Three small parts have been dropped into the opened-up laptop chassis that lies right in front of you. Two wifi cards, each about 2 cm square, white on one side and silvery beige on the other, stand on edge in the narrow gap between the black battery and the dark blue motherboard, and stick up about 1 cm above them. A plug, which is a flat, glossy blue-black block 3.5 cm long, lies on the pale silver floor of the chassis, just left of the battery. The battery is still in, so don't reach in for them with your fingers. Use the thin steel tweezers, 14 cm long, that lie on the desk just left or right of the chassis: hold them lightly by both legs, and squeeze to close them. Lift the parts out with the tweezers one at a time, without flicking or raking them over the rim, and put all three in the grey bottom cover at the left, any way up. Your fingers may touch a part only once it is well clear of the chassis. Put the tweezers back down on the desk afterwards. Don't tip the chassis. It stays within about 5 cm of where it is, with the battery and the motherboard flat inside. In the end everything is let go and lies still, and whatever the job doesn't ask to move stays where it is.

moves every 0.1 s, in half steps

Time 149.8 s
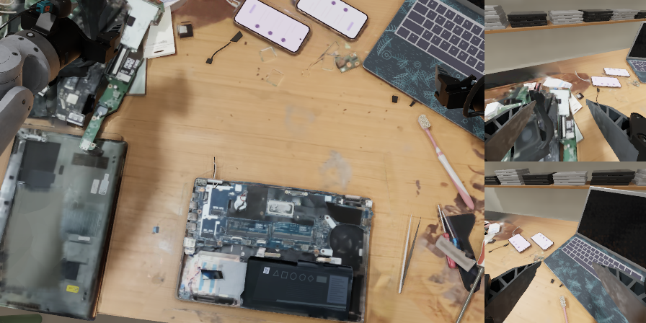C574 R589700349486559579599503515082e614648222 L444699367532560574592501460083e391652250

R499502492498502500460
R497506484498502500460
R493514462494504498460
R492518447492508499478
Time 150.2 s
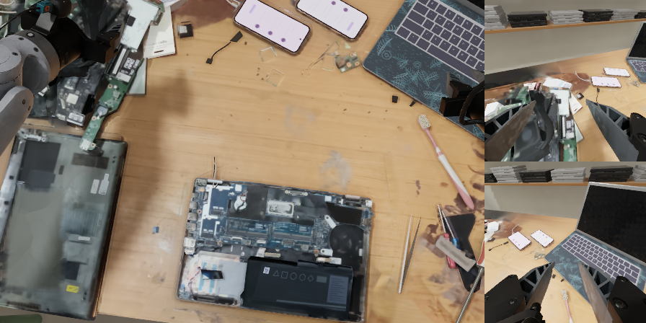C574 R589701345488561578599504512037e615647220 L444699367532560574592501460083e391652250

R484526423488510499490
R482534405484514499500
R476542384480516500500
R476546372478516498500
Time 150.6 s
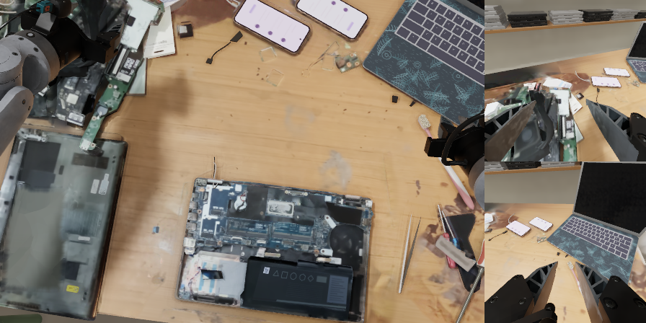C574 R585708325497570572600505499028e618638211 L444699367532560574592501460083e391652250

R473550364476516498500
R473552360476518498500
R473552360476518498500
R471550362476518500500
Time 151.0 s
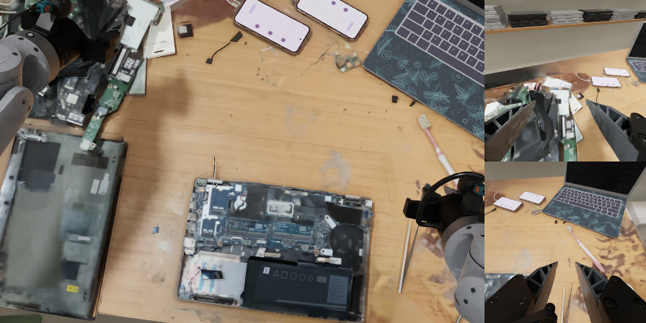C574 R580718298508580560599502484028e619629207 L444699367532560574592501460083e391652250

R472552376480514500500
R475554390482512501500
R481556411486510501500
R484554429490506501500
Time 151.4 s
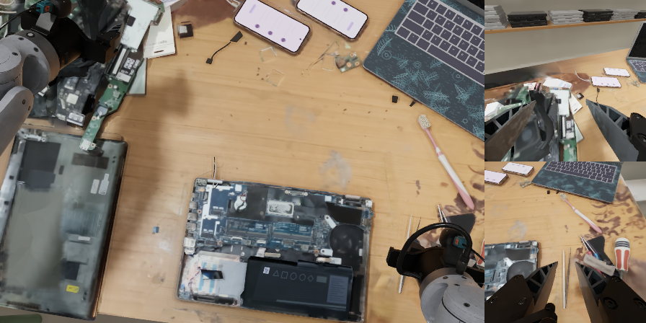C574 R576728279513585551597500476028e619629205 L444699367532560574592501460083e391652250

R486552449492504501500
R491548463494504500500
R494532478
R497522486
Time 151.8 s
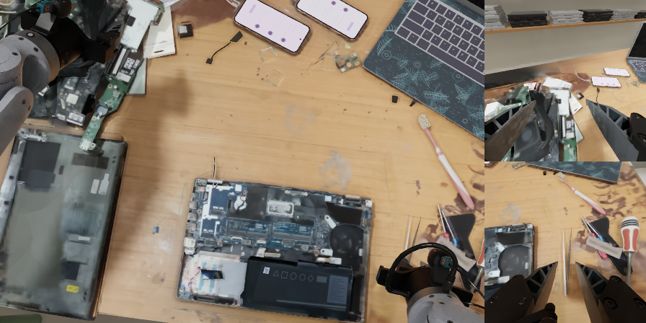C574 R575735273513587548596500474028e618633205 L444699367532560574592501460083e391652250

R500512494
R498506496
hold
hold
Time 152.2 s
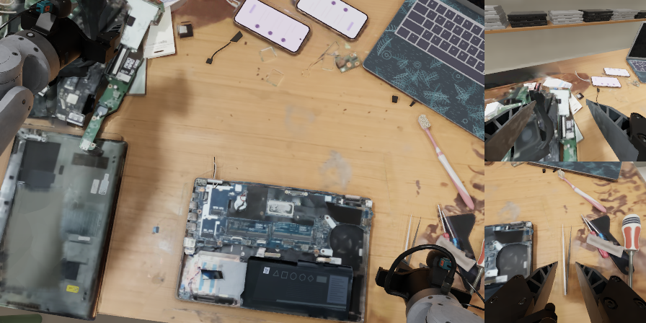C574 R574736273513587548596500474028e618635204 L444699367532560574592501460083e391652250

R498518506500500500478
R497532514500500500478
R495534516500500500490
R495526516
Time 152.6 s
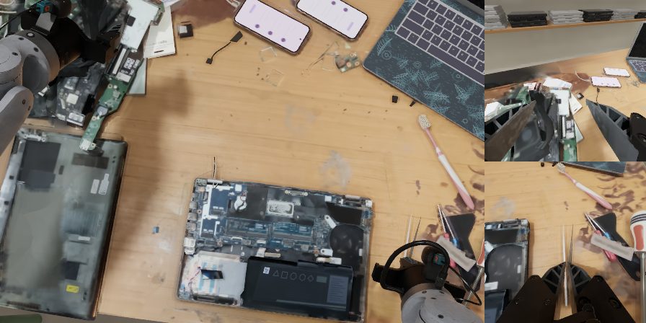C574 R574741275514587548596499473002e617640204 L444699367532560574592501460083e391652250

R497514508
R496510504
R496510502
R496508502
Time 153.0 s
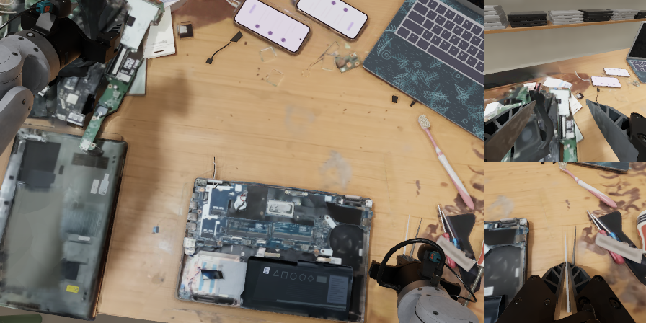C574 R574743276514586549596500474002e616643204 L444699367532560574592501460083e391652250

R498504500
R500500498
R500494496
R506488496
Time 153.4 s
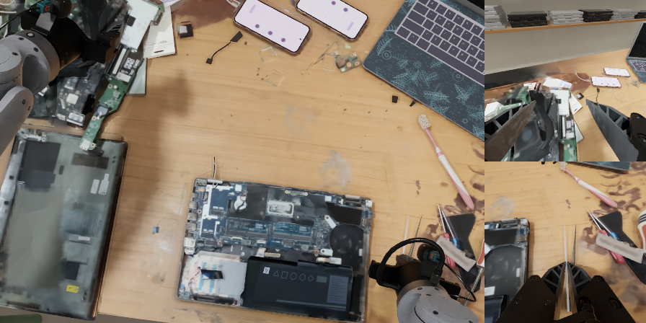C574 R574743276514587548596500473002e616642205 L444699367532560574592501460083e391652250

R512482497
R510486499
R504494502
hold
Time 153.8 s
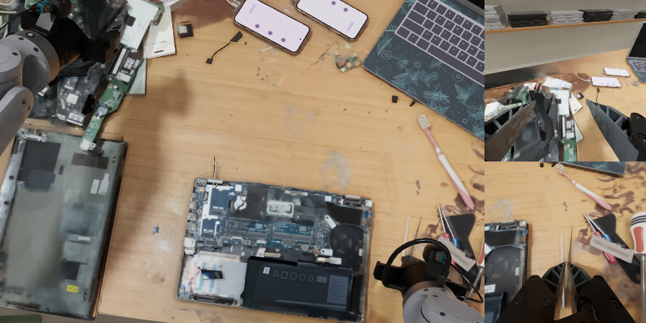C574 R575741275514587548596499474002e617640205 L444699367532560574592501460083e391652250

hold
hold
R498504502500502502525
R496510502500502502525
R498514504500502500515
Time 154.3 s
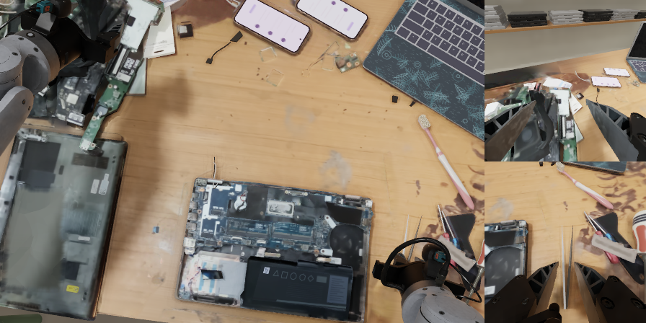C574 R575742276514587548596500473025e617641205 L444699367532560574592501460083e391652250

R498514502
R500514500
R500510498
R500506498
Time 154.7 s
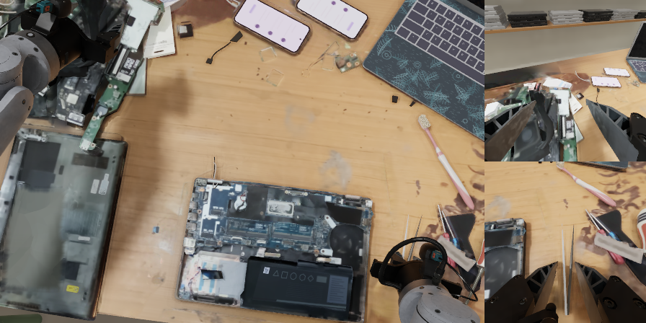C574 R575744276514587548596500472027e616643205 L444699367532560574592501460083e391652250

hold
hold
hold
R500502498500500500486
R500502498500500500486
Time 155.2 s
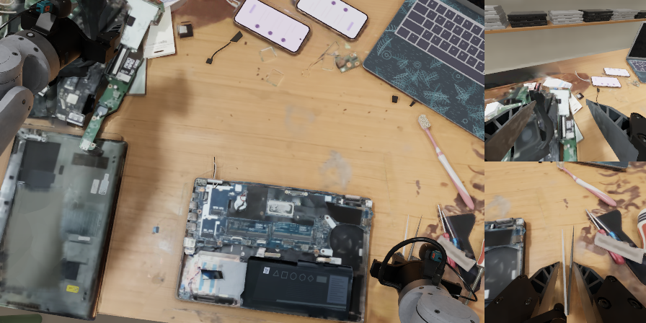C574 R575744276514586548596500472018e616643205 L444699367532560574592501460083e391652250

R500502498500500500492
hold
hold
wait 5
R500492498
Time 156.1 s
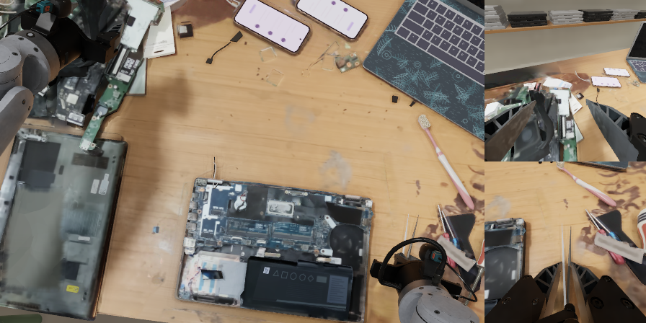C574 R575744276514586548596500472014e616642205 L444699367532560574592501460083e391652250

R500486498
R500464502
R502444504
R487434507500486496500
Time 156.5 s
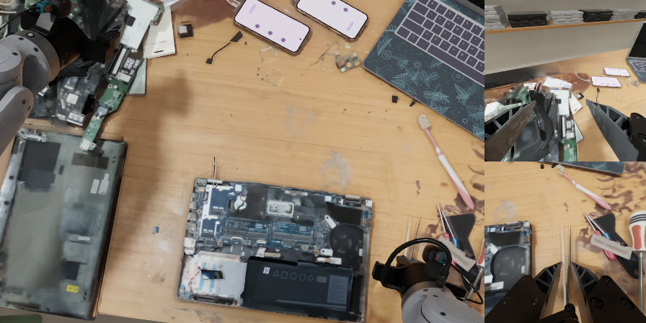C574 R573738274513587547597500474014e617638205 L444699367532560574592501460083e391652250

R472434504498474494500
R456454504496462494500
R448474502493456493500
R442484503493454493500
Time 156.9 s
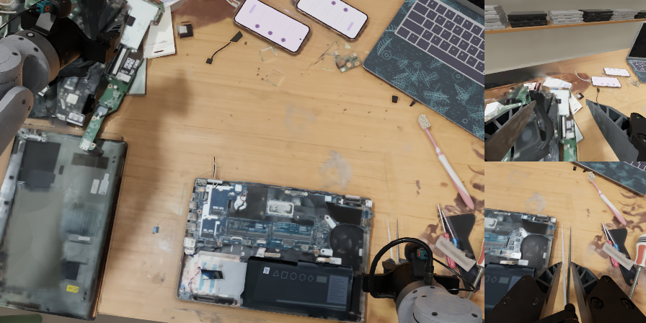C574 R565731273505590544600494502014e618635205 L444699367532560574592501460083e391652250

R436484503494454495500
R436486501492454495500
R436486501494454495500
R436484503494454495500
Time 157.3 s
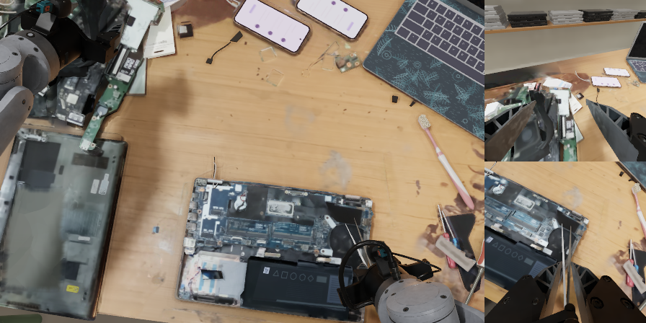C574 R553730271496593536593490536014e617641207 L444699367532560574592501460083e391652250

R434484501494454495500
R434484505496454494500
R434486501494454496500
R434484503494454496500
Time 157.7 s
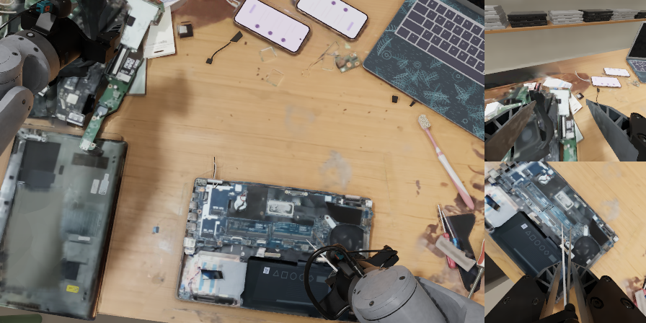C574 R541729269489595528578490562014e614649211 L444699367532560574592501460083e391652250

R438484505494456495500e495484617
R443480515497454492500
R443480519497448490500e477438662
R439480517497444488500e458428670
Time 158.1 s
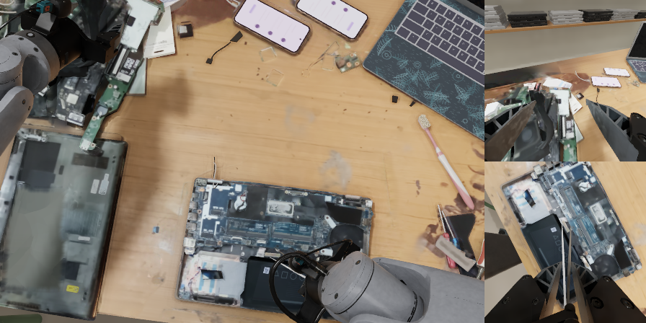C574 R528728265485598514553496585014e610645236 L444699367532560574592501460083e391652250

R439480519497442488500e439422667
R439480519499442490500
R441482519499448490500
R447494508497456492500e416444597
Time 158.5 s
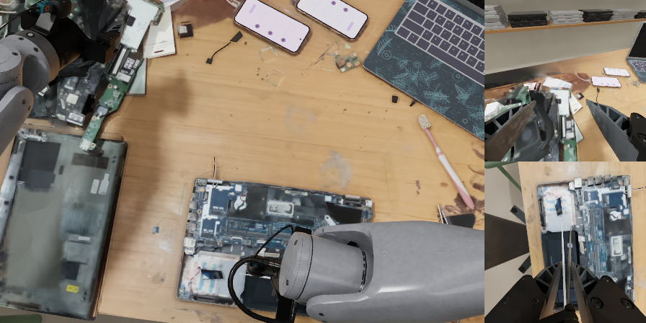C574 R517726265487599504522499597014e599634260 L444699367532560574592501460083e391652250

R450504508498460494500
R471518508500474496500
R485530507502488498500e453480534
R494526502e464476525
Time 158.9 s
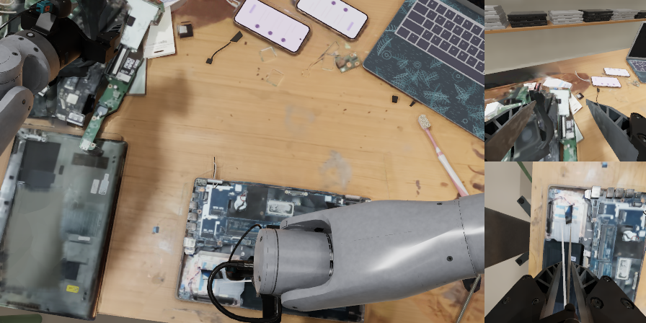C574 R510731265489599499504501600014e586628272 L444699367532560574592501460083e391652250

R501514508
R499504508
R498500506e492488505
R498498506e494488504
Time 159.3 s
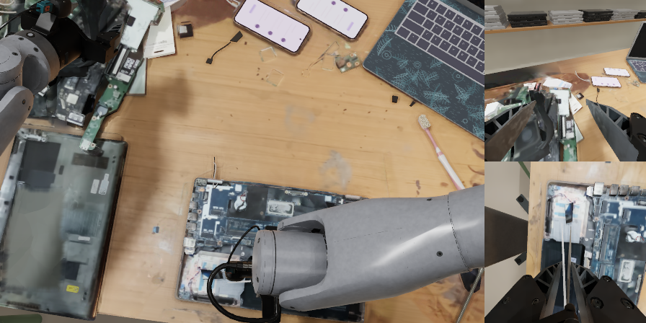C574 R511732265490599499503501600014e583627274 L444699367532560574592501460083e391652250

R499496508
R498496506
R498496506
R498496504
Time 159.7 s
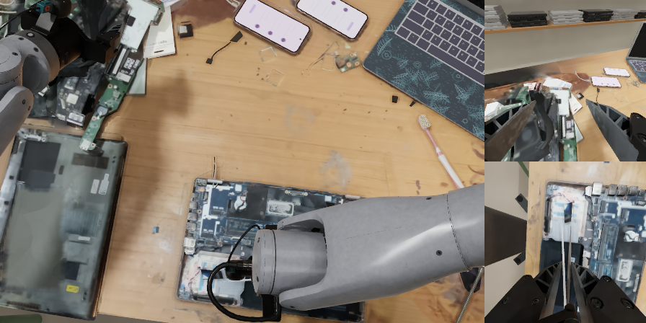C574 R511732266490599500503500600014e583626274 L444699367532560574592501460083e391652250

R498498504
hold
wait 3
R500504502500496500500
R498510504500494500500
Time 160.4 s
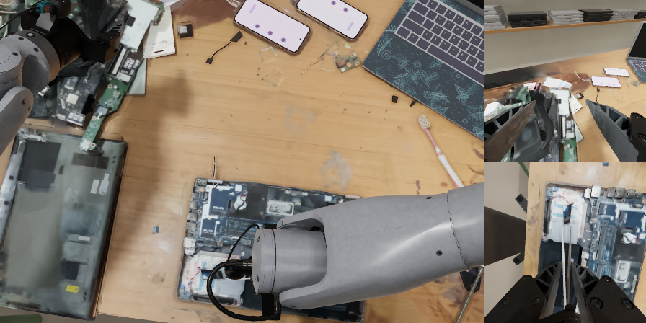C574 R510732266489599500501500600014e582625274 L444699367532560574592501460083e391652250

R496512504e467474519
R492510501500496500500e460468521
R493506507
R490504503
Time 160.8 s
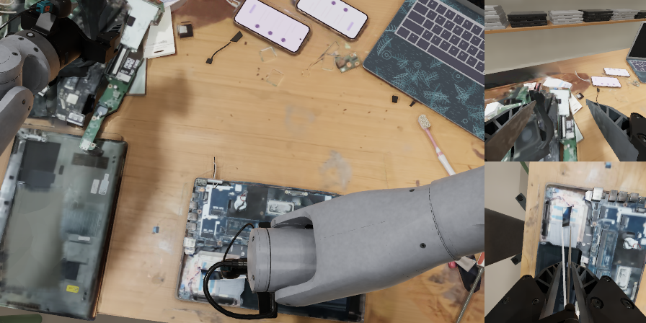C574 R508734267489599500499500600014e577622277 L444699367532560574592501460083e391652250

R494504498e479490510
R498502498e483490507
R502502502
hold
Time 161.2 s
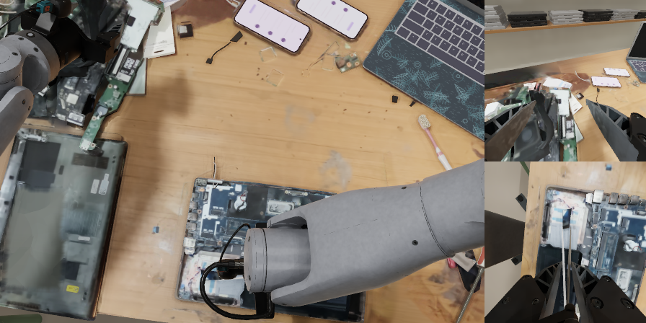C574 R508734267489599500499500600014e575620278 L444699367532560574592501460083e391652250

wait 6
R500500500500500500494
R500500500500500500494
hold
hold
hold
R500500500500500500505
hold
hold
hold
R500484500
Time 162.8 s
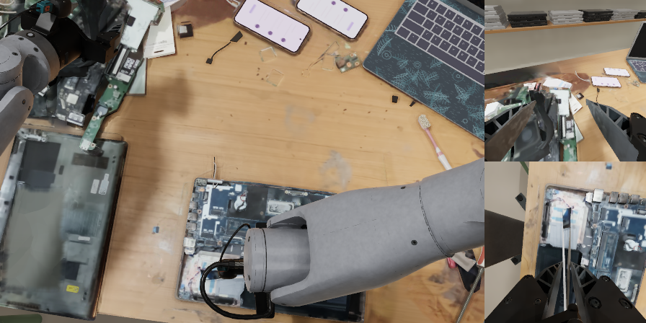C574 R508734267489599500499500600012e575620278 L444699367532560574592501460083e391652250

R500468500
R498458502
R498456502e488442499
R500472502e484454501
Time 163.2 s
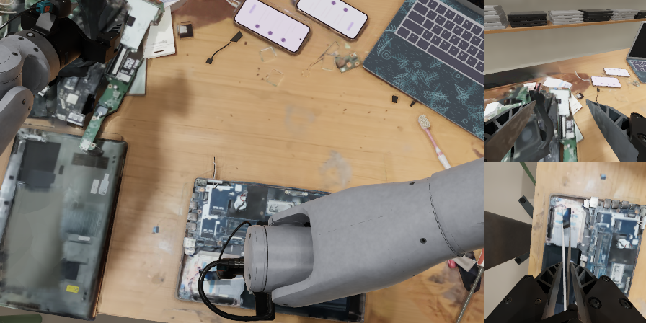C574 R507728266489599499500501600012e575614278 L444699367532560574592501460083e391652250

R502488506
hold
hold
hold
R492498503
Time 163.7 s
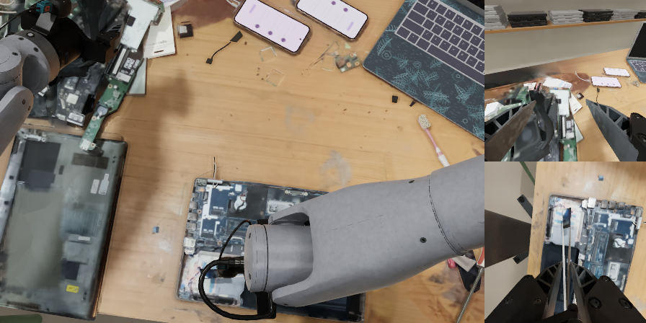C574 R508726267489599500499500600012e574612278 L444699367532560574592501460083e391652250

R484500505500502502500
R465502515500504506500
R451504520501506508500e465502513
R430504528501508510500e453508516
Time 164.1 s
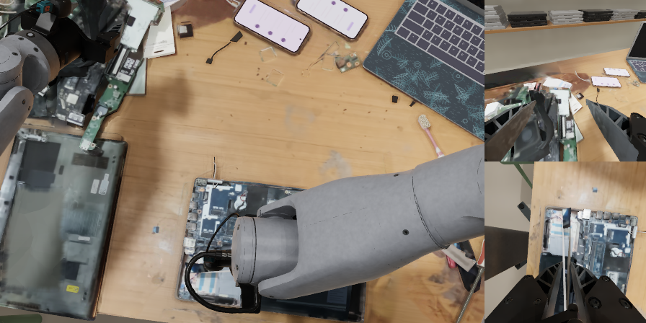C574 R500727270485599500503500600012e569613279 L444699367532560574592501460083e391652250

R417504537503506512500
R393506543503510516500
R381510544501512518500
R373510544504512520500
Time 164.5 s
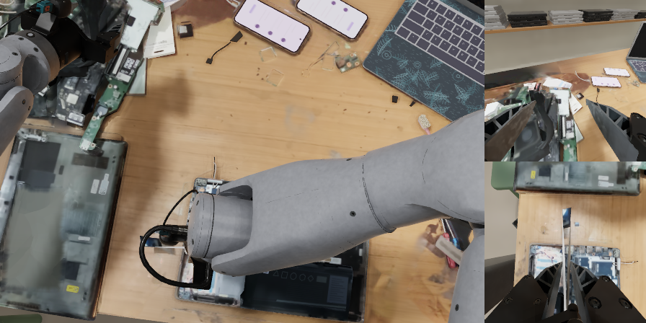C574 R480728279475597504511498599012e559619282 L444699367532560574592501460083e391652250

R371510545502512520500
R369510545502512520500
R369510547501512518500
R373508540501512518500
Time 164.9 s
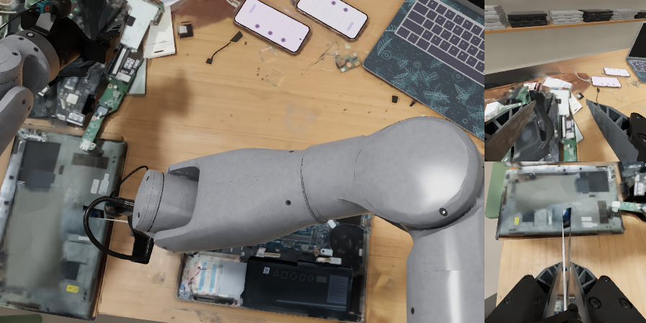C574 R455730290463593509520498598012e546629283 L444699367532560574592501460083e391652250

R379508538501512518500e437566487
R394514533501510516500e444566482
R408520526499510514500
R435532515499506510500
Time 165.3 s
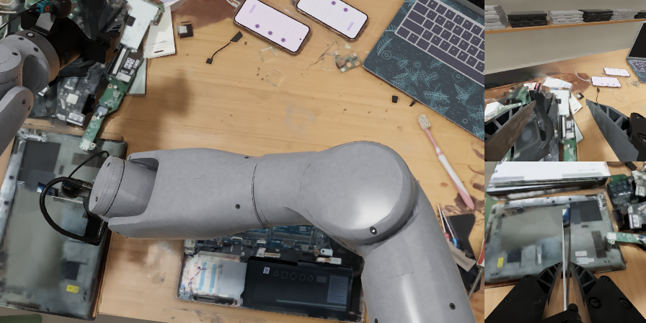C574 R435733297455588513526499596012e534640280 L444699367532560574592501460083e391652250

R458542507498504506500
R484546501e482546479
R494540498e493544483
R498530494
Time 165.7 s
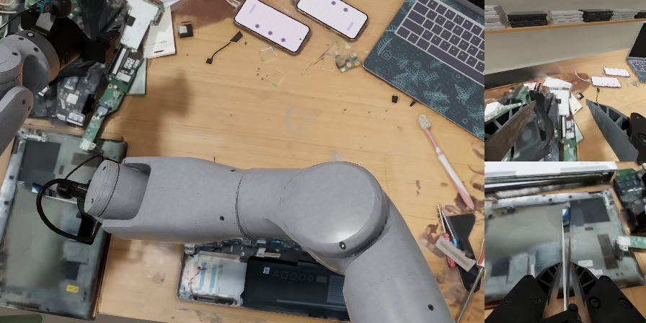C574 R432740298453587514527499596012e530647276 L444699367532560574592501460083e391652250

R500522498
R498516498
R500516498
R502510498e504518494
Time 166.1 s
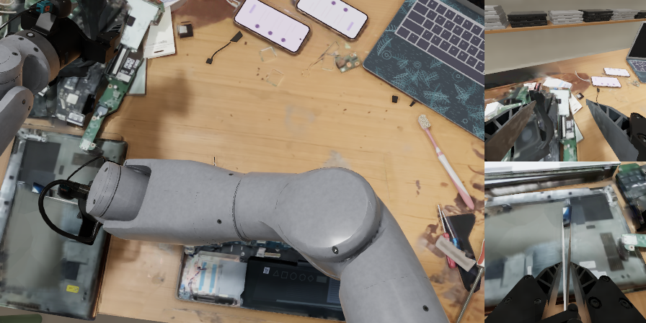C574 R431743298453587514527499596012e529649275 L444699367532560574592501460083e391652250

R504508498e506516496
R504506498
R506506498
R506506498
R506506498
R504506498
R504506498
R504504498
R504504498
R504504498
R504504498
R504504498
R504504498
R504504498
R504504498
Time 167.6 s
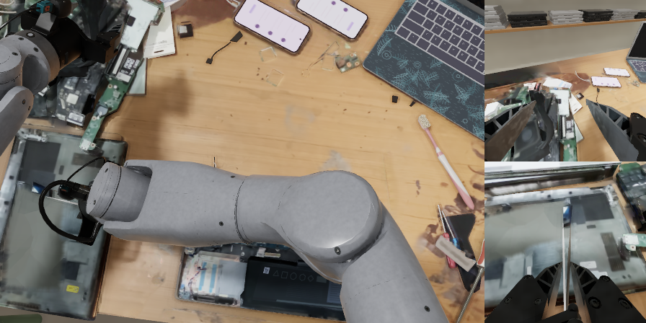C574 R431743298453587514528500596012e530651275 L444699367532560574592501460083e391652250

R504504500500500498514
R504504500
R502504500500500500496
R504504502500500500489
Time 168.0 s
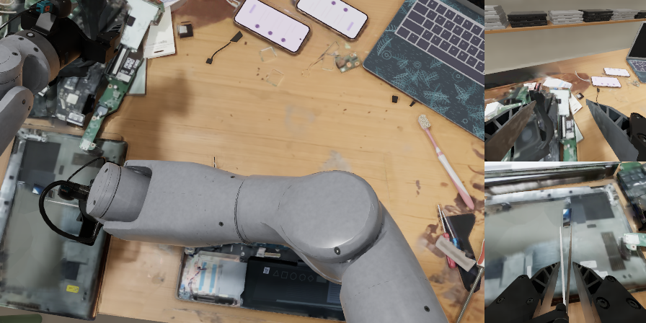C574 R431743298453587514528500596017e530651275 L444699367532560574592501460083e391652250

R502502500500500500493
R502502496
R502502496
R502502496
R502502496
R502502496
R502502496
R502502496
R502502496
R502502498
R502502498
R502502496
R502502496
R502502498
R502502498
R502502498
R502502496
R504496496
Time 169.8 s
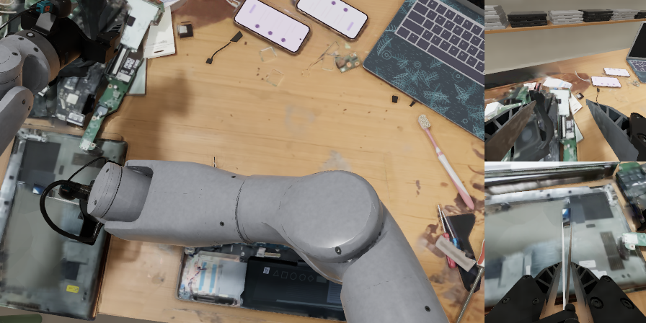C574 R431743298453587514528500596014e530651275 L444699367532560574592501460083e391652250

R508490495
R520474494
R528458496
R550452494500498498500
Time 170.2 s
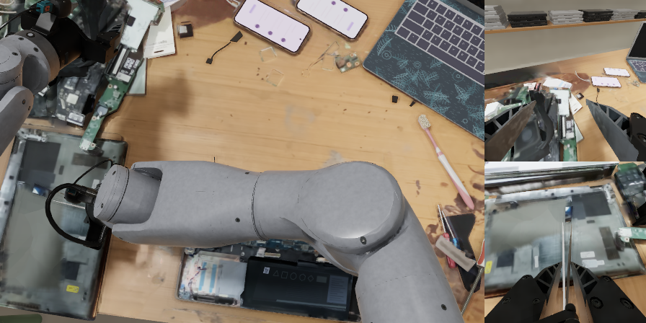C574 R436739295454588513527500596014e537648277 L444699367532560574592501460083e391652250

R567454491500498496500e576482518
R581464489499498492500e579480514
R589476485499496488500
R593480486499494486500
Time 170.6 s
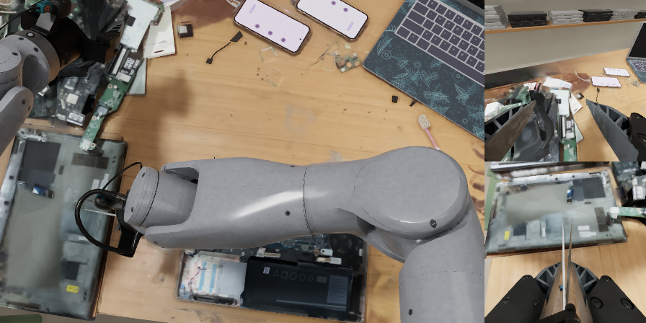C574 R453734291460591510524500597014e551644280 L444699367532560574592501460083e391652250

R593480484499494486500
R593480486499496486500
R593480484499496486500
R593482484499496486500e548436504
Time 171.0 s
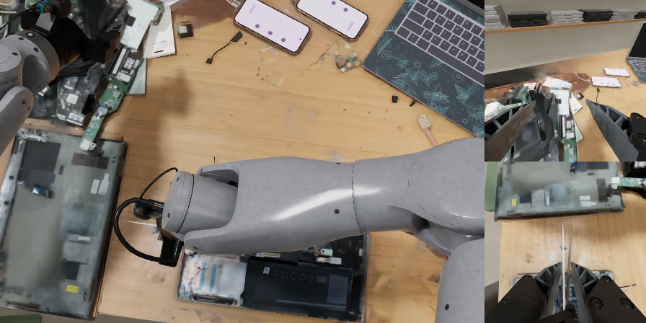C574 R472731286470595506521500598014e563637280 L444699367532560574592501460083e391652250

R593482484499494486500e542426503
R594478490503492486500
R593480486501494486500
R593482482499496486500
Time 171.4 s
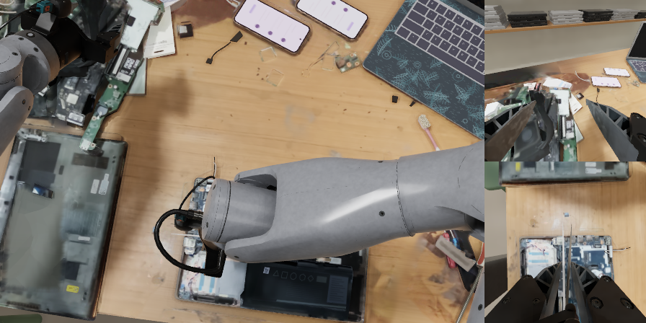C574 R491728282480598504516499599014e572625279 L444699367532560574592501460083e391652250

R593480482499496486500e533428487
R593480484499494486500e525420488
R593478488501494486500
R591480487499496486500
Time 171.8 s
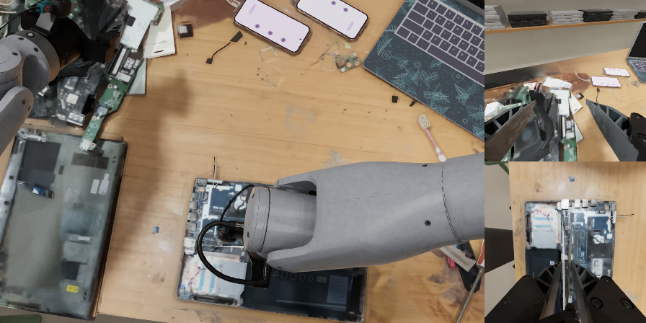C574 R507726278489599502512499599014e578614276 L444699367532560574592501460083e391652250

R591482483499494486500e524436476
R581486487499496488500e512436481
R571488490501496488500
R552502494501496492500
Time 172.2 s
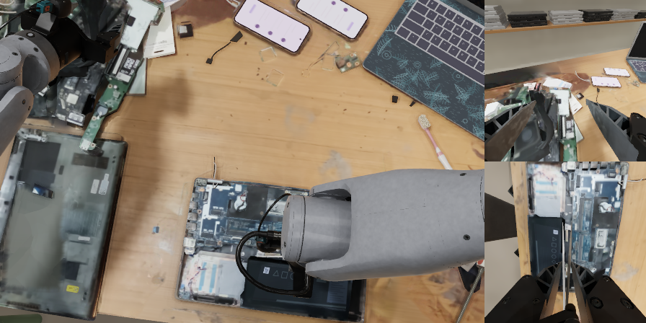C574 R526724274499600500509500600014e582604272 L444699367532560574592501460083e391652250

R538512495
R522514498e488484501
R510510499e480484506
R504504504
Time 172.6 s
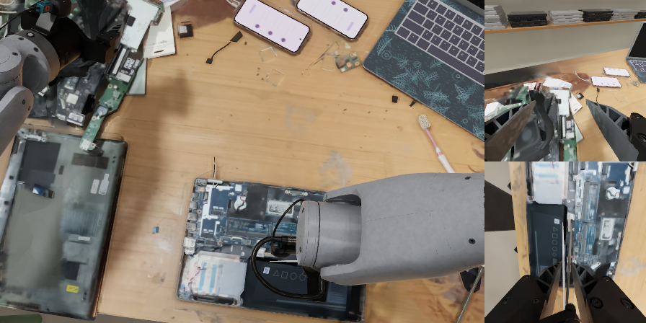C574 R530727273500600499508501600014e581602272 L444699367532560574592501460083e391652250

R498500504
R496498506
R496498504
R496498504
R496498504
R496498504
R498498504
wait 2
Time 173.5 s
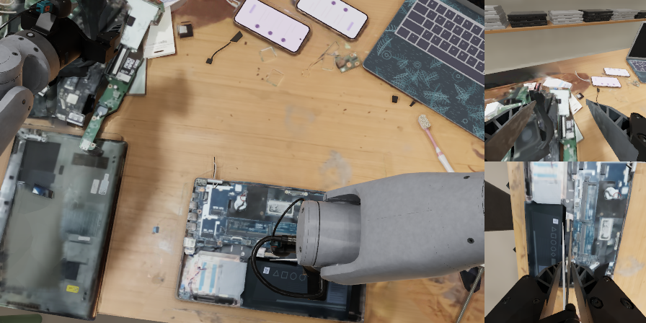C574 R530727273500600500508500600014e581602272 L444699367532560574592501460083e391652250

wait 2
R498506500
R498512500
R500512498
R500514498
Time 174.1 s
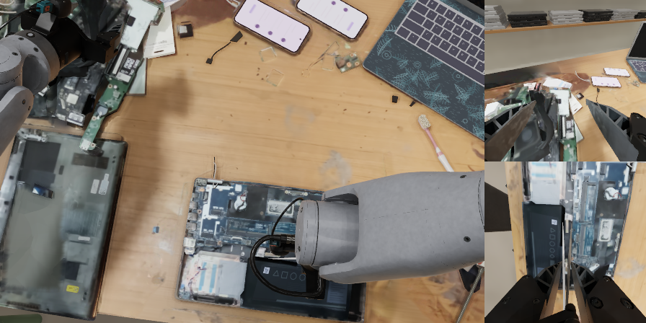C574 R529728274500600501508499600014e580603273 L444699367532560574592501460083e391652250

R502516500e485504509
R502514498e485502509
R504508498
R502502498
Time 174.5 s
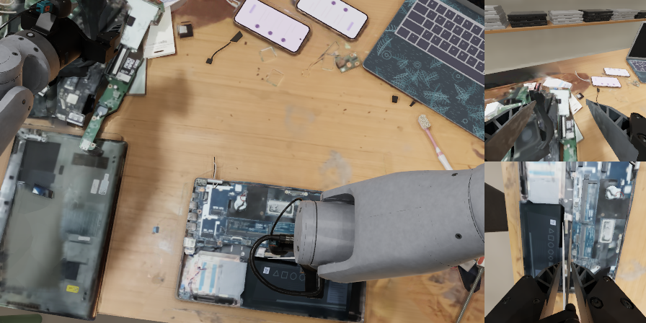C574 R529730274500600501508499600014e578604274 L444699367532560574592501460083e391652250

R504502496
R504502496
hold
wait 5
R500500500500502500493
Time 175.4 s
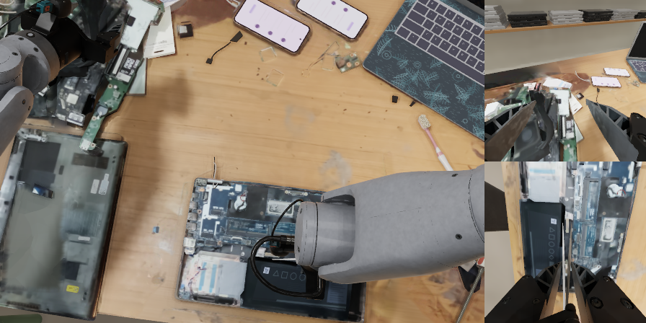C574 R530730274500600500508500600014e578604274 L444699367532560574592501460083e391652250

R500500500500502500493
hold
hold
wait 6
R500484502
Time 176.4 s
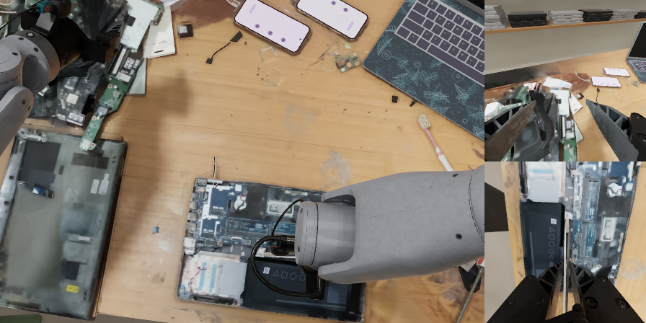C574 R530730273500600500509500600009e579603274 L444699367532560574592501460083e391652250

R500468500
R498458504
R498458506
R500474506
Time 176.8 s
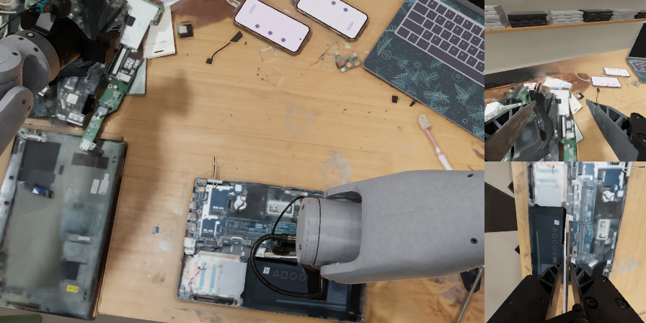C574 R530723273500600500509500600009e580598271 L444699367532560574592501460083e391652250

R500490504
hold
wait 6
R492500501
R484500499
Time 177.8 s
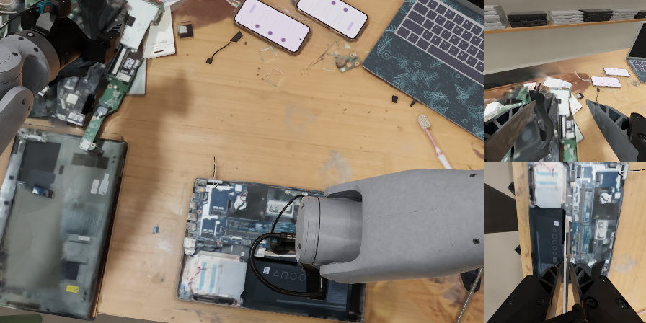C574 R529722273500600500509500600009e579598271 L444699367532560574592501460083e391652250

R466502501
R454502500500502500500
R432502498500504502500e444512529
R415504497500504502500e430514532
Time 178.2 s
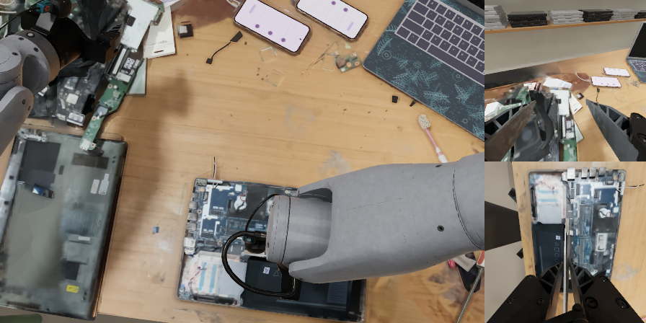C574 R518722273500600500513500599009e572600275 L444699367532560574592501460083e391652250

R394504499502502502500
R379506496500504502500
R369506493500504504500
R365506493500504504500
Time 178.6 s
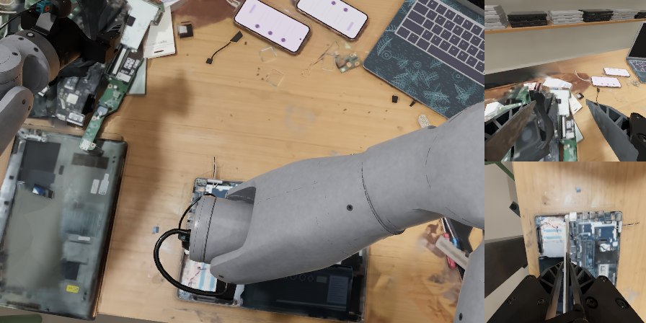C574 R495722273498600500518500598009e555605281 L444699367532560574592501460083e391652250

R363504491500506502500e382524510
R363504493502506502500e384524499
R365504495502504504500
R371504490500504504500
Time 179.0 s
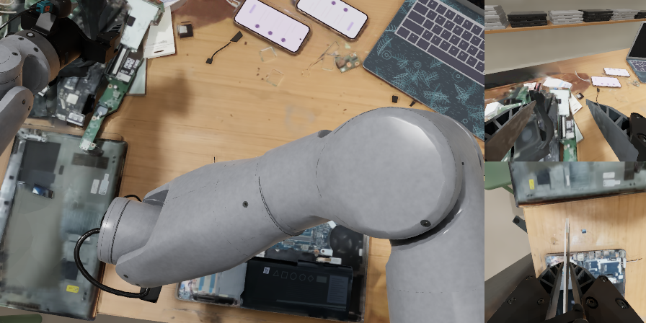C574 R469722272497600501524500597009e534611281 L444699367532560574592501460083e391652250

R383506491500504502500
R395506492500504502500
R413516493502504502500e445554484
R427526494502504502500e459566485
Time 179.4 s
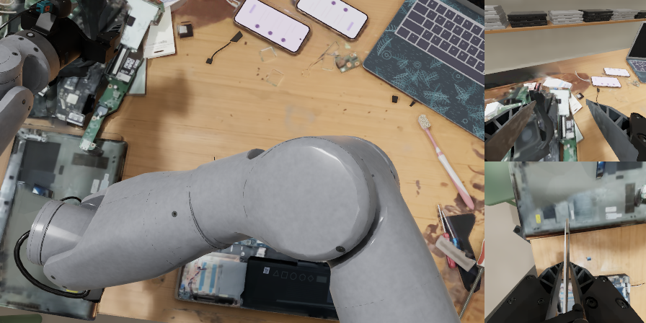C574 R450724272496600503527499596009e521619278 L444699367532560574592501460083e391652250

R451534488
R471536490
R487530493
R493522493
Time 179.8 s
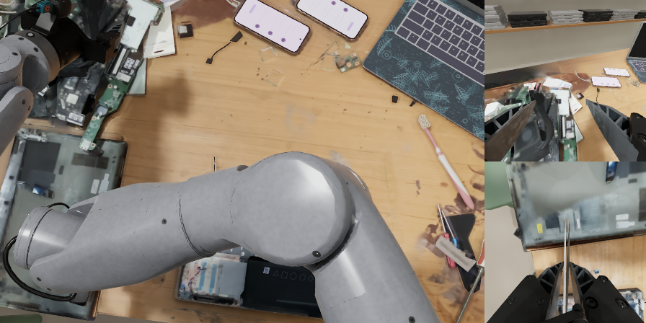C574 R445730271495600502528499596009e518629276 L444699367532560574592501460083e391652250

R498510496
R500504498
hold
hold
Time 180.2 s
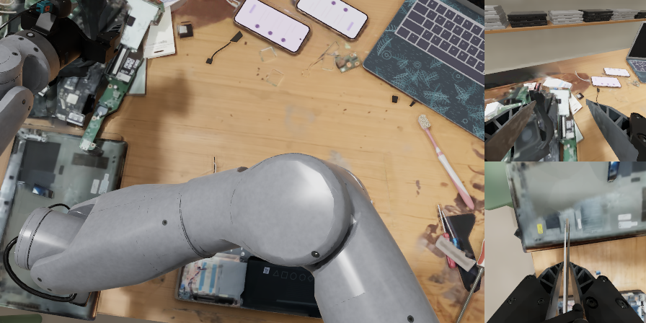C574 R445731271495600502528500596009e518630276 L444699367532560574592501460083e391652250

R500502500500500500505
R500502500500500500505
hold
hold
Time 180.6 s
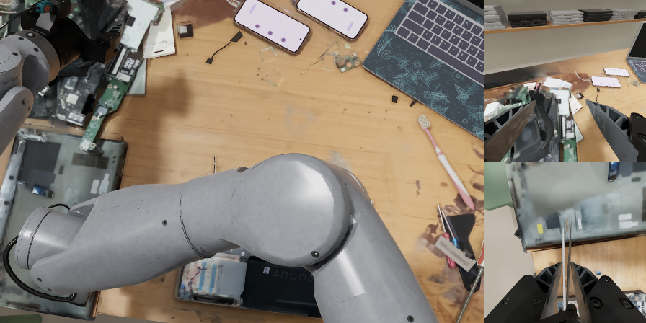C574 R445731271495600502528500596013e518630276 L444699367532560574592501460083e391652250

hold
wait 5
R504494498
R508486497
R520470496
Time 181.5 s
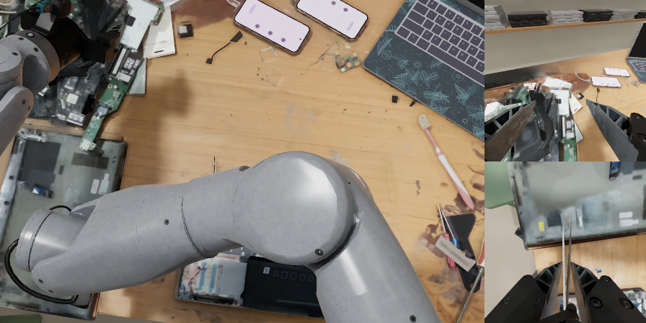C574 R447729270496600501527500596013e520628277 L444699367532560574592501460083e391652250

R530456496
R556458497
R578466502502498500500
R597480506500494500500
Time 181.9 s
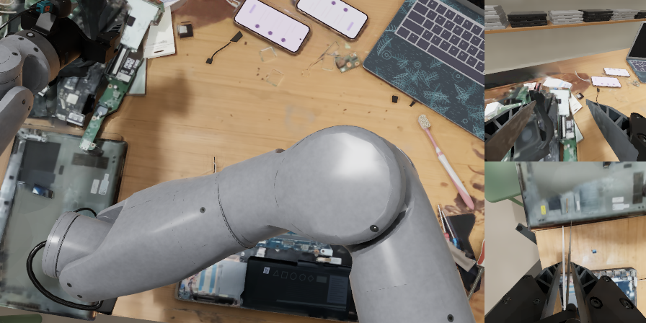C574 R459723268496600501525500597013e530622281 L444699367532560574592501460083e391652250

R599490510500494500500
R605496510500496498500
R605498508500496498500
R603498508500496498500
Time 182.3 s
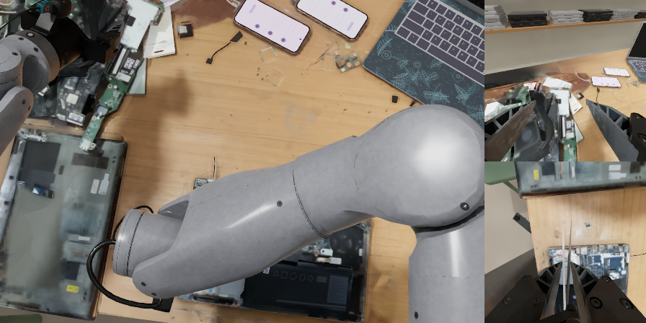C574 R479722269497600501520500598013e547617283 L444699367532560574592501460083e391652250

R605498508500496498500e572448494
R605498506500494498500e567440489
R605494512502494498500
R603494508500496498500
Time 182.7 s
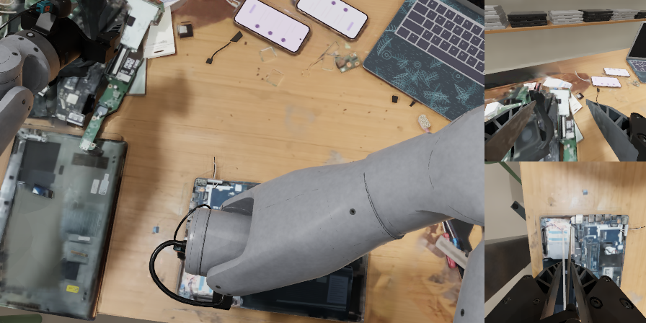C574 R499723270498600501515500599013e561609281 L444699367532560574592501460083e391652250

R605496508500496500500e572456474
R605498506500496498500e564450469
R605496510500496498500
R601496508500496500500
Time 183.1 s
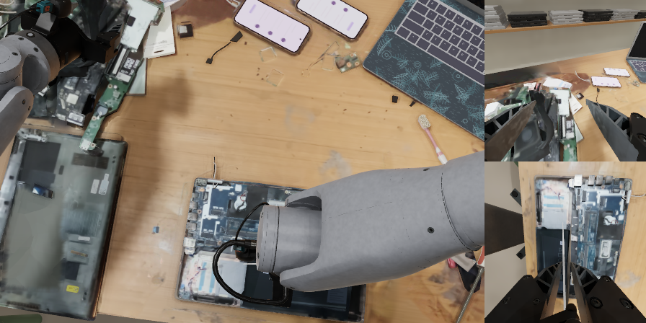C574 R520723271499600500509500600013e575601275 L444699367532560574592501460083e391652250

R603494506500496498500
R601494504500496498500
R599496506502496500500
R591498505
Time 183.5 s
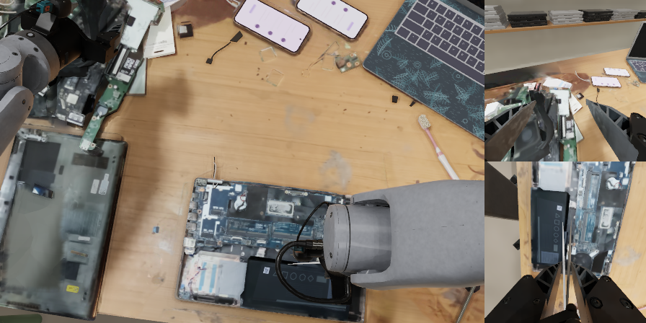C574 R540723272500600500504500600013e586595267 L444699367532560574592501460083e391652250

R581500503500500498500
R558510503
R545518506500500500500
R524518502
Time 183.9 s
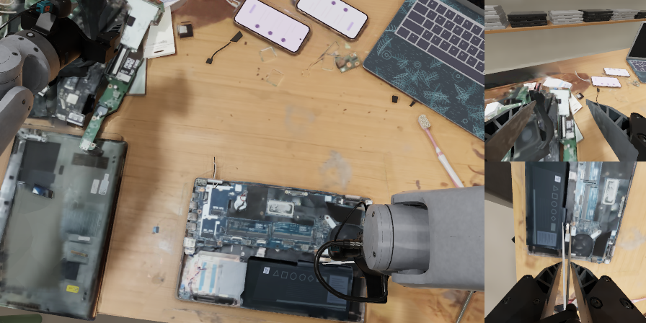C574 R551725272501600500503500600013e590593263 L444699367532560574592501460083e391652250

R512514501
R502508500
hold
hold
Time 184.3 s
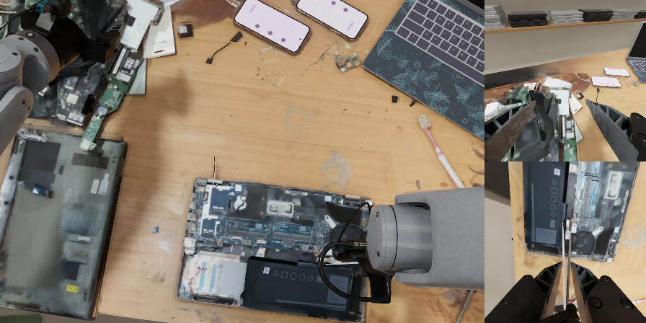C574 R552727272501600500503500600013e590594263 L444699367532560574592501460083e391652250

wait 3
R500506500
R502512498500502500500
R502510498
R502512498500504500500
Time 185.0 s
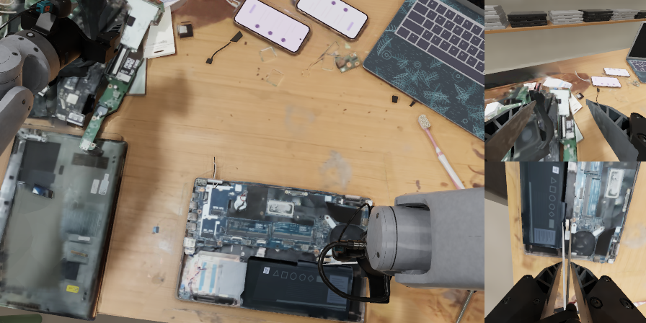C574 R552728272500600500504500600013e590596263 L444699367532560574592501460083e391652250

R502514498
R500510496
R500504498
hold
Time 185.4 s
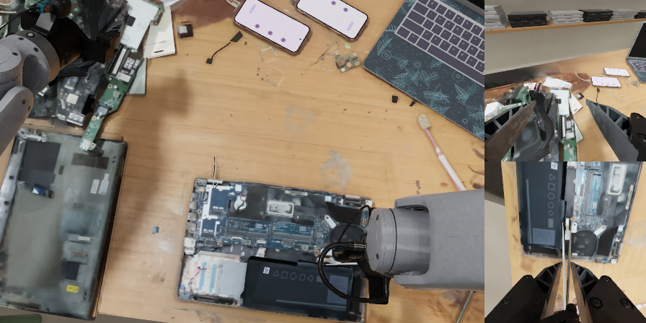C574 R553730272500600500505500600013e590597264 L444699367532560574592501460083e391652250

hold
hold
R498500500500502500493
R498500500500502500493
hold
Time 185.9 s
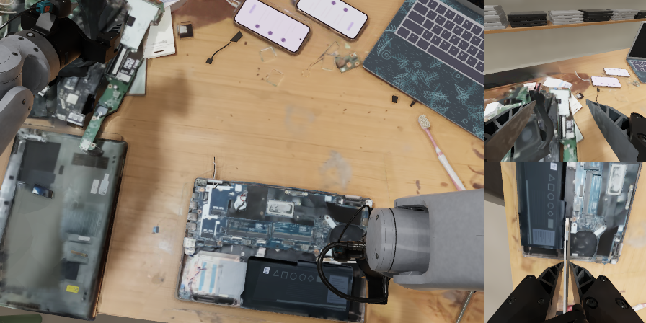C574 R552730272500600500506500600009e590597264 L444699367532560574592501460083e391652250

hold
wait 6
R500484500
R500468500
R500458500
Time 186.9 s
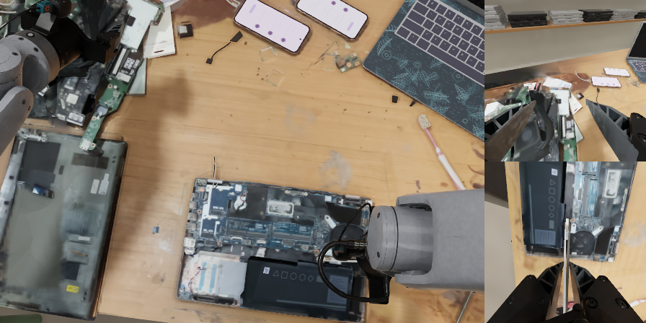C574 R552727272500600500506500600009e591595263 L444699367532560574592501460083e391652250

R502458500
R502474500
R502490502
hold
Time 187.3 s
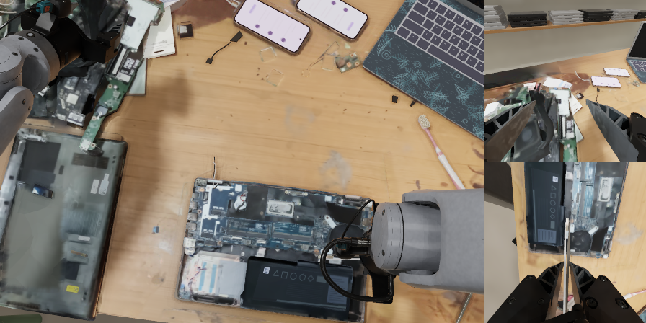C574 R552722272500600500506500600009e591591260 L444699367532560574592501460083e391652250

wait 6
R490500499
R480500500
R460502501500502502500
R448502502
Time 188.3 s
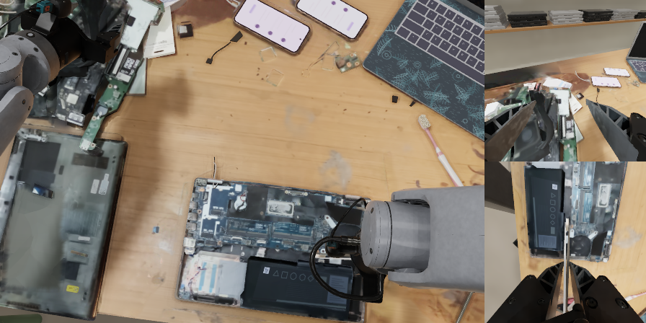C574 R549722273500600500508500600009e590592261 L444699367532560574592501460083e391652250

R424502504500502502500
R408502507500504500500
R384504507500504502500
R370506509500502504500
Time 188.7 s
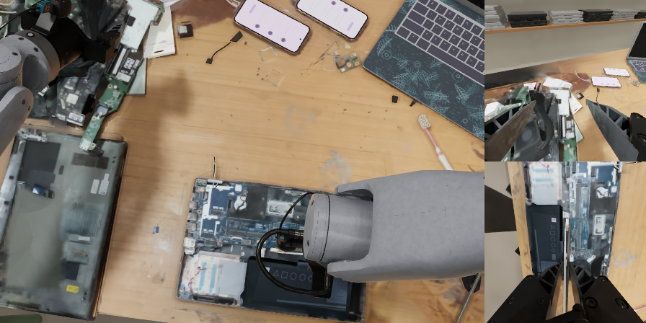C574 R528722274499600500513500599009e581599271 L444699367532560574592501460083e391652250

R360506509500502504500
R356504510500504502500
R354504508500504502500
R354504508500504504500e376522532
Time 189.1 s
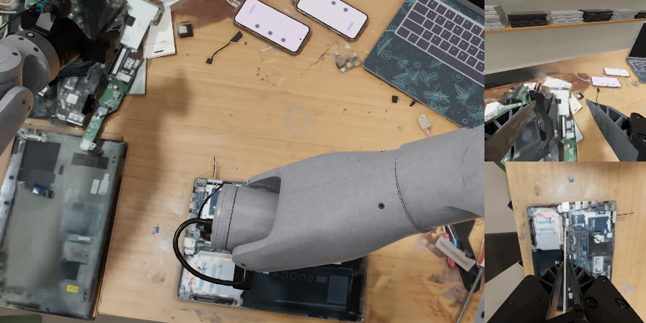C574 R501722276498600500519501598009e562607280 L444699367532560574592501460083e391652250

R354504506500504504500e371516520
R354504512504502502500
R356504508502504502500
R360504505500504502500
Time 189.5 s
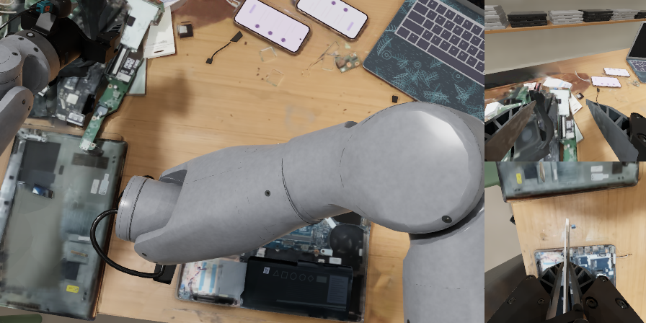C574 R473723279497600501524500597009e539611282 L444699367532560574592501460083e391652250

R372504504500504502500
R382504504502504504500
R402512500
R418520499500502502500
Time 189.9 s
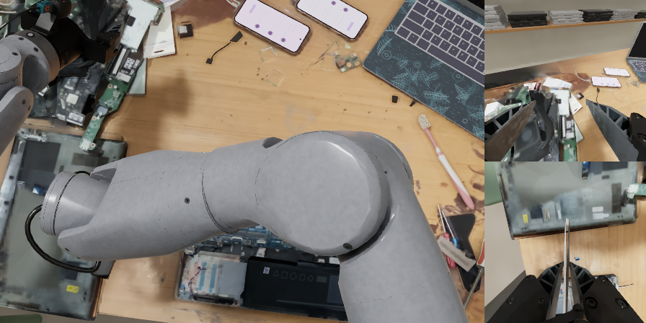C574 R452724281496600502526499596009e523618279 L444699367532560574592501460083e391652250

R446532496
R468540497
R486532495
R491522493
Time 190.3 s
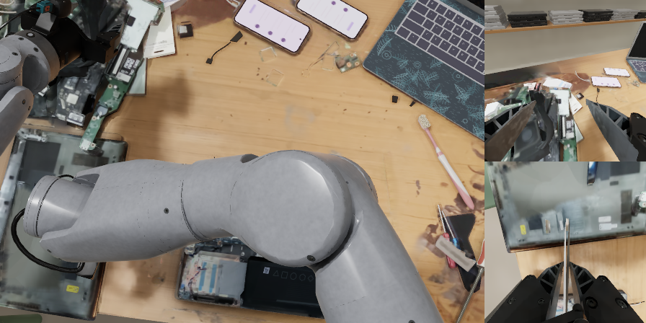C574 R447730281496600502527499596009e518626277 L444699367532560574592501460083e391652250

R496510496
R498504496
hold
hold
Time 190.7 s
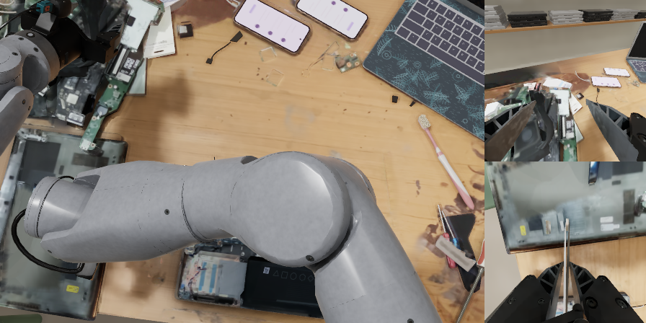C574 R447731281495600502527500596009e518627276 L444699367532560574592501460083e391652250

R500500498500502500505
R500500498500502500505
hold
hold
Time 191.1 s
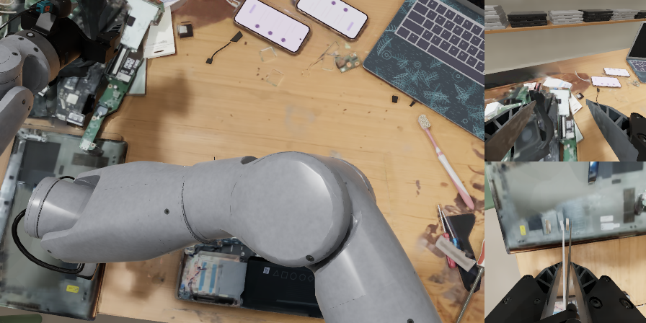C574 R447731280496600502527500596013e518627277 L444699367532560574592501460083e391652250

hold
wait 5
R504494500
R506488500
R512486501504510506500
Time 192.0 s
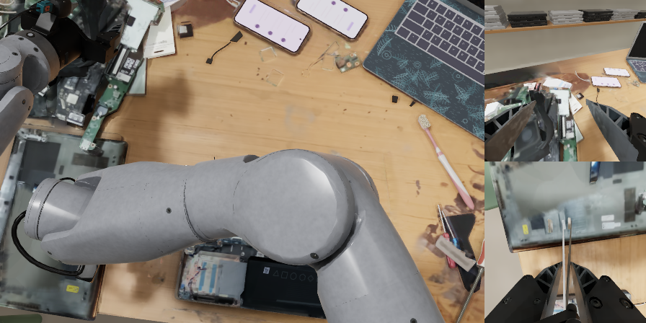C574 R447730280494600502529500596013e520626277 L444699367532560574592501460083e391652250

R518490501509520509500
R526500500511528513500
R526506500513534517500
R528510496516536519500e567546515
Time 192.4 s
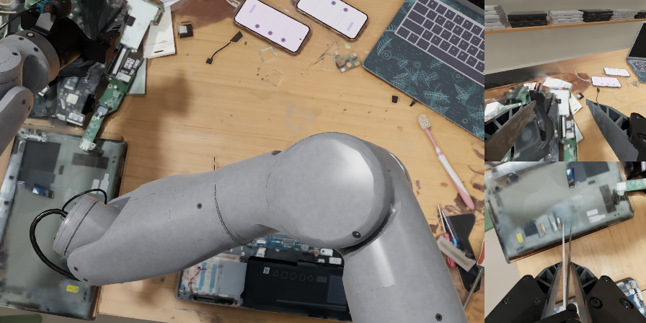C574 R451729281485598515549494587013e528626280 L444699367532560574592501460083e391652250

R530514494514538519500e567562511
R525518482510540521500
R527518488512538521500
R527522486512536519500
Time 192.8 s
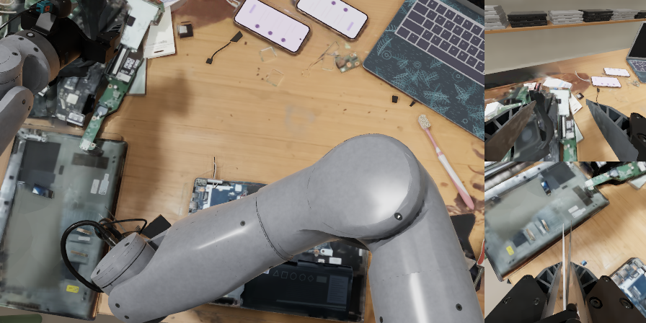C574 R455732280476592531573496568013e537637281 L444699367532560574592501460083e391652250

R529524490513538517500e531564487
R521534488509530513500e523568482
R519548482503524512500
R511546491502512506500
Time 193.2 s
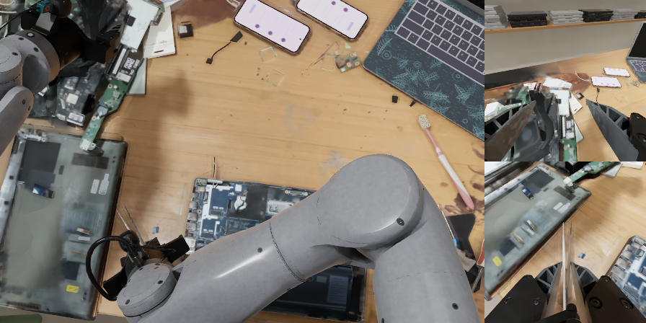C574 R458738278474587543585500552013e541647278 L444699367532560574592501460083e391652250

R508544495
R502530500
R500520500
R498510500e505516494
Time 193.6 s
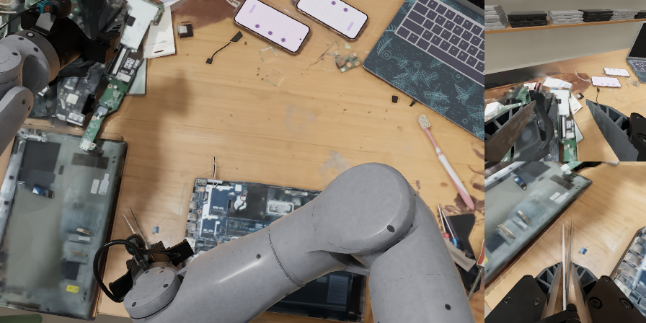C574 R459743278474587543586500551013e540651277 L444699367532560574592501460083e391652250

R500504502e506512496
hold
hold
hold
hold
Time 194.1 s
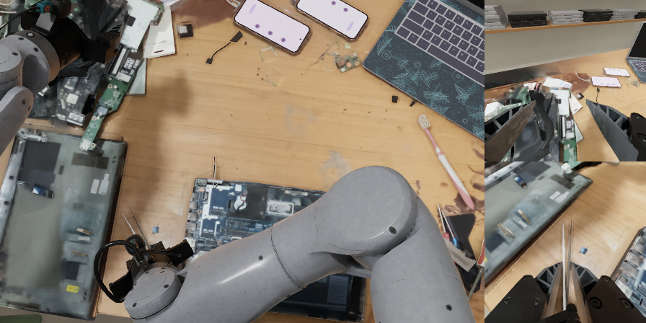C574 R459744278474587543586500551013e541652276 L444699367532560574592501460083e391652250

R500500502500500500514
R500500502500500500514
R500500500500500500508
hold
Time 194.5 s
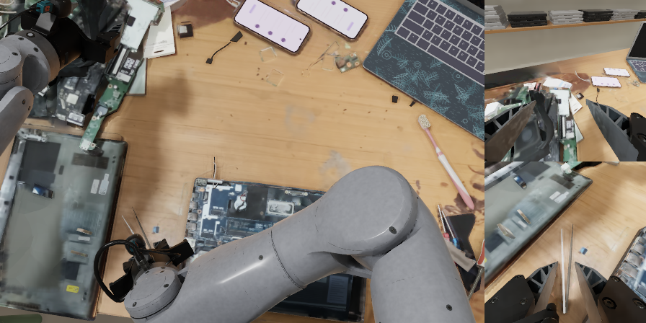C574 R459744278474587543586500551026e541652276 L444699367532560574592501460083e391652250

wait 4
R500492500
R500484500
R500466502
R500450502
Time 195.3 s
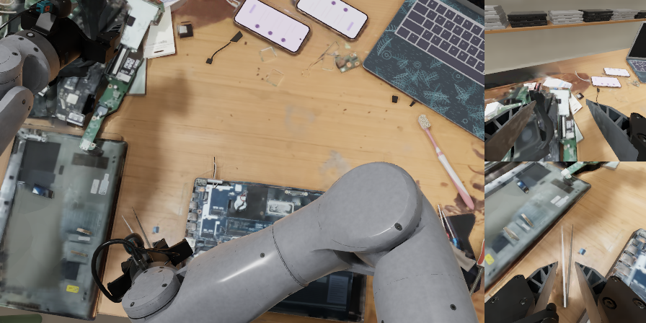C574 R459739278475587542586500551027e542650277 L444699367532560574592501460083e391652250

R498436502
R500432502e515476511
R500440502e513480509
R500452502
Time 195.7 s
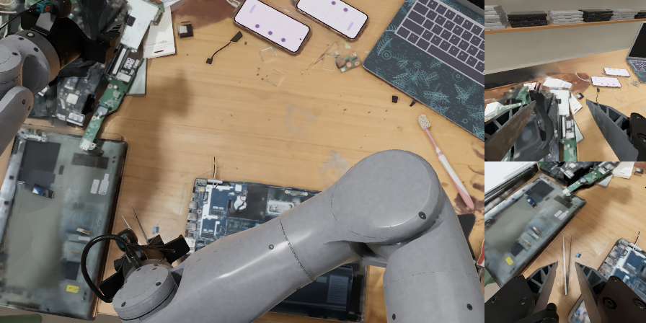C574 R459727278474587542586500551027e544645279 L444699367532560574592501460083e391652250

R500468502
R500478502
R502490500
R500496500e496488502
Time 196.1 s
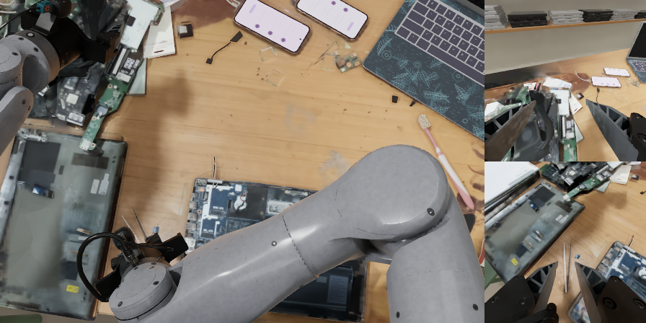C574 R459724278474587542586500551027e545643280 L444699367532560574592501460083e391652250

Re494490502
hold
hold
hold
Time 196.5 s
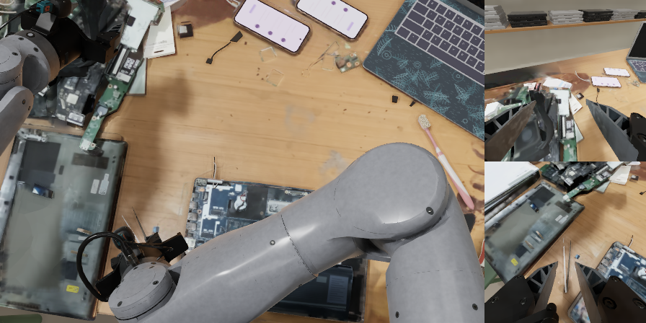C574 R459724278474587543586500551027e544642280 L444699367532560574592501460083e391652250

hold
hold
hold
hold
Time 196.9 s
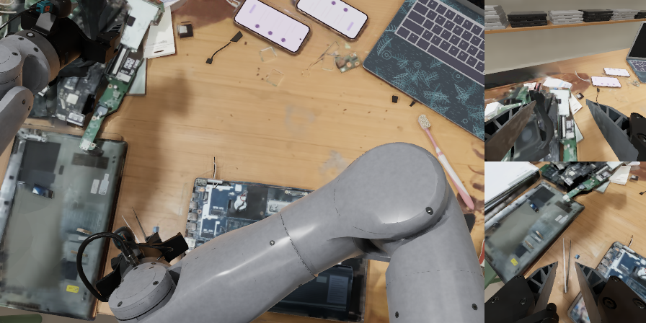C574 R459724278474587543586500551027e544642280 L444699367532560574592501460083e391652250

hold
hold
hold
hold
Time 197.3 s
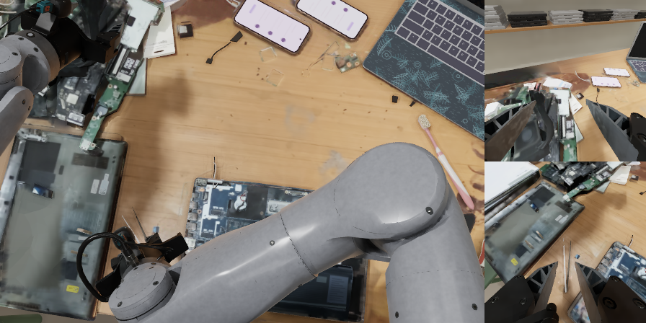C574 R459724278474587543586500551027e544642280 L444699367532560574592501460083e391652250

hold
hold
hold
hold
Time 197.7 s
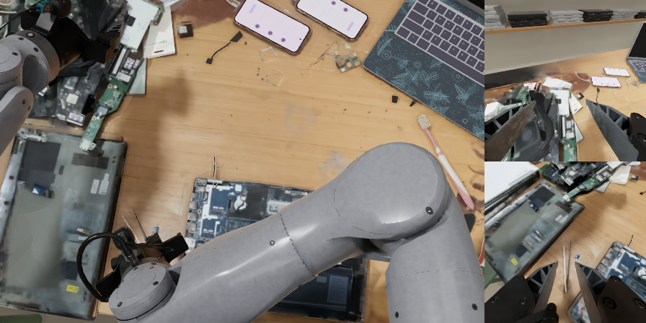C574 R459724278474587543586500551027e544642280 L444699367532560574592501460083e391652250

done
